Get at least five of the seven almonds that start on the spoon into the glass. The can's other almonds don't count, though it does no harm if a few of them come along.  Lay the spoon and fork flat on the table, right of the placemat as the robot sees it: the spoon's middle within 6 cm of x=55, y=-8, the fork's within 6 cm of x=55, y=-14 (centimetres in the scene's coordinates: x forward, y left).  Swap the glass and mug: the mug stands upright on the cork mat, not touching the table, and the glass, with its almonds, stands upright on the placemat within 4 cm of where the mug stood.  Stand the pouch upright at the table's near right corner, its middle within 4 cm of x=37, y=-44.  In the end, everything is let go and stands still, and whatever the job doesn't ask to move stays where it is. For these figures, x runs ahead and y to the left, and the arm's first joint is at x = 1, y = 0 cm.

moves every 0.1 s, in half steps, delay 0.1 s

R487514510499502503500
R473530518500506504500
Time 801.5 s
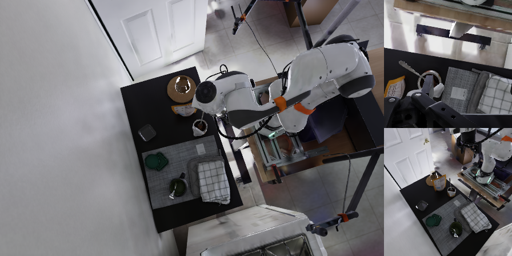C576 R540758332527596510545496411088e636689353

R444560537498510510500
R421584555497516514500
R404606571498520516500
R396616579499522518500
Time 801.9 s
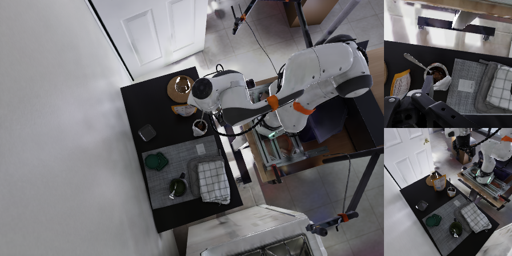C576 R529769339521598506538497408088e632688353

R392622583499522518500
R389622582498522520500
R389622582498522520500
R389620582498520520500
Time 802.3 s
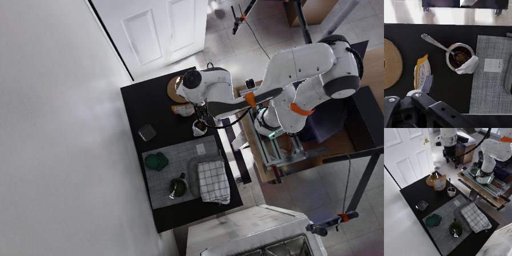C576 R515785349512599502528499404088e622687352

R395614579499520518500
R397610574499518518500
R415590560497514514500
R428572546496512510500
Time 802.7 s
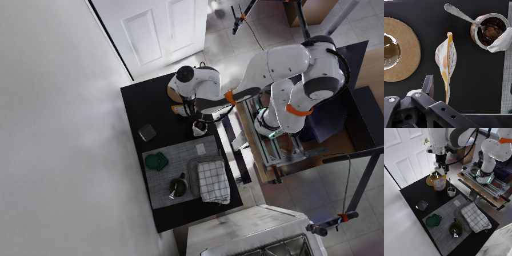C576 R500804361502600501517501401088e607686350

R452540529496506506500
R468516516
R479500507
R484494504
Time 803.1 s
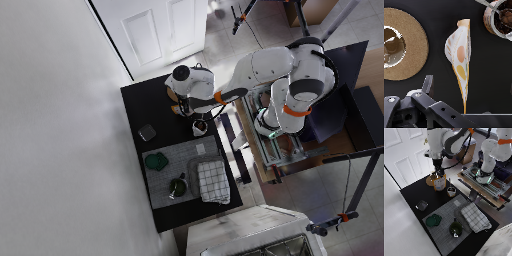C576 R496808363502600501515501401088e601687350

R488492503
R490494502
R493496503
R495500504
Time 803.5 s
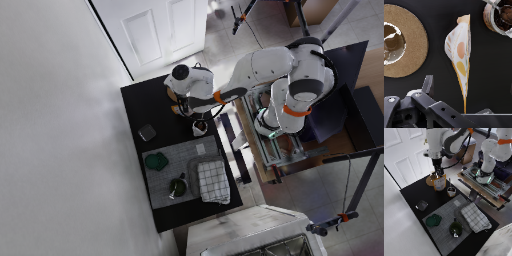C576 R495807363501600500515500401088e601687350

R497500503
hold
hold
hold
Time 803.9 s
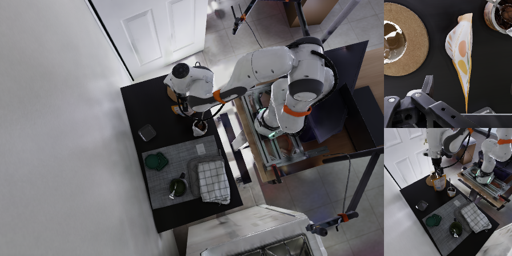C576 R495807364500600500515500401088e600687350

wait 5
R502518495500498500460
R504536490500494500460
R505560491500496500460
R508580492500496500464
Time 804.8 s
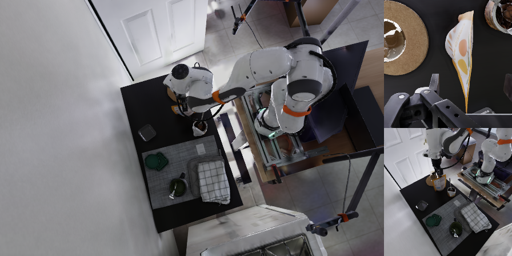C576 R494811363500600500517500401063e597688349

R509578496500498500473
R509568496500498500482
R507550497500500500491
R507534497
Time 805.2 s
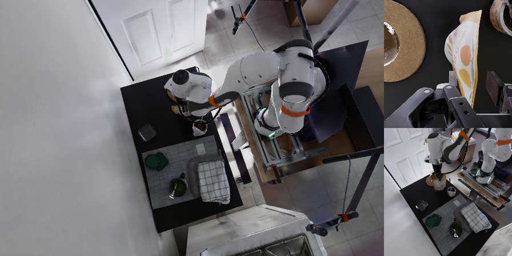C576 R494821363500600500517500401040e592689348

R507518495
R508508494
R508502494500498500460
R508500494500498500460
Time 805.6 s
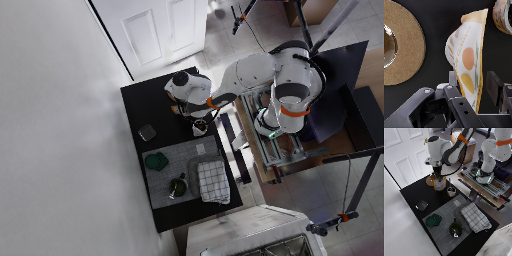C576 R494823363500600500517500401033e590690348

R508500494500498500463
R509500496500500500472
R509500496500500500482
R507498497500500500490
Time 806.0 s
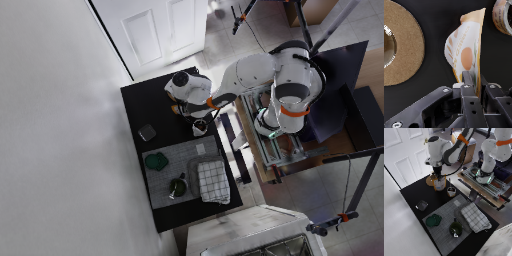C576 R494823363501600500517500401008e590690348

R507498497500500500493
R507498497500500500493
R507498497500500500493
R507498497
R506498498
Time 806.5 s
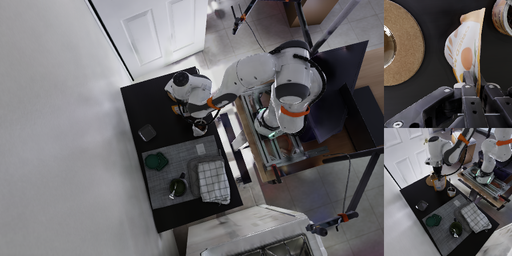C576 R495823363500600500517500401008e590690348

R504498498
hold
hold
hold
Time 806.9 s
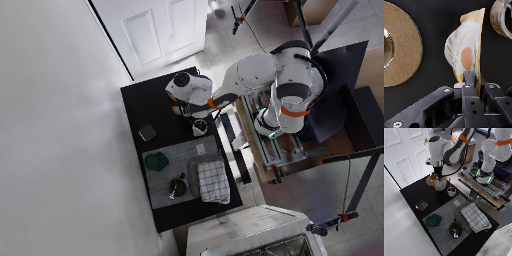C576 R495823362501600500517500402008e591689348

R497498503
R497498503
R497498503
R497498503
R497498503
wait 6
R497478499
R498456501
R502418510500502500492
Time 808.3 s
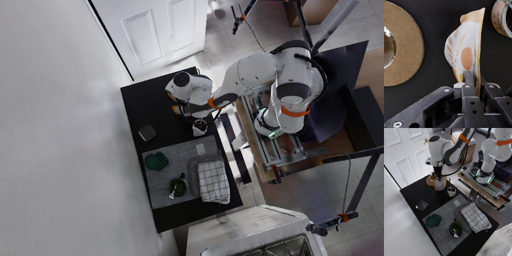C576 R494822363500600501517501401008e593689349

R507386517497504499492
R511364541497512499492
R514358559497516499492
R519370585499524498492
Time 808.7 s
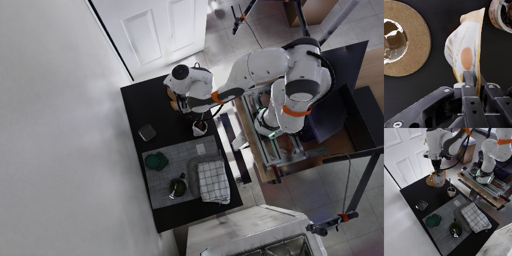C576 R494805367499600500513501401008e601687350

R522384604499528498492
R521404617499532498492
R520416624498532496492
R518432629498534496492
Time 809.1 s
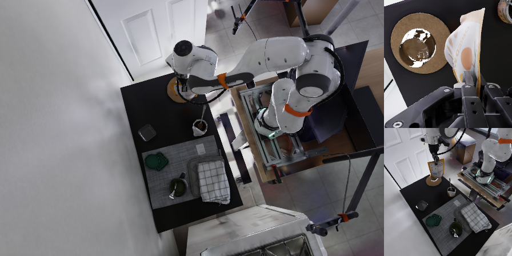C576 R497788384498600500497500400008e608686353

R513442633500536496492
R511460639500538494492
R509476644500540494492
R506504647500540494492
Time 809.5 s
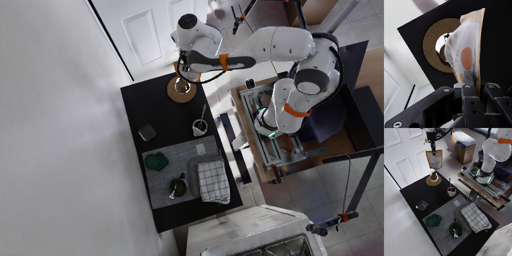C576 R501778408497600501475500403008e607687355

R501526645498540494492
R496566623495536493492
R489598607496530495492
R480632571498520496492
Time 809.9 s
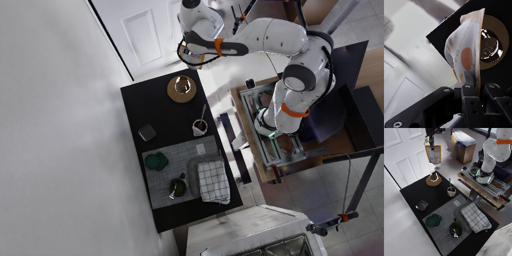C576 R504783425499600500459500409008e600688357

R476654545499510498492
R477662523
R482662510
R490634507
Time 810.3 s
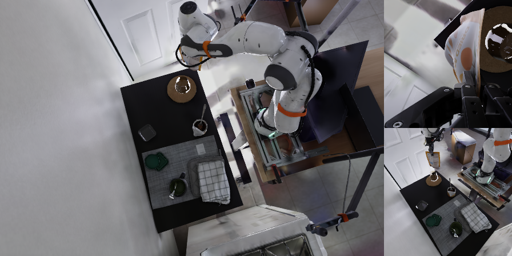C576 R502804430501600501453502412008e588692359

R492608506
R493566505497496503492
R493536503495496504492
R493518503496496506492
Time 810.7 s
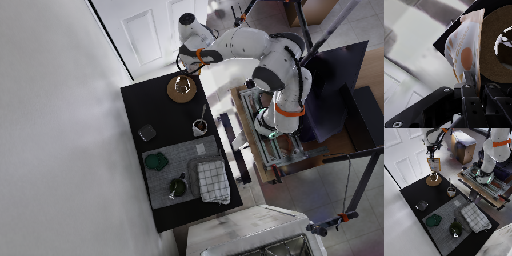C576 R502816430503600501453503412008e581695360

R493512503496496506492
R493512503496496506492
R494512500496496506492
R494512502497496503492
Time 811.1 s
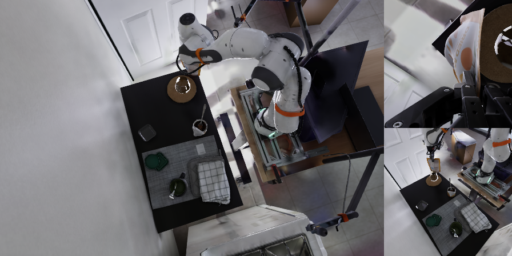C576 R502817430501600500453501411008e580695360

R498510501
R498510501
R497506499
hold
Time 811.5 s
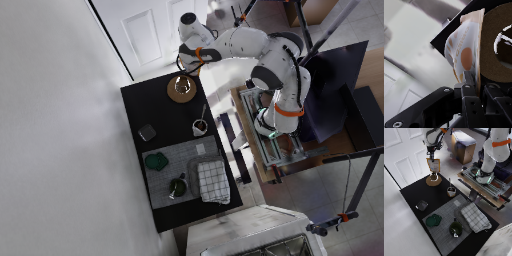C576 R501818430500600500455500411008e580695361

hold
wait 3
R503512501
R506526500
R506532500
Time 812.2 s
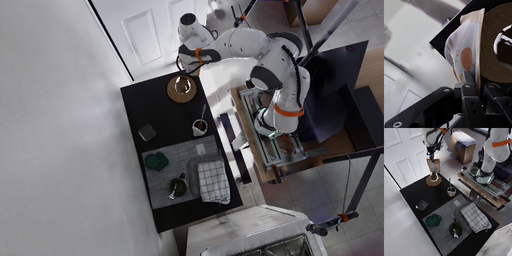C576 R501819430500600500455500411008e579696361

R508536499
R506526500
R504516498
R502508499
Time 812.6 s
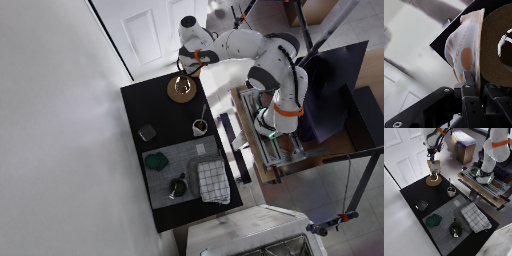C576 R502823431501600500454500411008e577696361

R501504497
hold
hold
hold
hold
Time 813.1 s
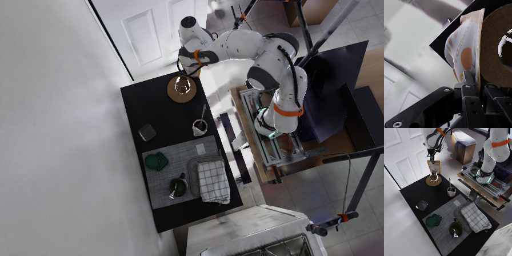C576 R502823431500600500455500411008e577697361

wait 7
R504500498500500500522
R504498498500500500523
R504498498500500500522
R500494500500500500513
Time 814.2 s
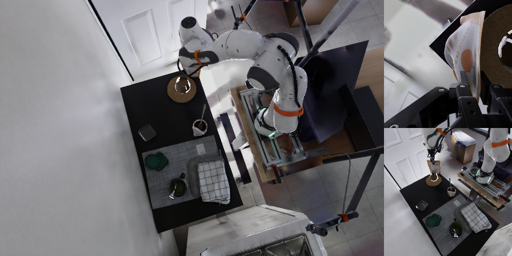C576 R502824430501600500455500411028e577697361

R498470501500500500510
R496450502500500500506
R492408492500490500520
R491370484500482500516
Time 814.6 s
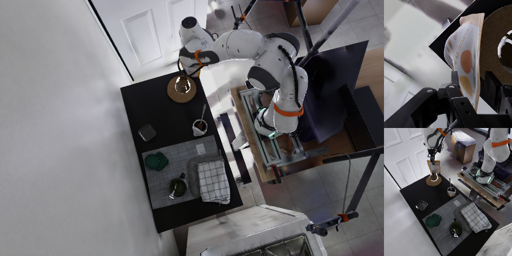C576 R501820430499600500456500410043e581695361

R484380457499456498525
R476406434501436497516
R474444418500422496518
R475476411502416495510
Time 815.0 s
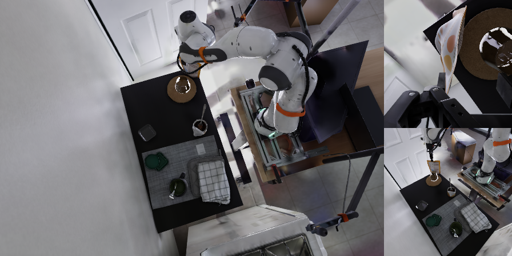C576 R497807423497600499481499402063e586692359

R478502412503414492522
R479514415504414494514
R482550427504422494515
R481580441506430498507
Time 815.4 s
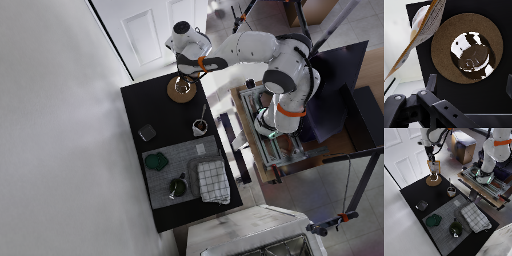C576 R492811407499600498528499404087e585692356

R489594468506454498500
R491598489504474498500
R491568504503488497500
R489536511
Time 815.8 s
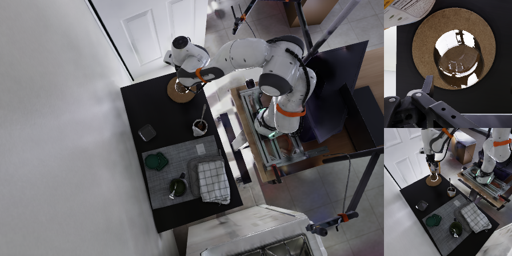C576 R493825403500600499543499410088e581694356

R487510510
R484496509
R483490507
R485492506
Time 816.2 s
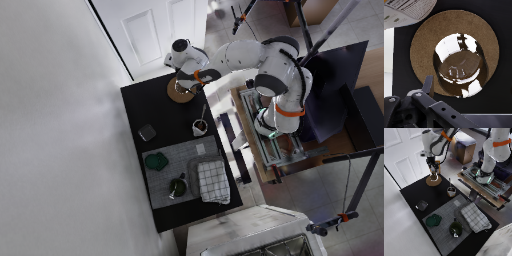C576 R492825404500600500543500410088e579695356

R492496506
R497502503
R501504502
R502504499
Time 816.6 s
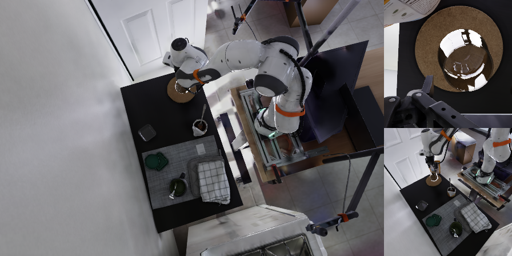C576 R491825404499600501543501410088e579695356

R504502498
R504500498
hold
hold
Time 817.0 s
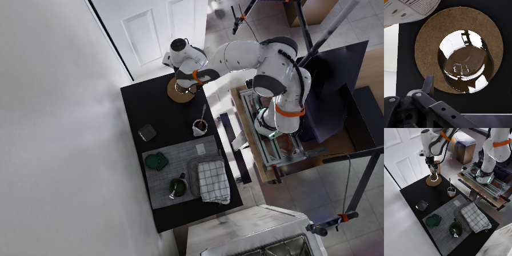C576 R491825404501600501543500410088e578695356

hold
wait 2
R501514497
R499530498
R499554498
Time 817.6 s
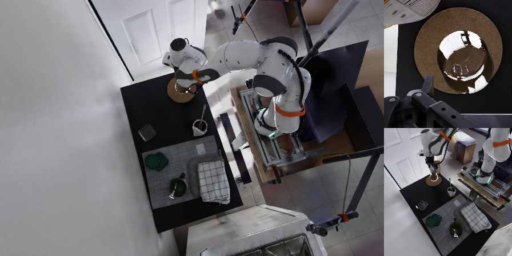C576 R491826404501600500543499410088e576696356

R497572499
R494570502
R494562502
R493546503502500506500
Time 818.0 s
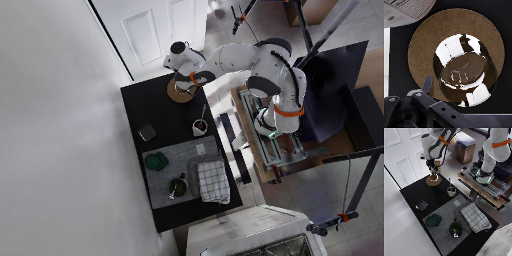C576 R492835404503600499543498410088e573698356

R493534503502500506500
R493520505502500506500
R493512505502500506500
R493506505502500506500
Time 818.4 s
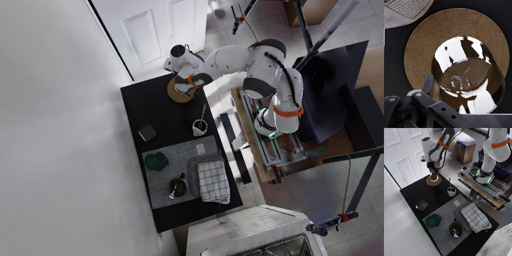C576 R492838403503600499543498410088e570700356

R493504505502500506500
R493504505502500506460
R493504505502500506460
R497506503500500506460
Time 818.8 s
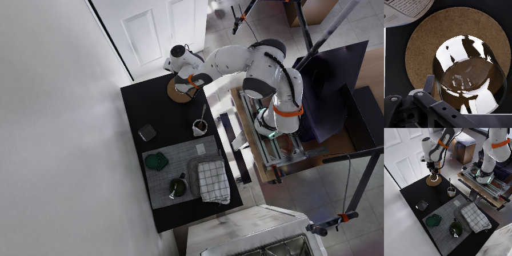C576 R491838404502600500543499410076e570700356

R501506502502500504460
R503506501501500502460
R503506501501500502460
R503506501501500502460
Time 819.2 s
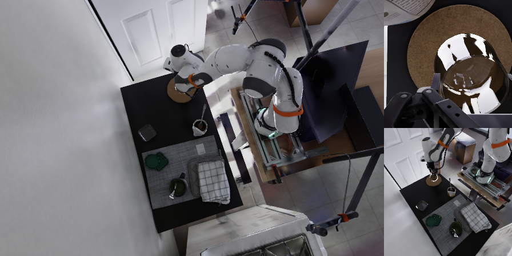C576 R491838404501600500543499410073e570700357

R503506501
R503506501
R503506501
R503506501
R503506501
R503506501
R503506501
R504506500
R504506500
R504506500
R504506500
R504506500
R503486497
R503466492
R494458450
R487452408
R482452364
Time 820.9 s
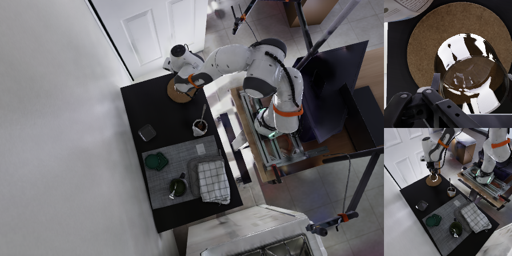C576 R489836401500600500544500410073e571699355

R484454339
R492458332
R499460338
R508462345
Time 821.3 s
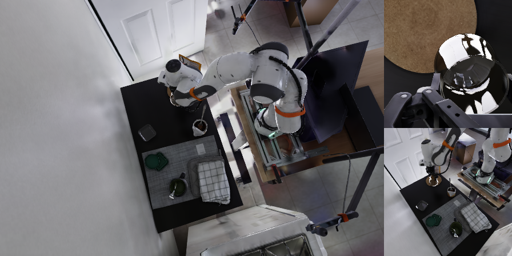C576 R483833376499600499545499411073e574697350

R512462349
R522462352503504497490
R528462351503504497490
R538462354503506497490
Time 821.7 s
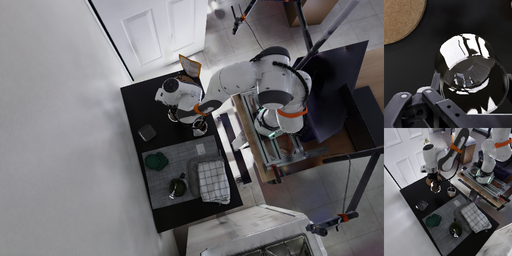C576 R482831352499600499545499411073e577695344

R545462355503506497490
R553460358503506497490
R558460360503504497490
R560468366503504497490
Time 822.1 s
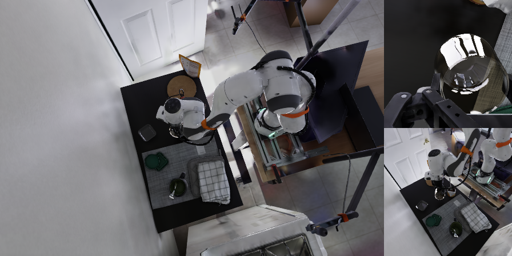C576 R487829325499600498545498411073e581693339

R559474373505504496490
R549508412505506496490
R537538449505506496490
R524554485506506498490
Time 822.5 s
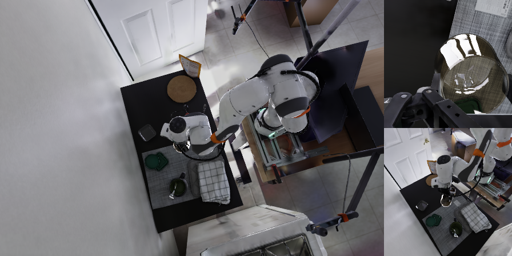C576 R492830310500600497545497411073e582693336

R509564505506506500490
R503554507504506500490
R500540504504504500490
R499520503
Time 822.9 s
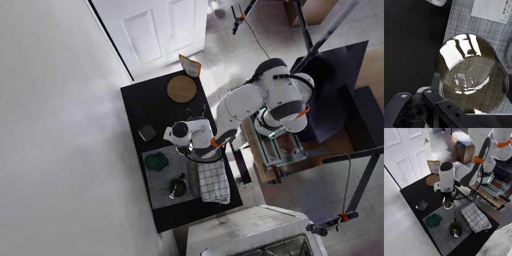C576 R494839310501600498545498411073e578695334

R498504501
hold
hold
hold
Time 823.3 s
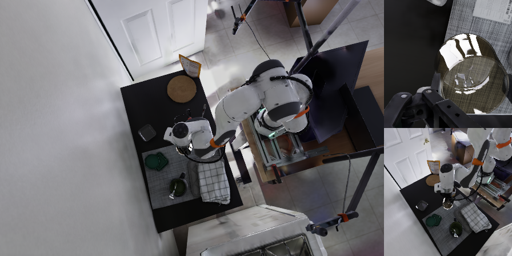C576 R494840310500600498544498410073e577696334

hold
hold
hold
hold
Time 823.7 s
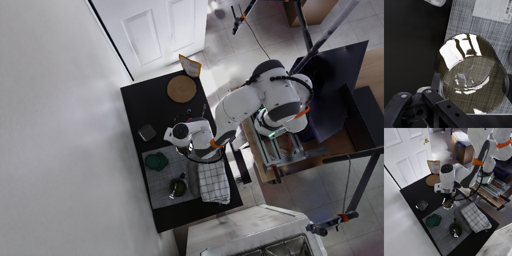C576 R494840310500600500543500410073e577696334

hold
hold
hold
hold
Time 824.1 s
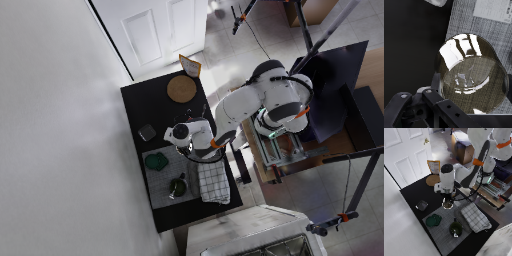C576 R494840310500600500543500410073e577696333

hold
R500498500499500498515
R501496502499500498515
R503496501499500498515
R503496501499500498510
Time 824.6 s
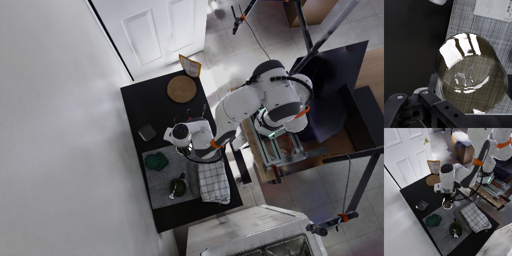C576 R493839310499600500543500410087e577696334

R507482501
R510466502
R508428494500496496500
R507394486498494496500
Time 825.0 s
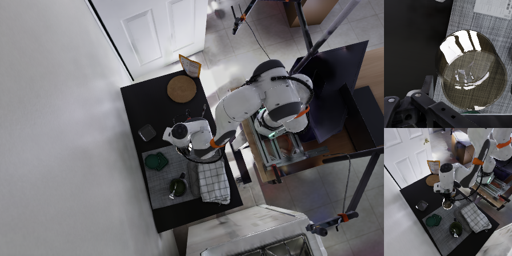C576 R492835310500600500544500410089e580694334

R497388442496478495491
R492398404492462492491
R487434367491446489485
R480468345489440485492
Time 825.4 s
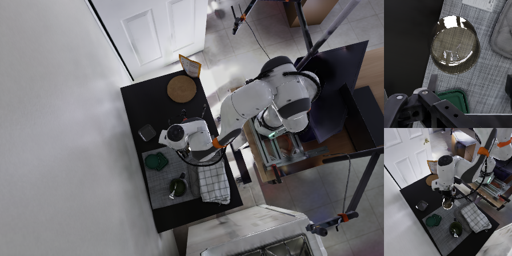C576 R490819297502600498558497419075e583693333

R476494336487436484485
R470510332486434482492
R485518332485434480491
R503518332485434480500
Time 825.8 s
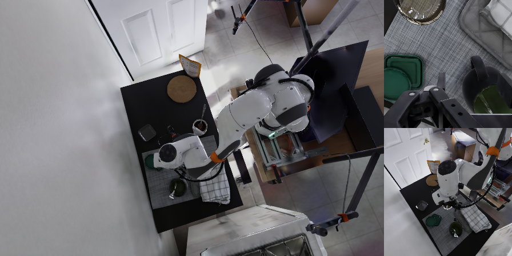C576 R488816276508600496578491438063e578697328

R527524343485440480500
R545528355486444482500
R539546397487460486500
R527562434489474489500
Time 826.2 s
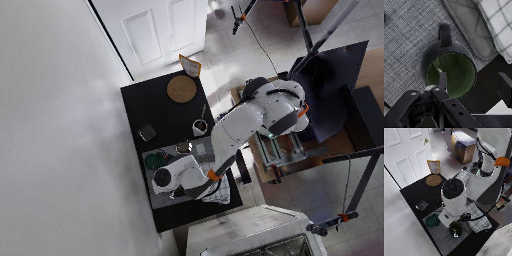C576 R493819255516599496591484462061e572702321

R513552469492484491500
R501538487491490493500
R495520489490494496500
R495510487490496498500
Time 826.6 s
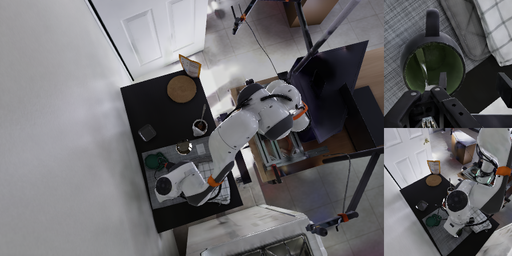C576 R495825252519598497592481467061e569705319

R495506489490498498500
R497508488490498498500
R497510493493498499500
R498510494
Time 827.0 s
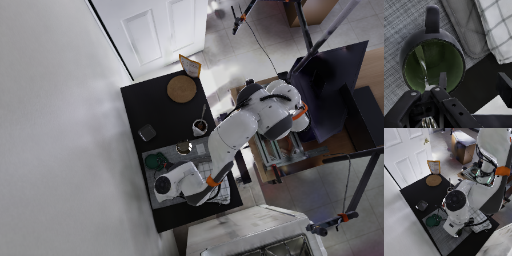C576 R495824251519598495593480468061e568706319

R500508496
R502504495
R502500495
R501498497
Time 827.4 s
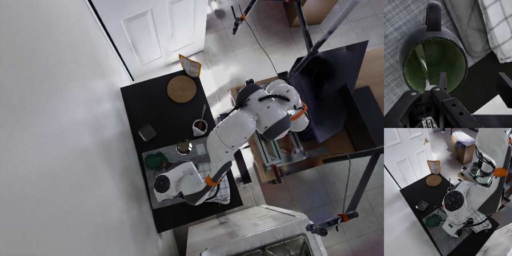C576 R495826251520598494593479469061e568706319

hold
hold
hold
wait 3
R503514503500500500474
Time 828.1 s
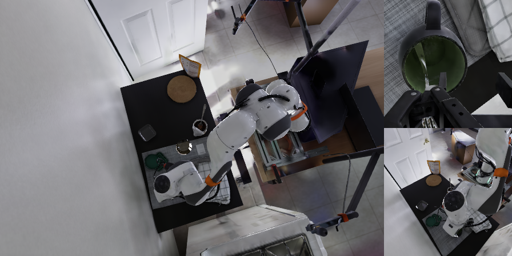C576 R495826251520598493593479469059e567706318

R503532503500500500474
R508556503500500500476
R513576501500500500486
R516574502500500500495
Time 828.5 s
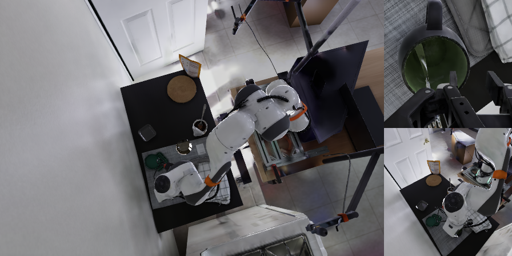C576 R495831251519598493593479468034e566708318

R517564499
R515546500
R511532500
R510518502
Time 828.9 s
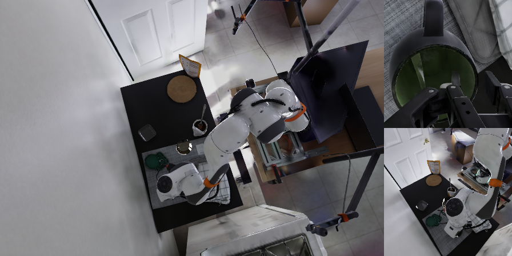C576 R496839250520598493592479468034e564710316

R508510503
R508504503
R508504503
R508504503502498499466
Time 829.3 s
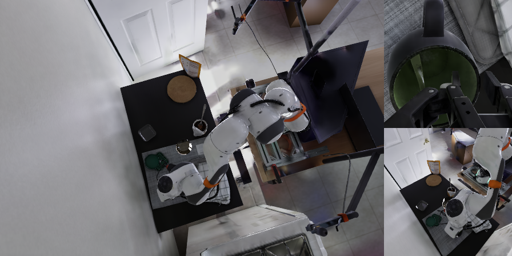C576 R496840250520598493592479468033e563711316

R508504503502498499466
R506502504503498501468
R505500502501498502478
R503498501501498502487
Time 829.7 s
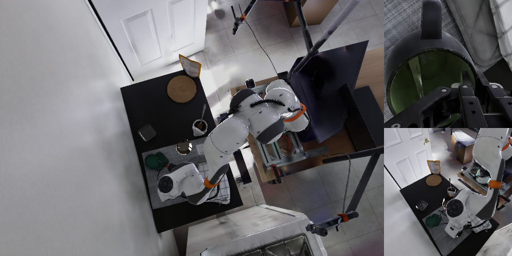C576 R497840250520598493592479468007e563711316

R502498504501500502493
R500498504501500502493
R500498504501500502493
R500498504
R500498504
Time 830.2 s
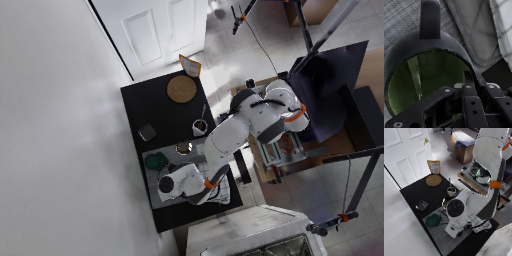C576 R497840250520598493593479468007e564711316

R500498504
R499498503
R499498503
R499498503
R499498503
R499498503
R499498503
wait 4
R498478505
R496456510
R480450550502496499493
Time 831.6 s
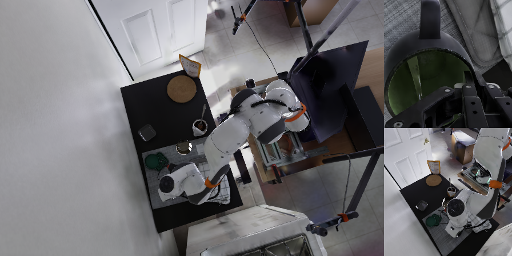C576 R496839251519598493593480468007e564709317

R465448587499494498493
R451456621499492498493
R445466643498492496493
R443472648498492496493
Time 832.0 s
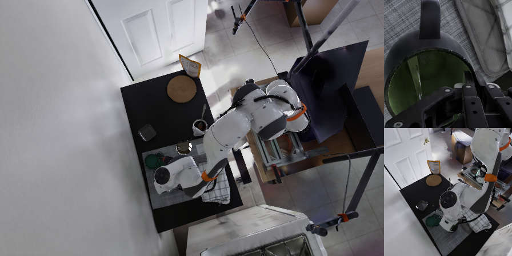C576 R489835266519598495594481470007e565707321

R445476643498492496493
R449476637499490498493
R451474631497490499493
R456474632497490499493
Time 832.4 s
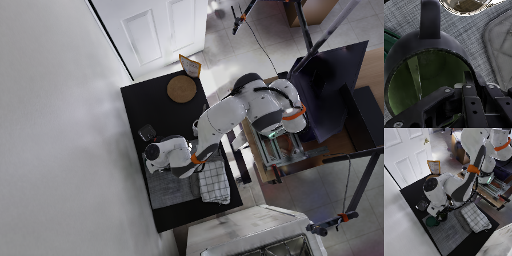C576 R480834290519598496594481473007e563706329

R459472635497490497493
R467472638497490497493
R472472640497490497493
R484470641497490499493
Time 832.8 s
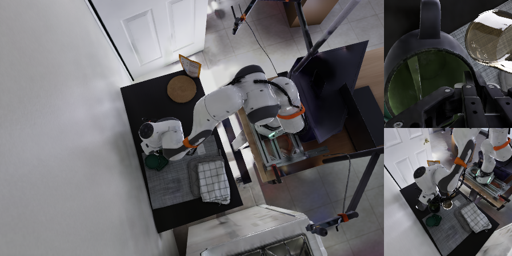C576 R474832315519598496595480477007e563705337

R492470640497490499493
R505470641497488499493
R516472641497488499493
R531472639497490499493
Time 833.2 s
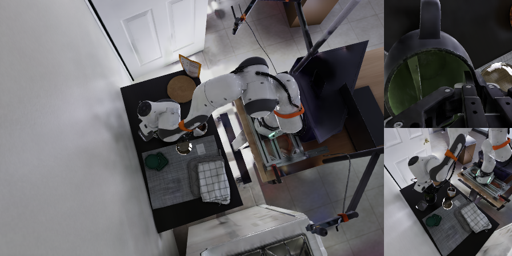C576 R474830339520598497596480481007e564703343

R541472637497490499493
R551472635497490499493
R556472633497490499493
R562472630496490500493
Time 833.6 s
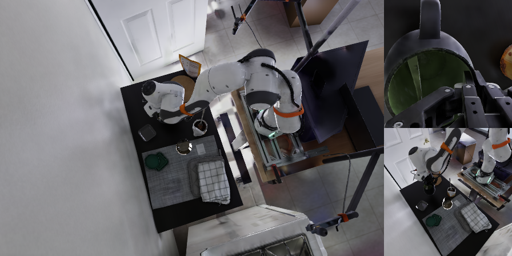C576 R480828359521598498597479485007e568701348

R564472629496490502493
R564472629496490502493
R561472628497490503493
R555478624497490503493
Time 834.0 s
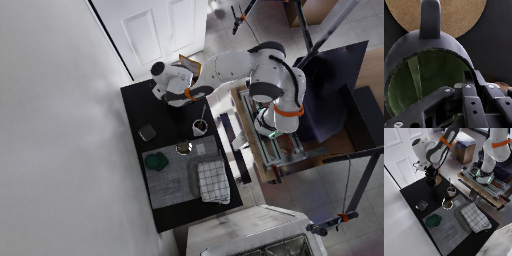C576 R492826384523597498597477489007e573698354

R550484622498490505493
R531516589498492505493
R515548557500492506493
R499564522500494504493
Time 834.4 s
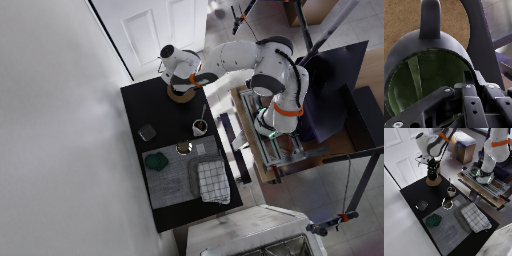C576 R500827398522598497597478491007e575697357

R486572504500494504493
R478562499
R472548501
R472526501
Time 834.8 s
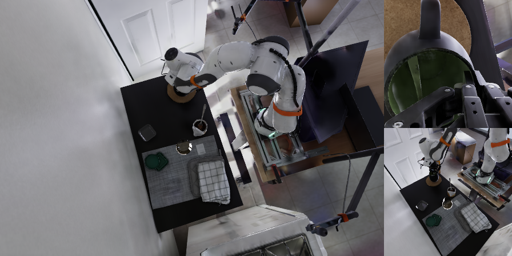C576 R502837398522597498597478492007e573699359

R472512501
R470502502
R472502501
R472502501
R472502501
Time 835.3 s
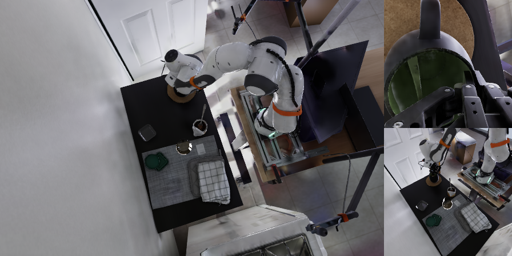C576 R501838398522598499597478493007e571700359

R474502500
R481502501
R486502502
R493502503
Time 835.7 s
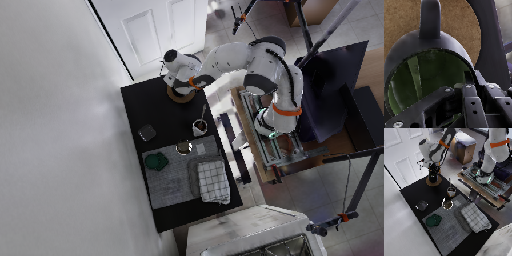C576 R498838398520598498598480494007e571700359

hold
hold
R503500497
R503500497
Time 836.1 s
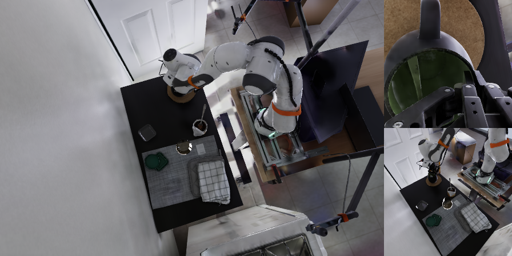C576 R498839399520598498598480494007e570701360

R503500497
R503500497
R503500497
R503500497
R503500497
R503500497
R503500497
R503500497
R503500497
R503500497
R504500498
R504498498499500498523
R504498498499500498523
R504496498501500497522
R502496499502500499513
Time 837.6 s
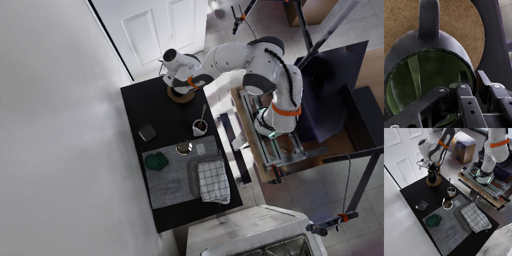C576 R498839398520598498598480494025e570701360

R498478501502500499506
R494460502
R506424493499504503512
R518396486498506505511
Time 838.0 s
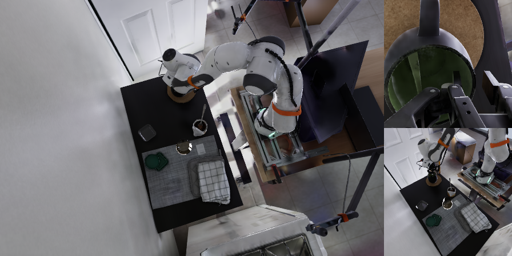C576 R497835398520598497598480494034e573699359

R565412459494512511528
R612438435493518518519
R639470402490524522527
R644488378489526526518
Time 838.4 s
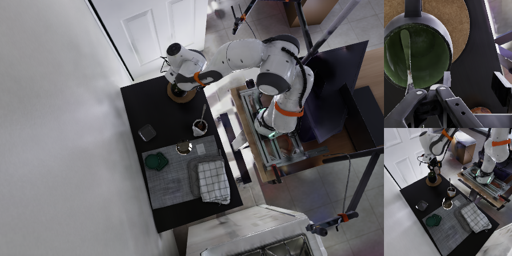C576 R505825390515599491598484489061e586692356

R615494362490526528509
R589494351492526527500
R561492372495522524500
R541490398498518520500
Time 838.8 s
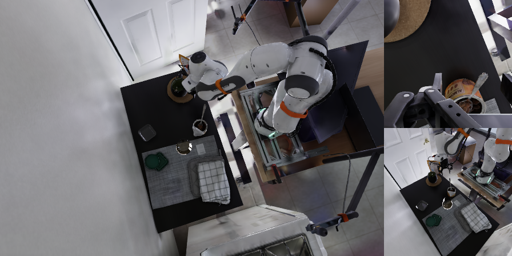C576 R520825370503598483598493480070e604687351

R525490442500514515500
R513492475503510512500
R505494496504508509500
R499496503503508507500
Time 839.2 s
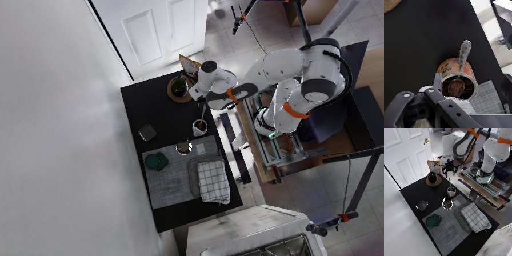C576 R523824362498598482597497477070e612686348

R497498503502508506500
R497498503502506506500
R499498503502504504500
hold
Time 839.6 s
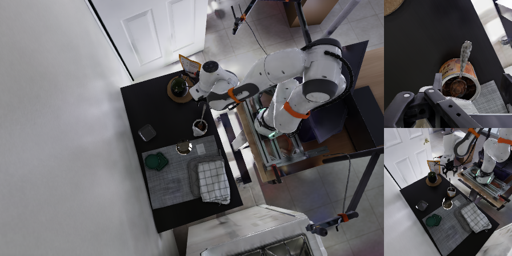C576 R523824363496598483597499475070e614686348

hold
hold
hold
hold
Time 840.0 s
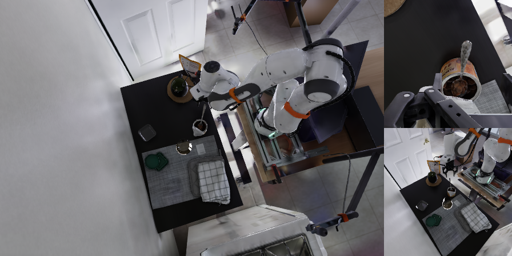C576 R523824362495598483597500474070e614686348

hold
hold
R500516504510500498464
R500530506517502495464
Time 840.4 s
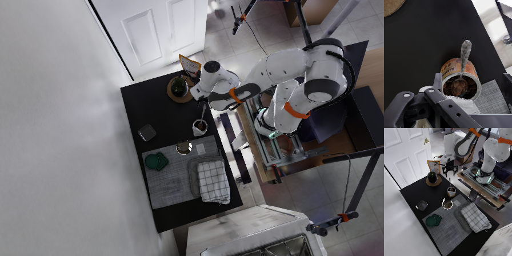C576 R523824363495599484596501473063e614686348

R502556510517500495467
R503578512515500494476
R504580514508498494485
R502576514506498493495
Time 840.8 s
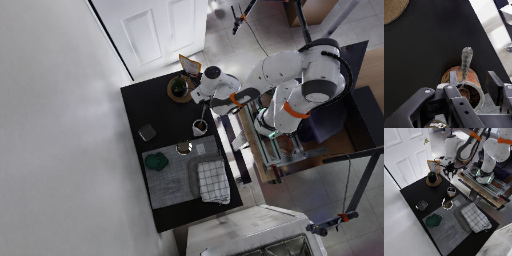C576 R524832364495599490596502472033e609686348

R498562512504498494500
R495548509
R493532505
R491520504
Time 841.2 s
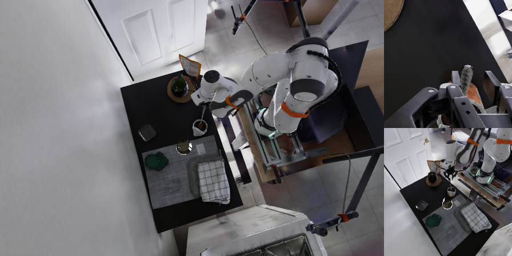C576 R525837365497600492596501472034e603687349

R490514502
R490510502
R490510502
R490510502
R490510502499496498466
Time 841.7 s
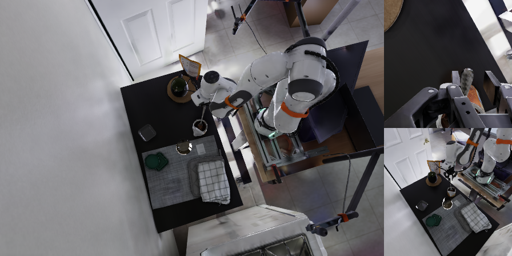C576 R524838365497600492596501472034e601687349

R492508501499496498466
R494506500499498498468
R497504499500498500477
R500500500500498500486
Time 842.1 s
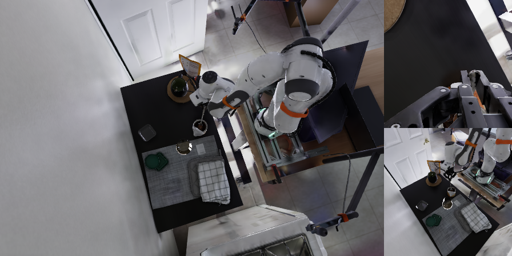C576 R523839365498600492596500473014e599687350

R504500498500500500486
R504500500500500500486
R504500500
R504500500
R504500500
R504500500
R504500500
R504500500
R504500500
R504500500
R504500500
R504500500
R504500500
hold
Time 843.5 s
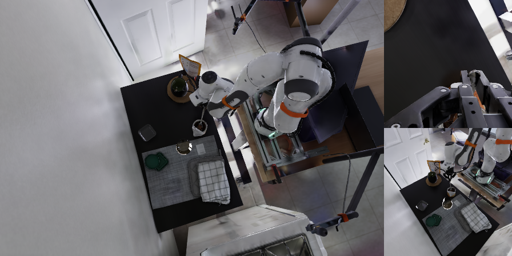C576 R523839365498600492596500473014e599688350

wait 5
R502490499504500498490
R500484500508500499490
R499478498512500497490
R499474498514504496490
R497470499514504496490
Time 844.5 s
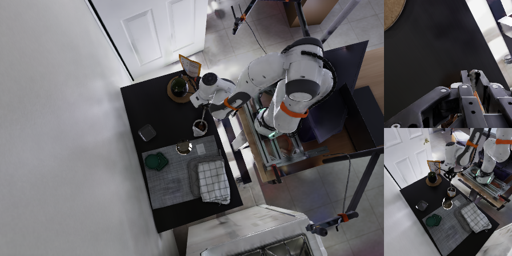C576 R524838364499600496597500476014e600687349

R497468499516506496490
R498466501516506496490
R498464501516506496490
R499464503516506496490
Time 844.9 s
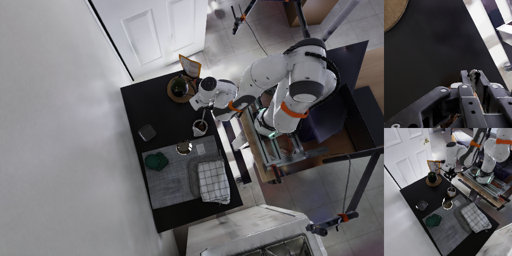C576 R524836364500600502597500476014e603687348

R497466503516506496490
R498466505517506495490
R496468506517506495490
R494468511516506497490
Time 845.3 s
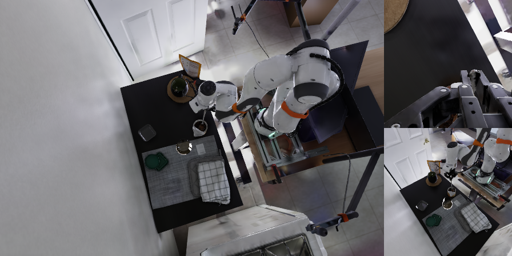C576 R525834363502600508597500476014e605686347

R492470517514506498490
R492472523513506499490
R493474525510508498490
R494474526506508500490
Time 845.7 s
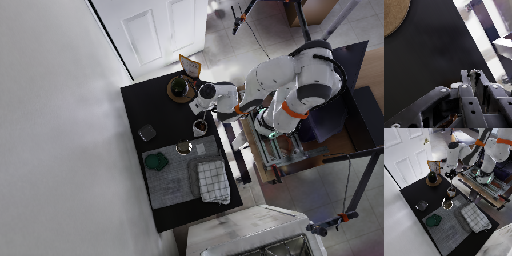C576 R526832364503599512597500476014e607686346

R492474527506506500490
R491472525504506500490
R492470527
R492468527
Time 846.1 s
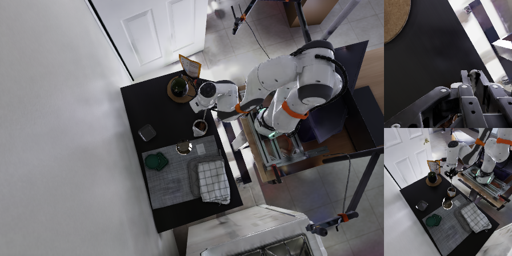C576 R526831365503599512597500474014e608686346

R492468527500502500490
R492468527496500502490
R492470527492502501490
R494478526483502505490
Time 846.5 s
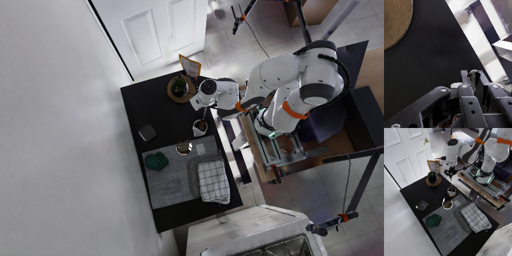C576 R526829368503599511597500474014e610686346

R494486526473502507490
R494492526465500510490
R493498525462500512490
R486500519460500513490
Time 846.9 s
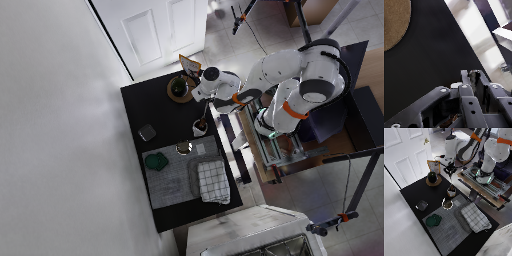C576 R527829373498600492596500473014e611686349

R481504512458500513490
R462498481467498510490
R440488456476498504490
R422480433485498500490
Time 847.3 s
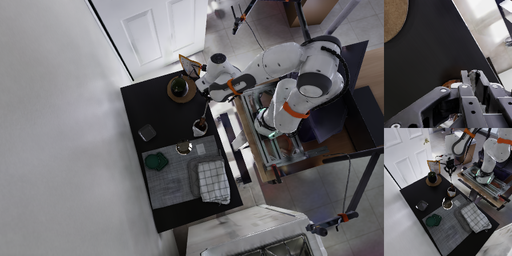C576 R527830372492597477596502472014e610686352

R412474420489498500490
R410474416491500499490
R412474416490502498490
R415474417491504495490
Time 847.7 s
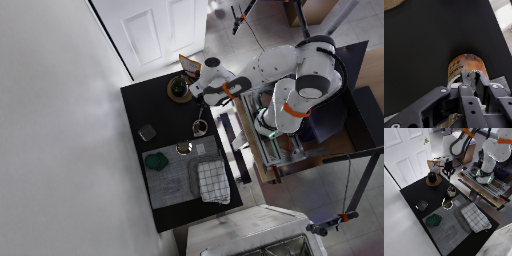C576 R516826358490596472597503475014e607686351

R416476418491504495490
R425480430493506494490
R434484441494506496490
R451490462496506495490
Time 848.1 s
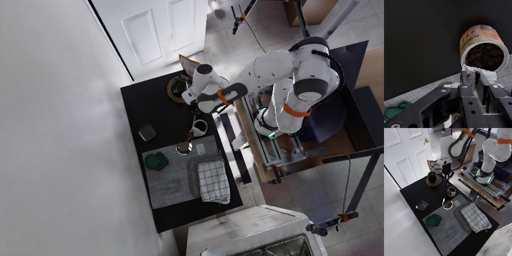C576 R508823348490595470597503476014e604687349

R465492478496506495490
R472494490496506495490
R475494493496506495490
R477494492496504495490
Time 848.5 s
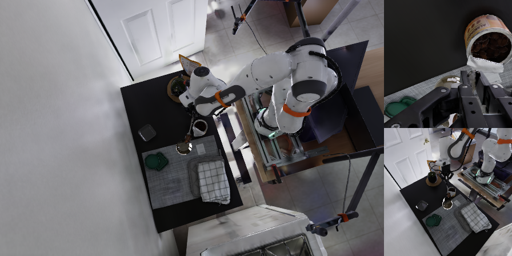C576 R507823347490595470597503475014e602687349

R478494494498504494490
R481496495498504494490
R486498497
R493502499
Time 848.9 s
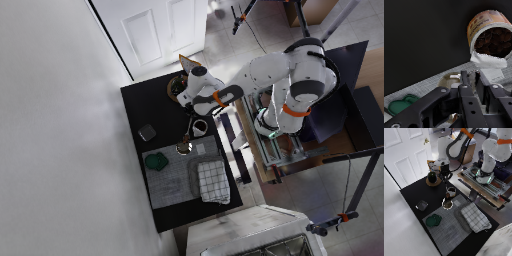C576 R504822346491595469596500473014e601687349

hold
hold
R505498502
R503496503
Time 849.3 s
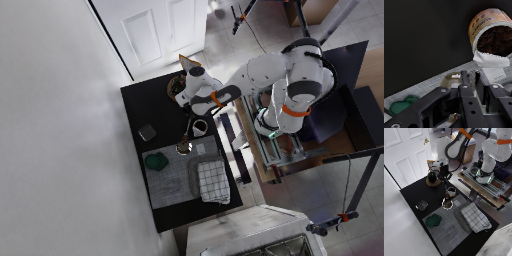C576 R503823346492595469596499473014e599687349

R503496503
R503496501
R504496500
R504496500
R502496499
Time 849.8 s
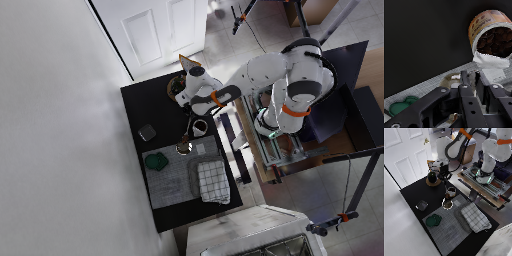C576 R504823346492595469596499473014e599687349

R502496499
R502496499
R502496499
R504498498
hold
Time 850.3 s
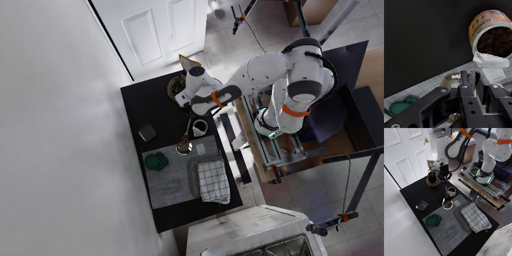C576 R503823346492595469596500473014e599687349

hold
R504502500
R504502500
hold
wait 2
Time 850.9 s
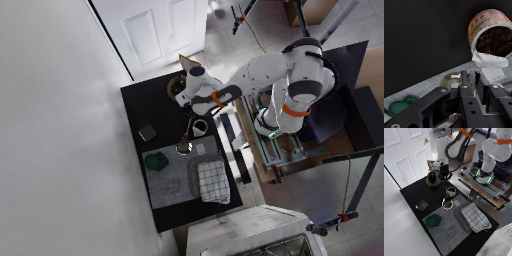C576 R504823346492595469596499473014e600687349

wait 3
R497492499510500498490
R496484495522500495490
R492468486538500493490
R485456476550500490490
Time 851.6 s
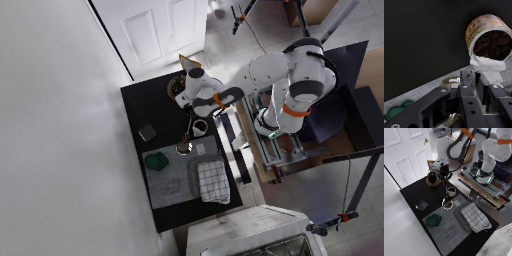C576 R505821346496598481597499474014e602687348

R481448467556500489490
R480446463557502487490
R480450463555502486490
R476456464552504484490
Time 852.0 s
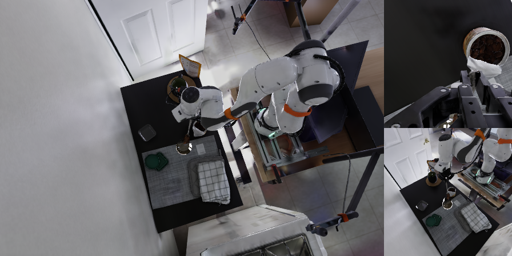C576 R504812341502599512597501475014e604686345

R475462461550504485490
R470468454549502483490
R467480447547502482490
R462488442545502483490
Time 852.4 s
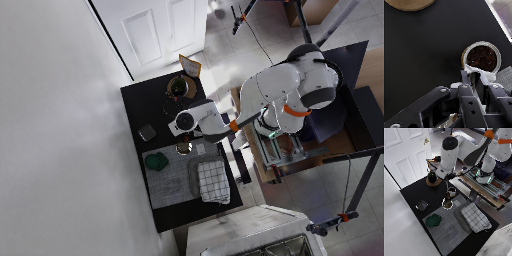C576 R504805337507594535596502474014e601687342

R462494440542502482490
R461496438542500482490
R463500438541500483490
R463502438537500484490
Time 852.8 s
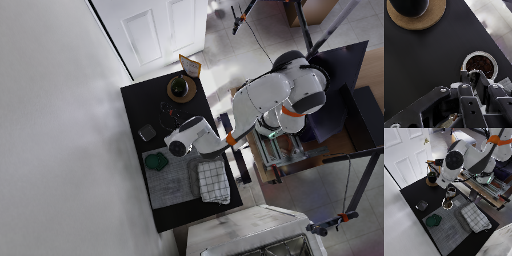C576 R501800330513581557597503474014e590690337

R467512449525502487490
R474518463513502490490
R479522476505502491490
R485520485501500493490
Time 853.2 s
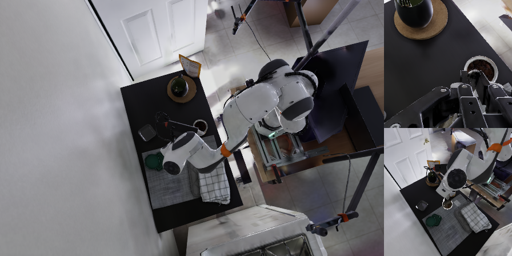C576 R499800327515576564596503474014e583693333

R489518485500500494490
R491518484500500494490
R494518485500500494490
R496514486
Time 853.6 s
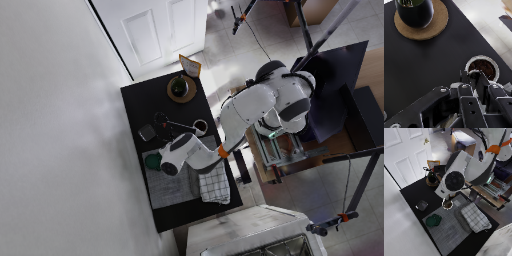C576 R498801326516575564596502473014e581694333

R497510488
R501502493
R503498497
R504496498
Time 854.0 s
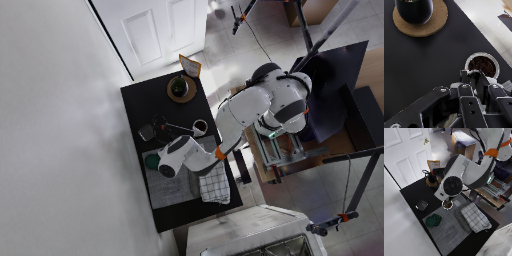C576 R497802325517575564596501473014e578695332

R504496500
R504496500
R504498500
R504498500
R504496500
R503496503
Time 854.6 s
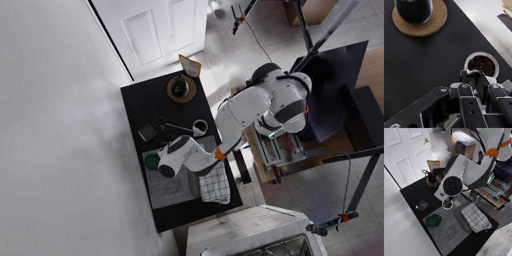C576 R497802325518575564596500473014e578695332

R503496503
R503496503
R503498503
R503500503
R503502503
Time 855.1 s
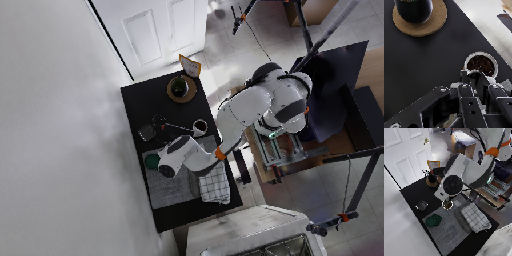C576 R497801324517575564596500473014e579695332

R503502503
R503502503
hold
hold
hold
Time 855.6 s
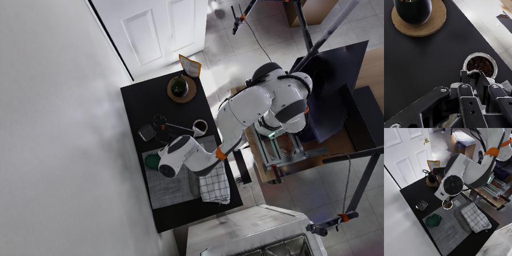C576 R498801325518575564596500473014e580695332

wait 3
R498480501
R498458501
R491454515478506509490
R486456528460512519490
R478476546440516528490
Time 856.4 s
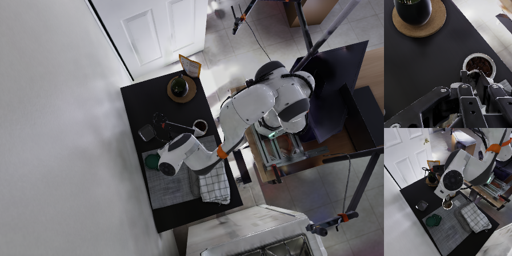C576 R497797325517580558596501471014e584693335

R476496562432520533490
R481512567429520537490
R484522565428522539490
R487530557428520539490
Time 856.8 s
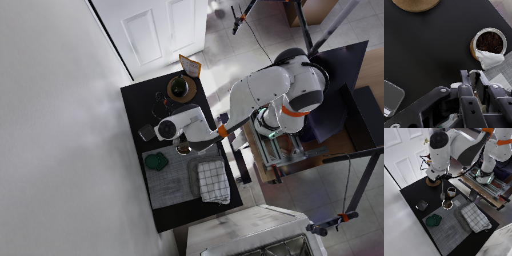C576 R491797335505598517590503457014e597688343

R486534554429520539490
R485548552431520538490
R482558551435520536490
R483578542450516530490
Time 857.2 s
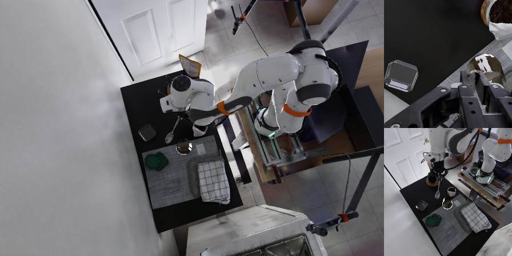C576 R489804343486597478584501446014e603687347

R486592534464512522490
R485604517481506512490
R483614505494502507490
R481620497
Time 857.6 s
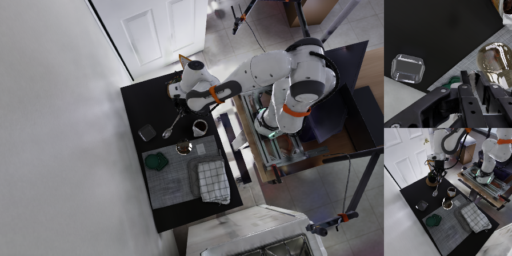C576 R490817347476591466581499442014e597688348

R481622495
R481622497
R480622500
R478620499
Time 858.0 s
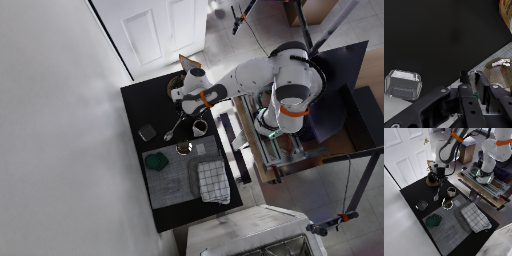C576 R491831347476591467581500442014e586691347

R474620500
R472606501
R472592501
R471574504
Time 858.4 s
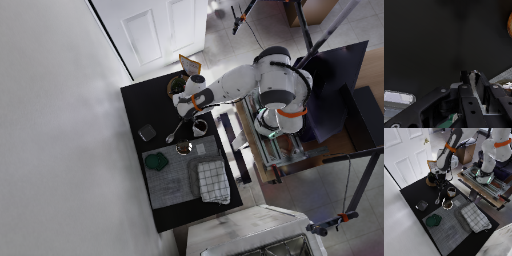C576 R491846346477592467581500442014e574696345

R471562504
R473554503
R477552501
R478550500
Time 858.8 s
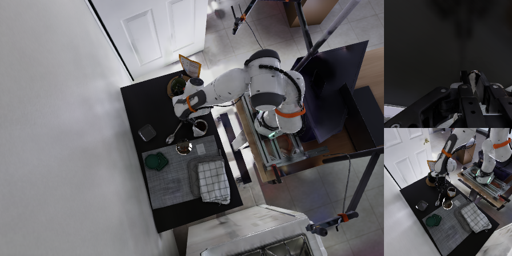C576 R490851347477592468581500442014e569700345

R478548500
R478540500
R480530498
R480524498
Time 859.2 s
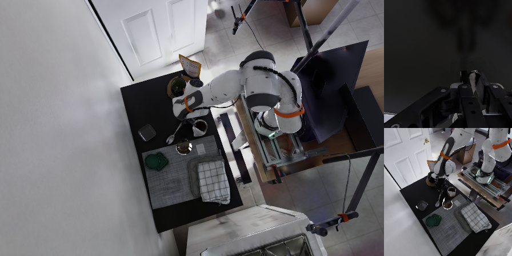C576 R490855347477592468582500442014e566702345

R481518497
R482518499
R482518499
R485516500
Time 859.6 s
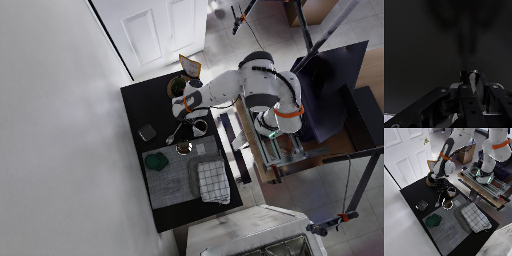C576 R489855347477592468582501442014e565703345

R489514500
R494508500
hold
hold
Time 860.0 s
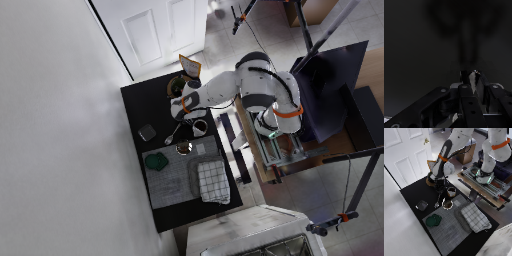C576 R487857347477592468582501443014e563704346

R502498499
R504498498
R504498500
R504498500
R504498500
R504498500
R504498500
R504498500
R504498500
R504498500
R504498500
R504498500
R504498498
R504498498
R502496499499500498520
R502494499500500500520
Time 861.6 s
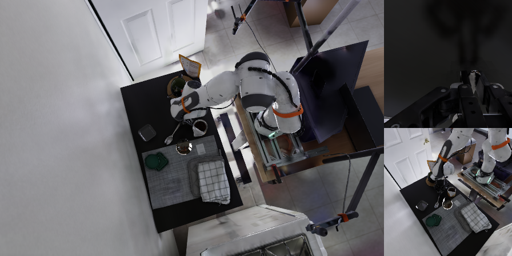C576 R487857347477592468582501443018e563704346

R502494499500500500520
R500492500500500500512
R498478501
R497464499
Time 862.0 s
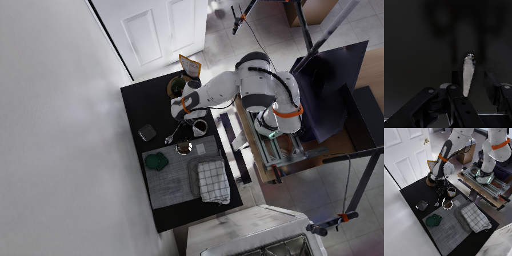C576 R488857347477592468582501443034e564703346

R500430500
R501400497
R502364499
R502340495497500497500
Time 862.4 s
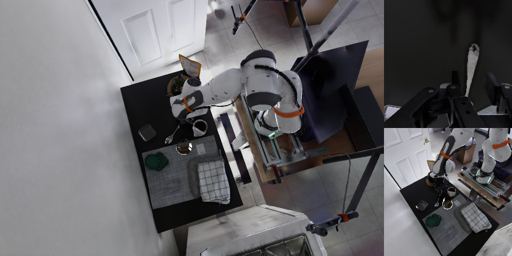C576 R486847349476592470582503444034e571699346

R492338517497492497510
R482346540498486496510
R472374577503478497522
R461400603507474495514
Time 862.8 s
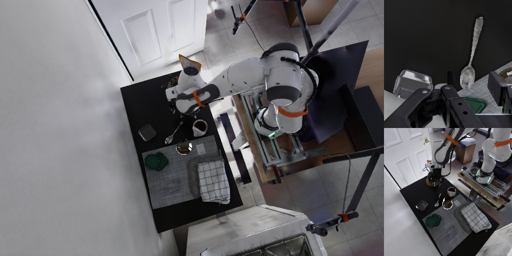C576 R483824354477592469587505450045e584692348

R472418625509470496515
R486428636511466495506
R509436633511464495500
R526438628511464495500
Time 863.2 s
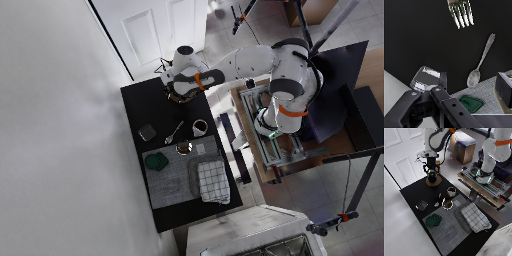C576 R481810376481594472594509467060e589690352

R528466597507472495500
R524492568505478496500
R515506535504486494500
R507512517503490492500
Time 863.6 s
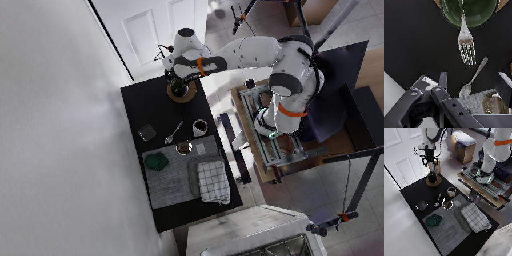C576 R484807386482594472596511476060e590690355

R502510506501492493500
R500510504501494493500
R500510504501496493500
R500510504501496493500
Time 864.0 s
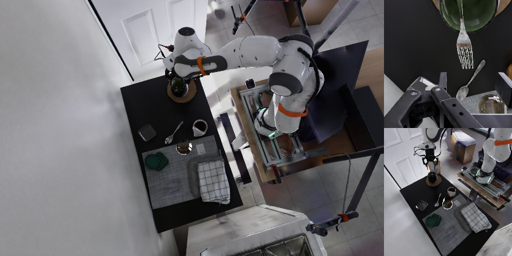C576 R485807386483595472597511477060e590690355

R496508506501498493500
R494506507
R493502505
R495500504
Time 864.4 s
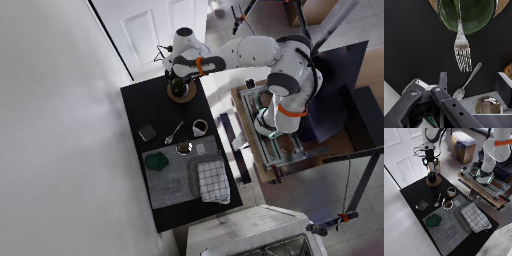C576 R485808387486595473597508479060e588691355

hold
hold
hold
R503498497
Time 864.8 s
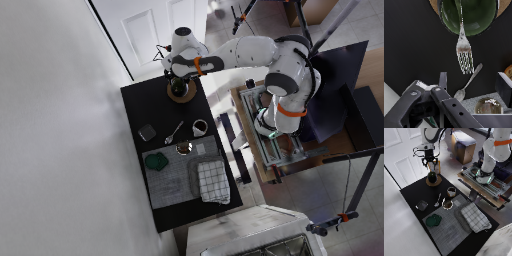C576 R484808387486595473597508479060e587691355

R503498497
R503498497
R503498497
R503498497
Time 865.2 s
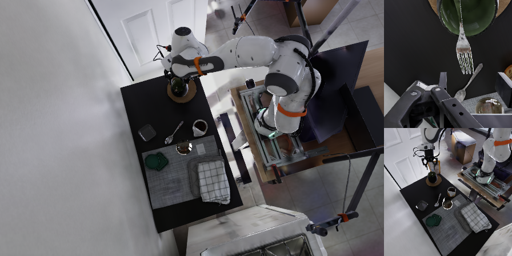C576 R484808387487595473597507478060e587691355

R503498497
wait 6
R500510496493492503484
R500522494488484503484
R494552492488486503486
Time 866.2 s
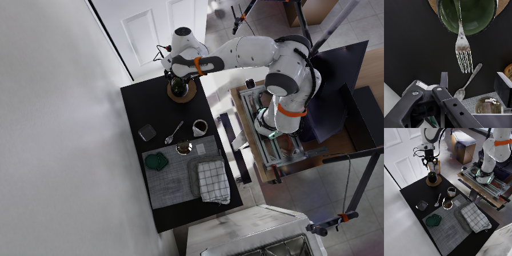C576 R485808386487595471598507480048e586691355

R486580493491490504500
R481596495494494502500
R478600499497494503500
R475582502500496504500
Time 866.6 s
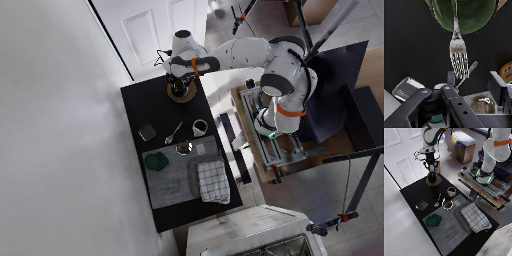C576 R486817384489594467598505483044e582693355

R476564504500498506500
R475540508501498508500
R476524510499498509500
R478516509499498509500
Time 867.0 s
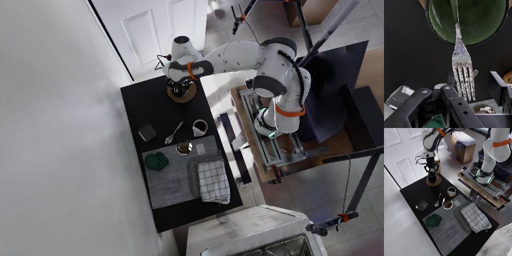C576 R485824383490594467599505484044e578695355

R479514511499498509500
R479514511500498506460
R481514510500498506460
R482514510500498506460
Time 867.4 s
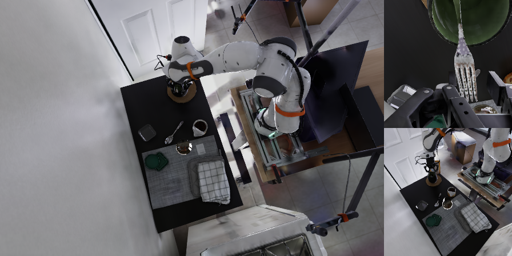C576 R484824384488594467599507484027e577696356

R486512508500500504468
R490508507501500502477
R493508505502500499479
R493508505502498499479
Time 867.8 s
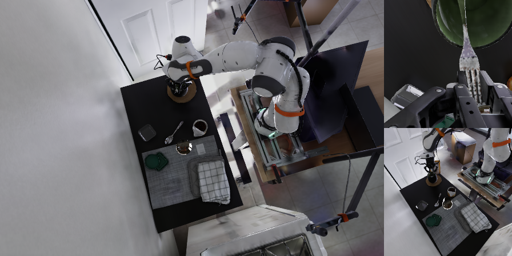C576 R483824384487593466598508484022e577696356

R495508504502498499479
R495508504
R498508505
R498508505
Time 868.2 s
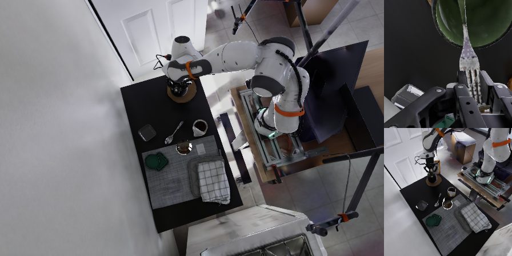C576 R482824384486593466598509484022e578695356

R498508505
R498508505
R498508505
R498508505
R498508505
R498508505
R498508505
R498508505
R498508505
R501490502
R502470499
R506438493
R511406489
R518380481
R526364474
R532360469498504494490
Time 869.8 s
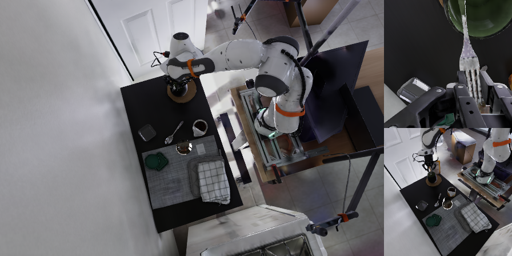C576 R481811384485593467598511486022e583693355

R536362467500504494490
R529382451510510487490
R521400432521516482490
R500456402537526474490
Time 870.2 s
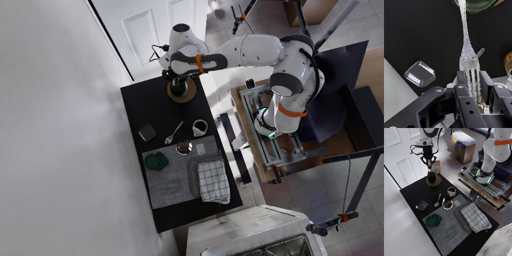C576 R481796380486595471598510484022e591690353

R483502379551534467490
R468546372561540465490
R454568376568542467490
R442582388571544468490
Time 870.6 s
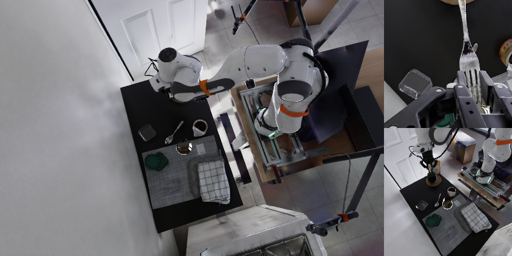C576 R478798360500600499596500471022e588691347

R436586399573546467490
R437592418569544469490
R435596434564540471490
R444594461554532479490
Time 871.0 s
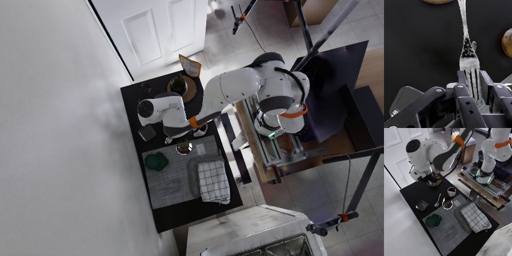C576 R472813341518595527589496454022e570701338

R453590481544526486490
R465584500534520492490
R476576510526516495490
R485572517522512500490
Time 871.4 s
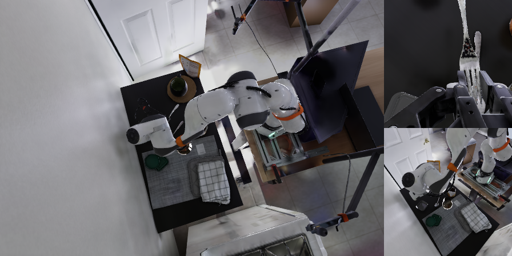C576 R467831336528589536584495447022e554715331

R490572517520508500490
R490572517517506504490
R487574516515504505490
R487562516513504505490
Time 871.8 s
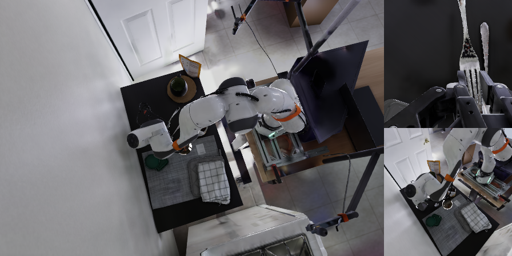C576 R467847336531587538583494445022e547724329

R487548516513504505490
R485536517514504507490
R485528517514504507490
R485520517514504507490
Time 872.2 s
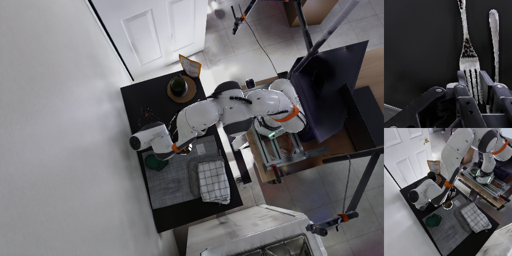C576 R467855336531587538583495445022e545728328

R487514516514504507490
R487504516511502506490
R487496516511502506490
R487490516511502506490
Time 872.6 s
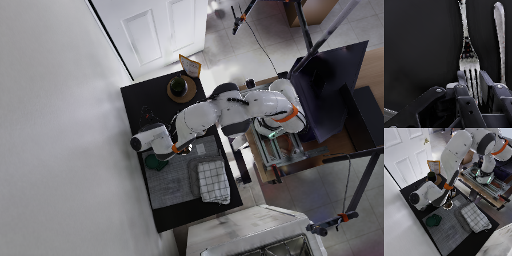C576 R467858336531587538583495445022e544731328

R487488516511502506490
R487488516511502506490
R488488518511502506490
R491490515511502506490
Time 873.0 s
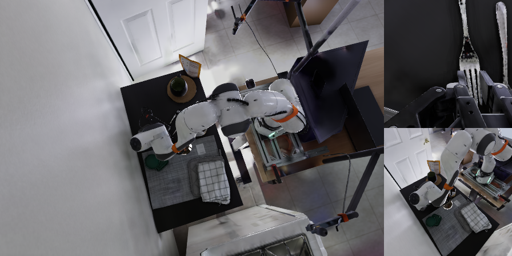C576 R466858338530587540583497444022e543731328

R495492509508502503490
R499494503
R502496499
R504496498
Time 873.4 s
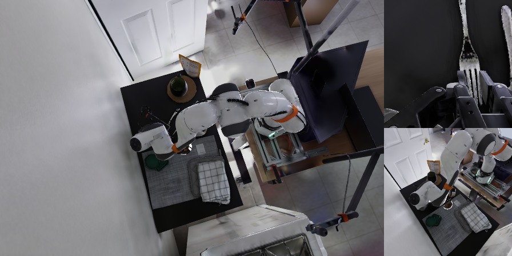C576 R465857338529586542583500444022e543731328

R504498500
R504498500
R503498503
R503498503
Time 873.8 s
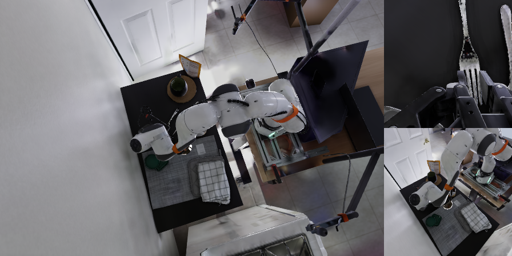C576 R465857338529586542583500444022e544731327

R504498500
R504500500
R504500500
R504500500
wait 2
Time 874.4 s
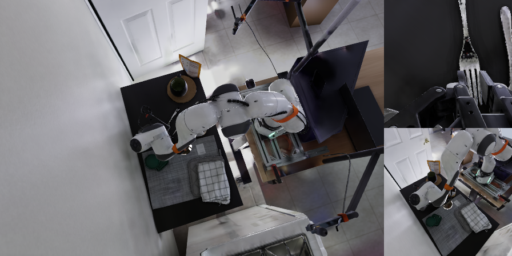C576 R466857339529586543583500444022e544731327

hold
hold
R501498497498500501517
R501498497498500501517
R501496497498500501517
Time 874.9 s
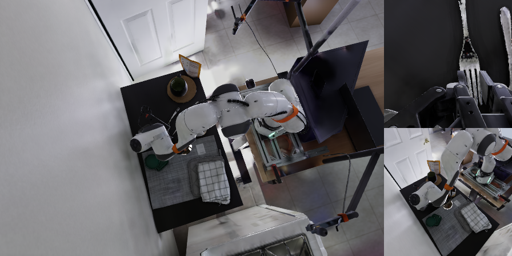C576 R466857339529586543583500444028e544731327

R501496497498500501510
R501476497
R501456497
R509412490494500502500
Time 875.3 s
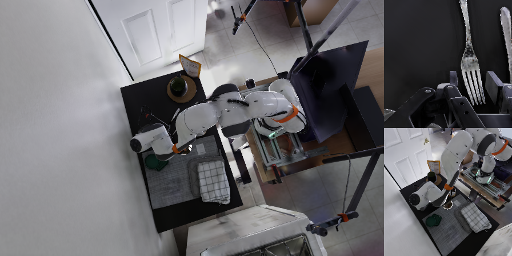C576 R466856339529586543582500443039e545729327

R518374481492500506500
R544350460481498512527
R573342441472498516527
R608360417459498522540
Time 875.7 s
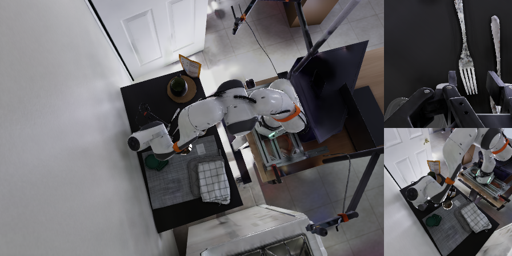C576 R466839335525589539582502443050e552719329

R628384402452498529538
R644430398447498533530
R651468399446498536521
R634496422452498531512
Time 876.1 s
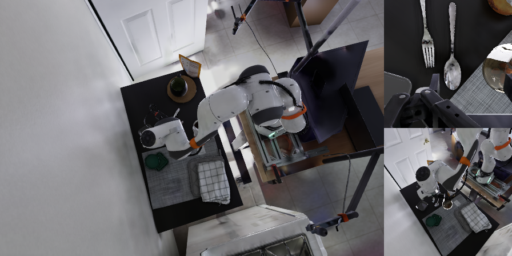C576 R480826317512598517582500443084e570701333

R612510442462498527500
R573506473475498519500
R540498492484500513500
R516490502489500509500
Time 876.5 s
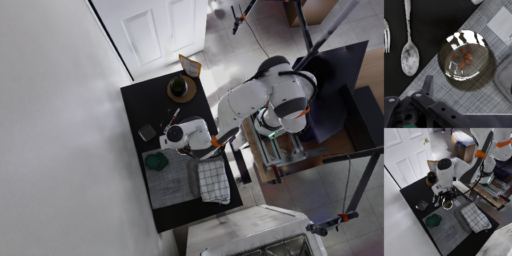C576 R494828310503600504582500443089e582693336

R502486504492500508500
R499488503492498506500
R498488501493498505500
R501490502495498504500
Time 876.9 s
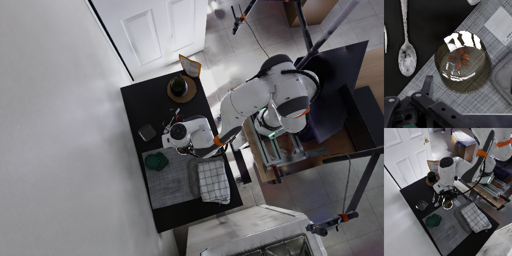C576 R494828310501600501582500443089e584692337

R503492501
R504496500
hold
hold
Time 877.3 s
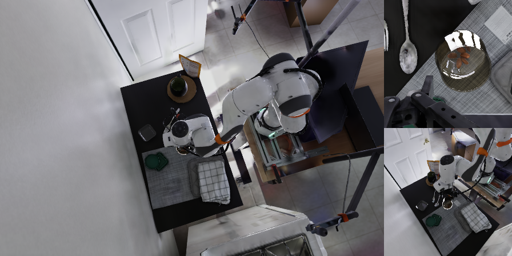C576 R494827310500600500583500444089e585692338

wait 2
R496502500
R496502500
R496502500
R496502500
R496502500
R497502499
R497502499
R497502499
R497502499
R497502499
R497502499
R497502499
R494516500
R493532503
R493554503
R493570503
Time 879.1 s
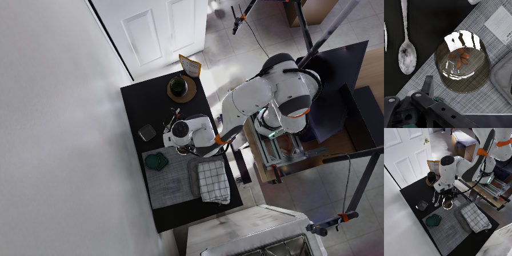C576 R494829310500600500583500444089e583692337

R495566504
R497558503
R497542503
R494528502
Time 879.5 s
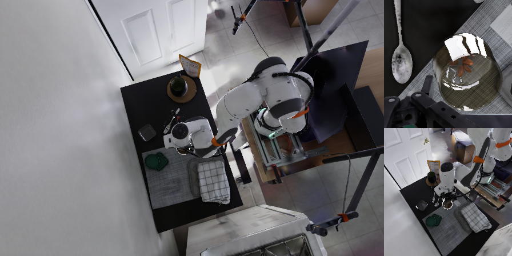C576 R494839310501600500582499443089e578695336

R494514502
R495506504
R495500504
R497500503
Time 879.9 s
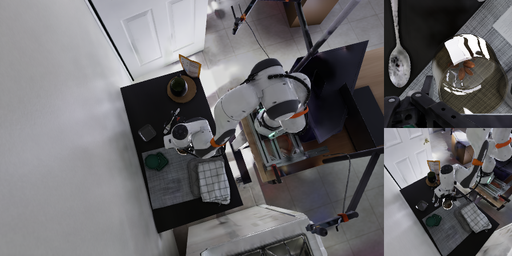C576 R494841310501600500582499443089e576696335

R497500503501500502460
R498500505501500502460
R500500504501500502460
R500500504500500500460
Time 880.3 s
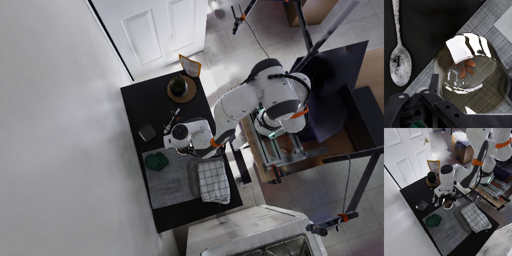C576 R493840310500600500582500443075e576696335

R502500504500500500460
R502500504500500500460
R502500504500500500460
hold
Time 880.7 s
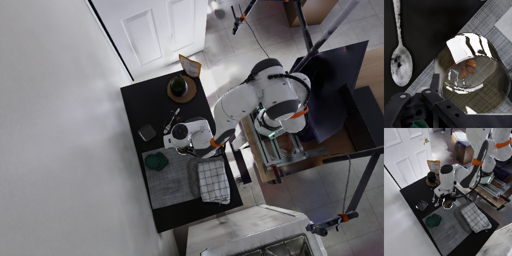C576 R493840311500600500582500443075e576696335

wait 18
R504480498
R503460497
R499430468
R494404440
R488394399
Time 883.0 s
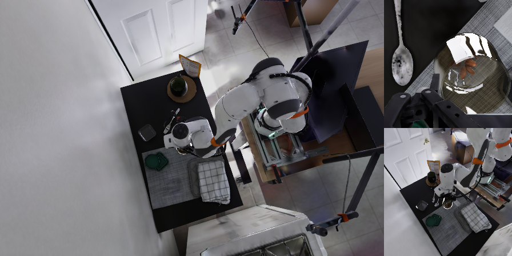C576 R493835308500600499583500444075e579695335

R482396366
R479408348
R478420344
R475428348504506498490
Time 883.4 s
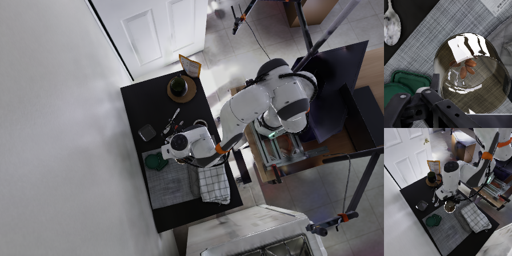C576 R492824290499600498584500445075e582694333

R469432350504506498490
R465444350504506498490
R462456349504506498490
R463496372506506498490
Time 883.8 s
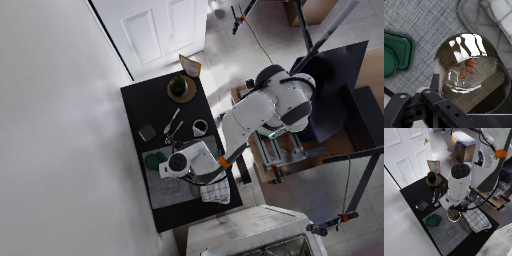C576 R490815266498600497584500445075e580696327

R466530395506506498490
R470566430506506498490
R475586456506506498490
R475594472504506500490
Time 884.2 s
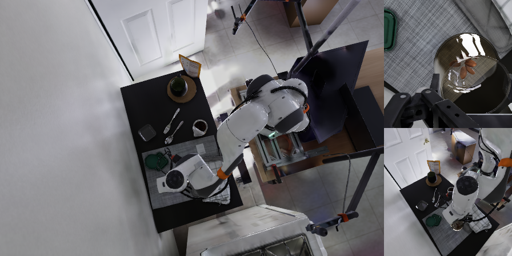C576 R490822258500600498584499445075e574700322

R475594476503506501490
R475580478503506503490
R476566480502506504490
R476544480502506504490
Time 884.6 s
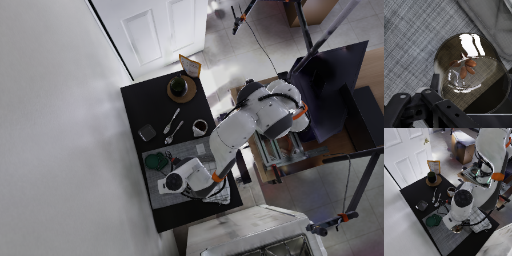C576 R489837258502600499584498445075e568706319

R476528480502506506490
R476512480502506506490
R476500480502506506490
R479498481504504505490
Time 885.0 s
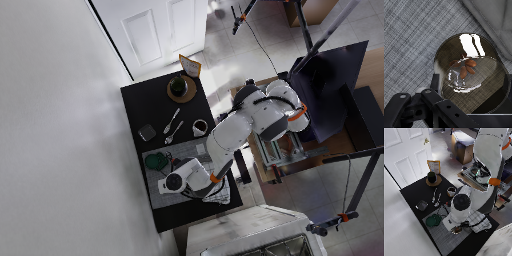C576 R489840257501600498583498445075e566708318

R480498483503504503490
R481498482503504503490
R481498482503506503490
R485498485503504503490
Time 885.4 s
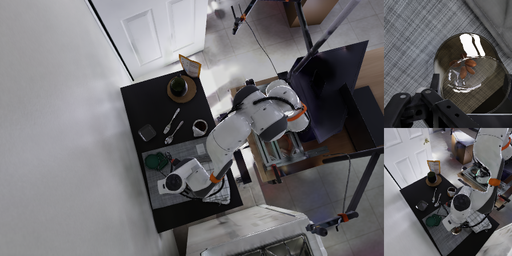C576 R487840256500600498583499444075e565708317

R492500491
R498500496
hold
R502498506
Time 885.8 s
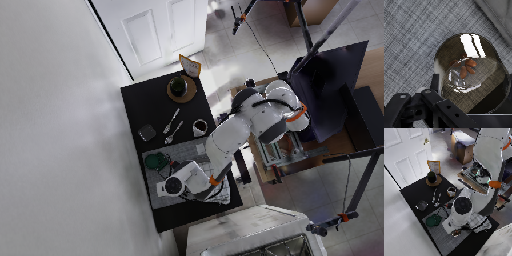C576 R486840254499600499582500443075e565710316

R502498506
R503498503
R503498501
hold
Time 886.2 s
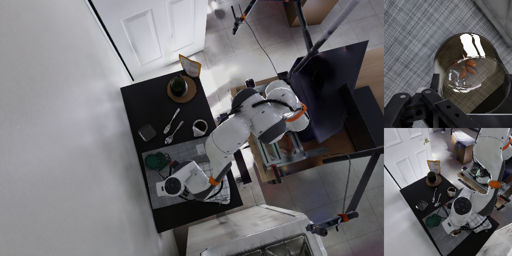C576 R486840255500600500582500443075e565710316

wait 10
R503498501500500500514
R503496501500500500514
R503496501500500500514
R503494501500500500508
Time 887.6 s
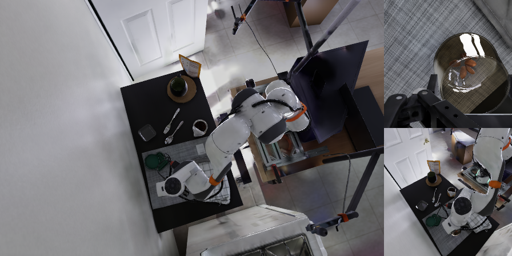C576 R486840255500600500582500443088e565709316

R502486504
R502478504
R501452502
R501428502
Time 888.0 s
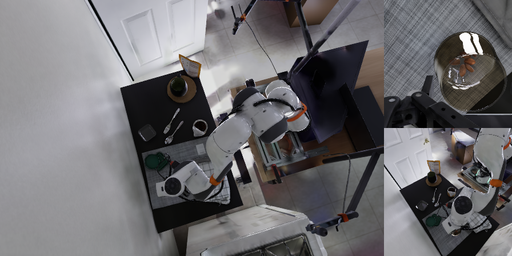C576 R486837255500600500582501443088e567708317

R500408500
R500398500
R500412500
R500430500
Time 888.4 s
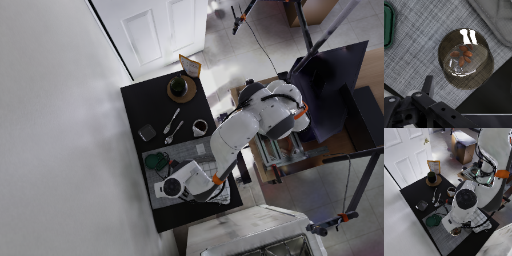C576 R486822255498600502582502443088e571704319

R502464499
R501490497496500495500
R500506496494500496500
R500510494494500496500
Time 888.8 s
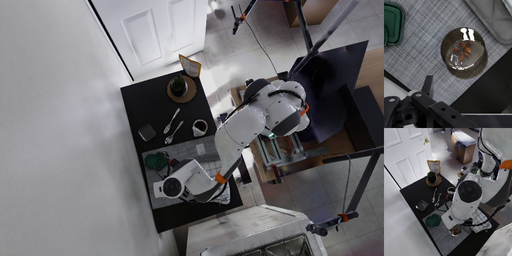C576 R486816256498600502582503443088e574701321

R500510494494500496500
R500510494494500496500
R500510494
R498510496
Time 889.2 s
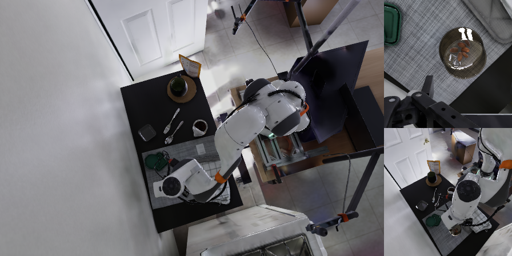C576 R486816255499600500582501443088e574701321

R497510497
R496508495
R496504495
R495500493
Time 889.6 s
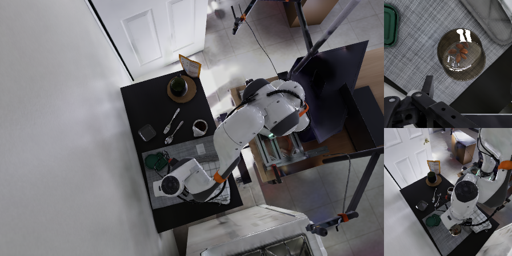C576 R487818255501600500582500443088e573701321

R493498494
R494498496
R495500498
hold
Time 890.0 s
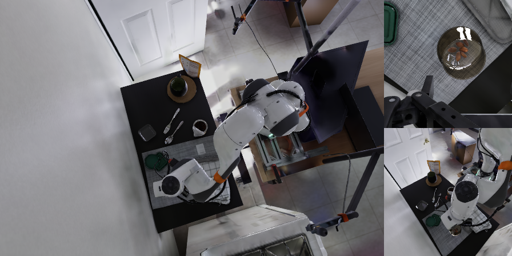C576 R486818255500600499582500443088e573702321

hold
hold
hold
hold
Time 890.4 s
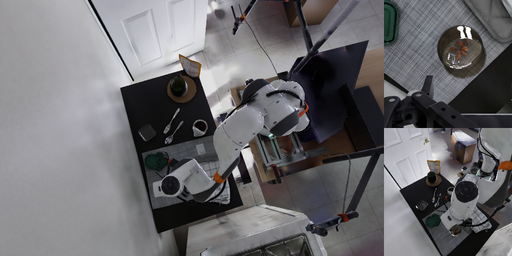C576 R486818255500600499582500443088e573702321

hold
hold
hold
hold
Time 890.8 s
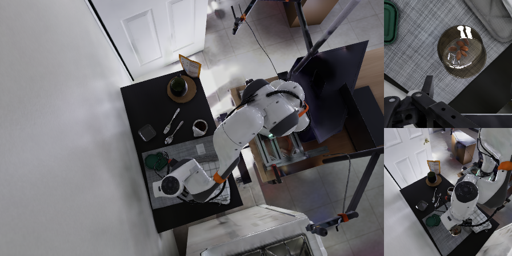C576 R486818255500600499582500443088e573702321

hold
hold
hold
hold
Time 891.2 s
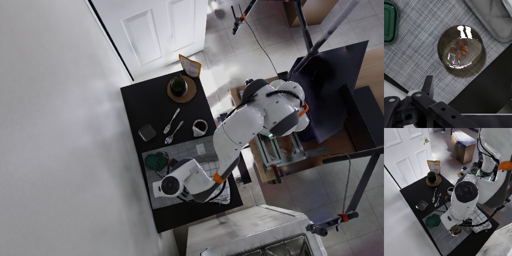C576 R486818255500600499582500443088e573702321

done
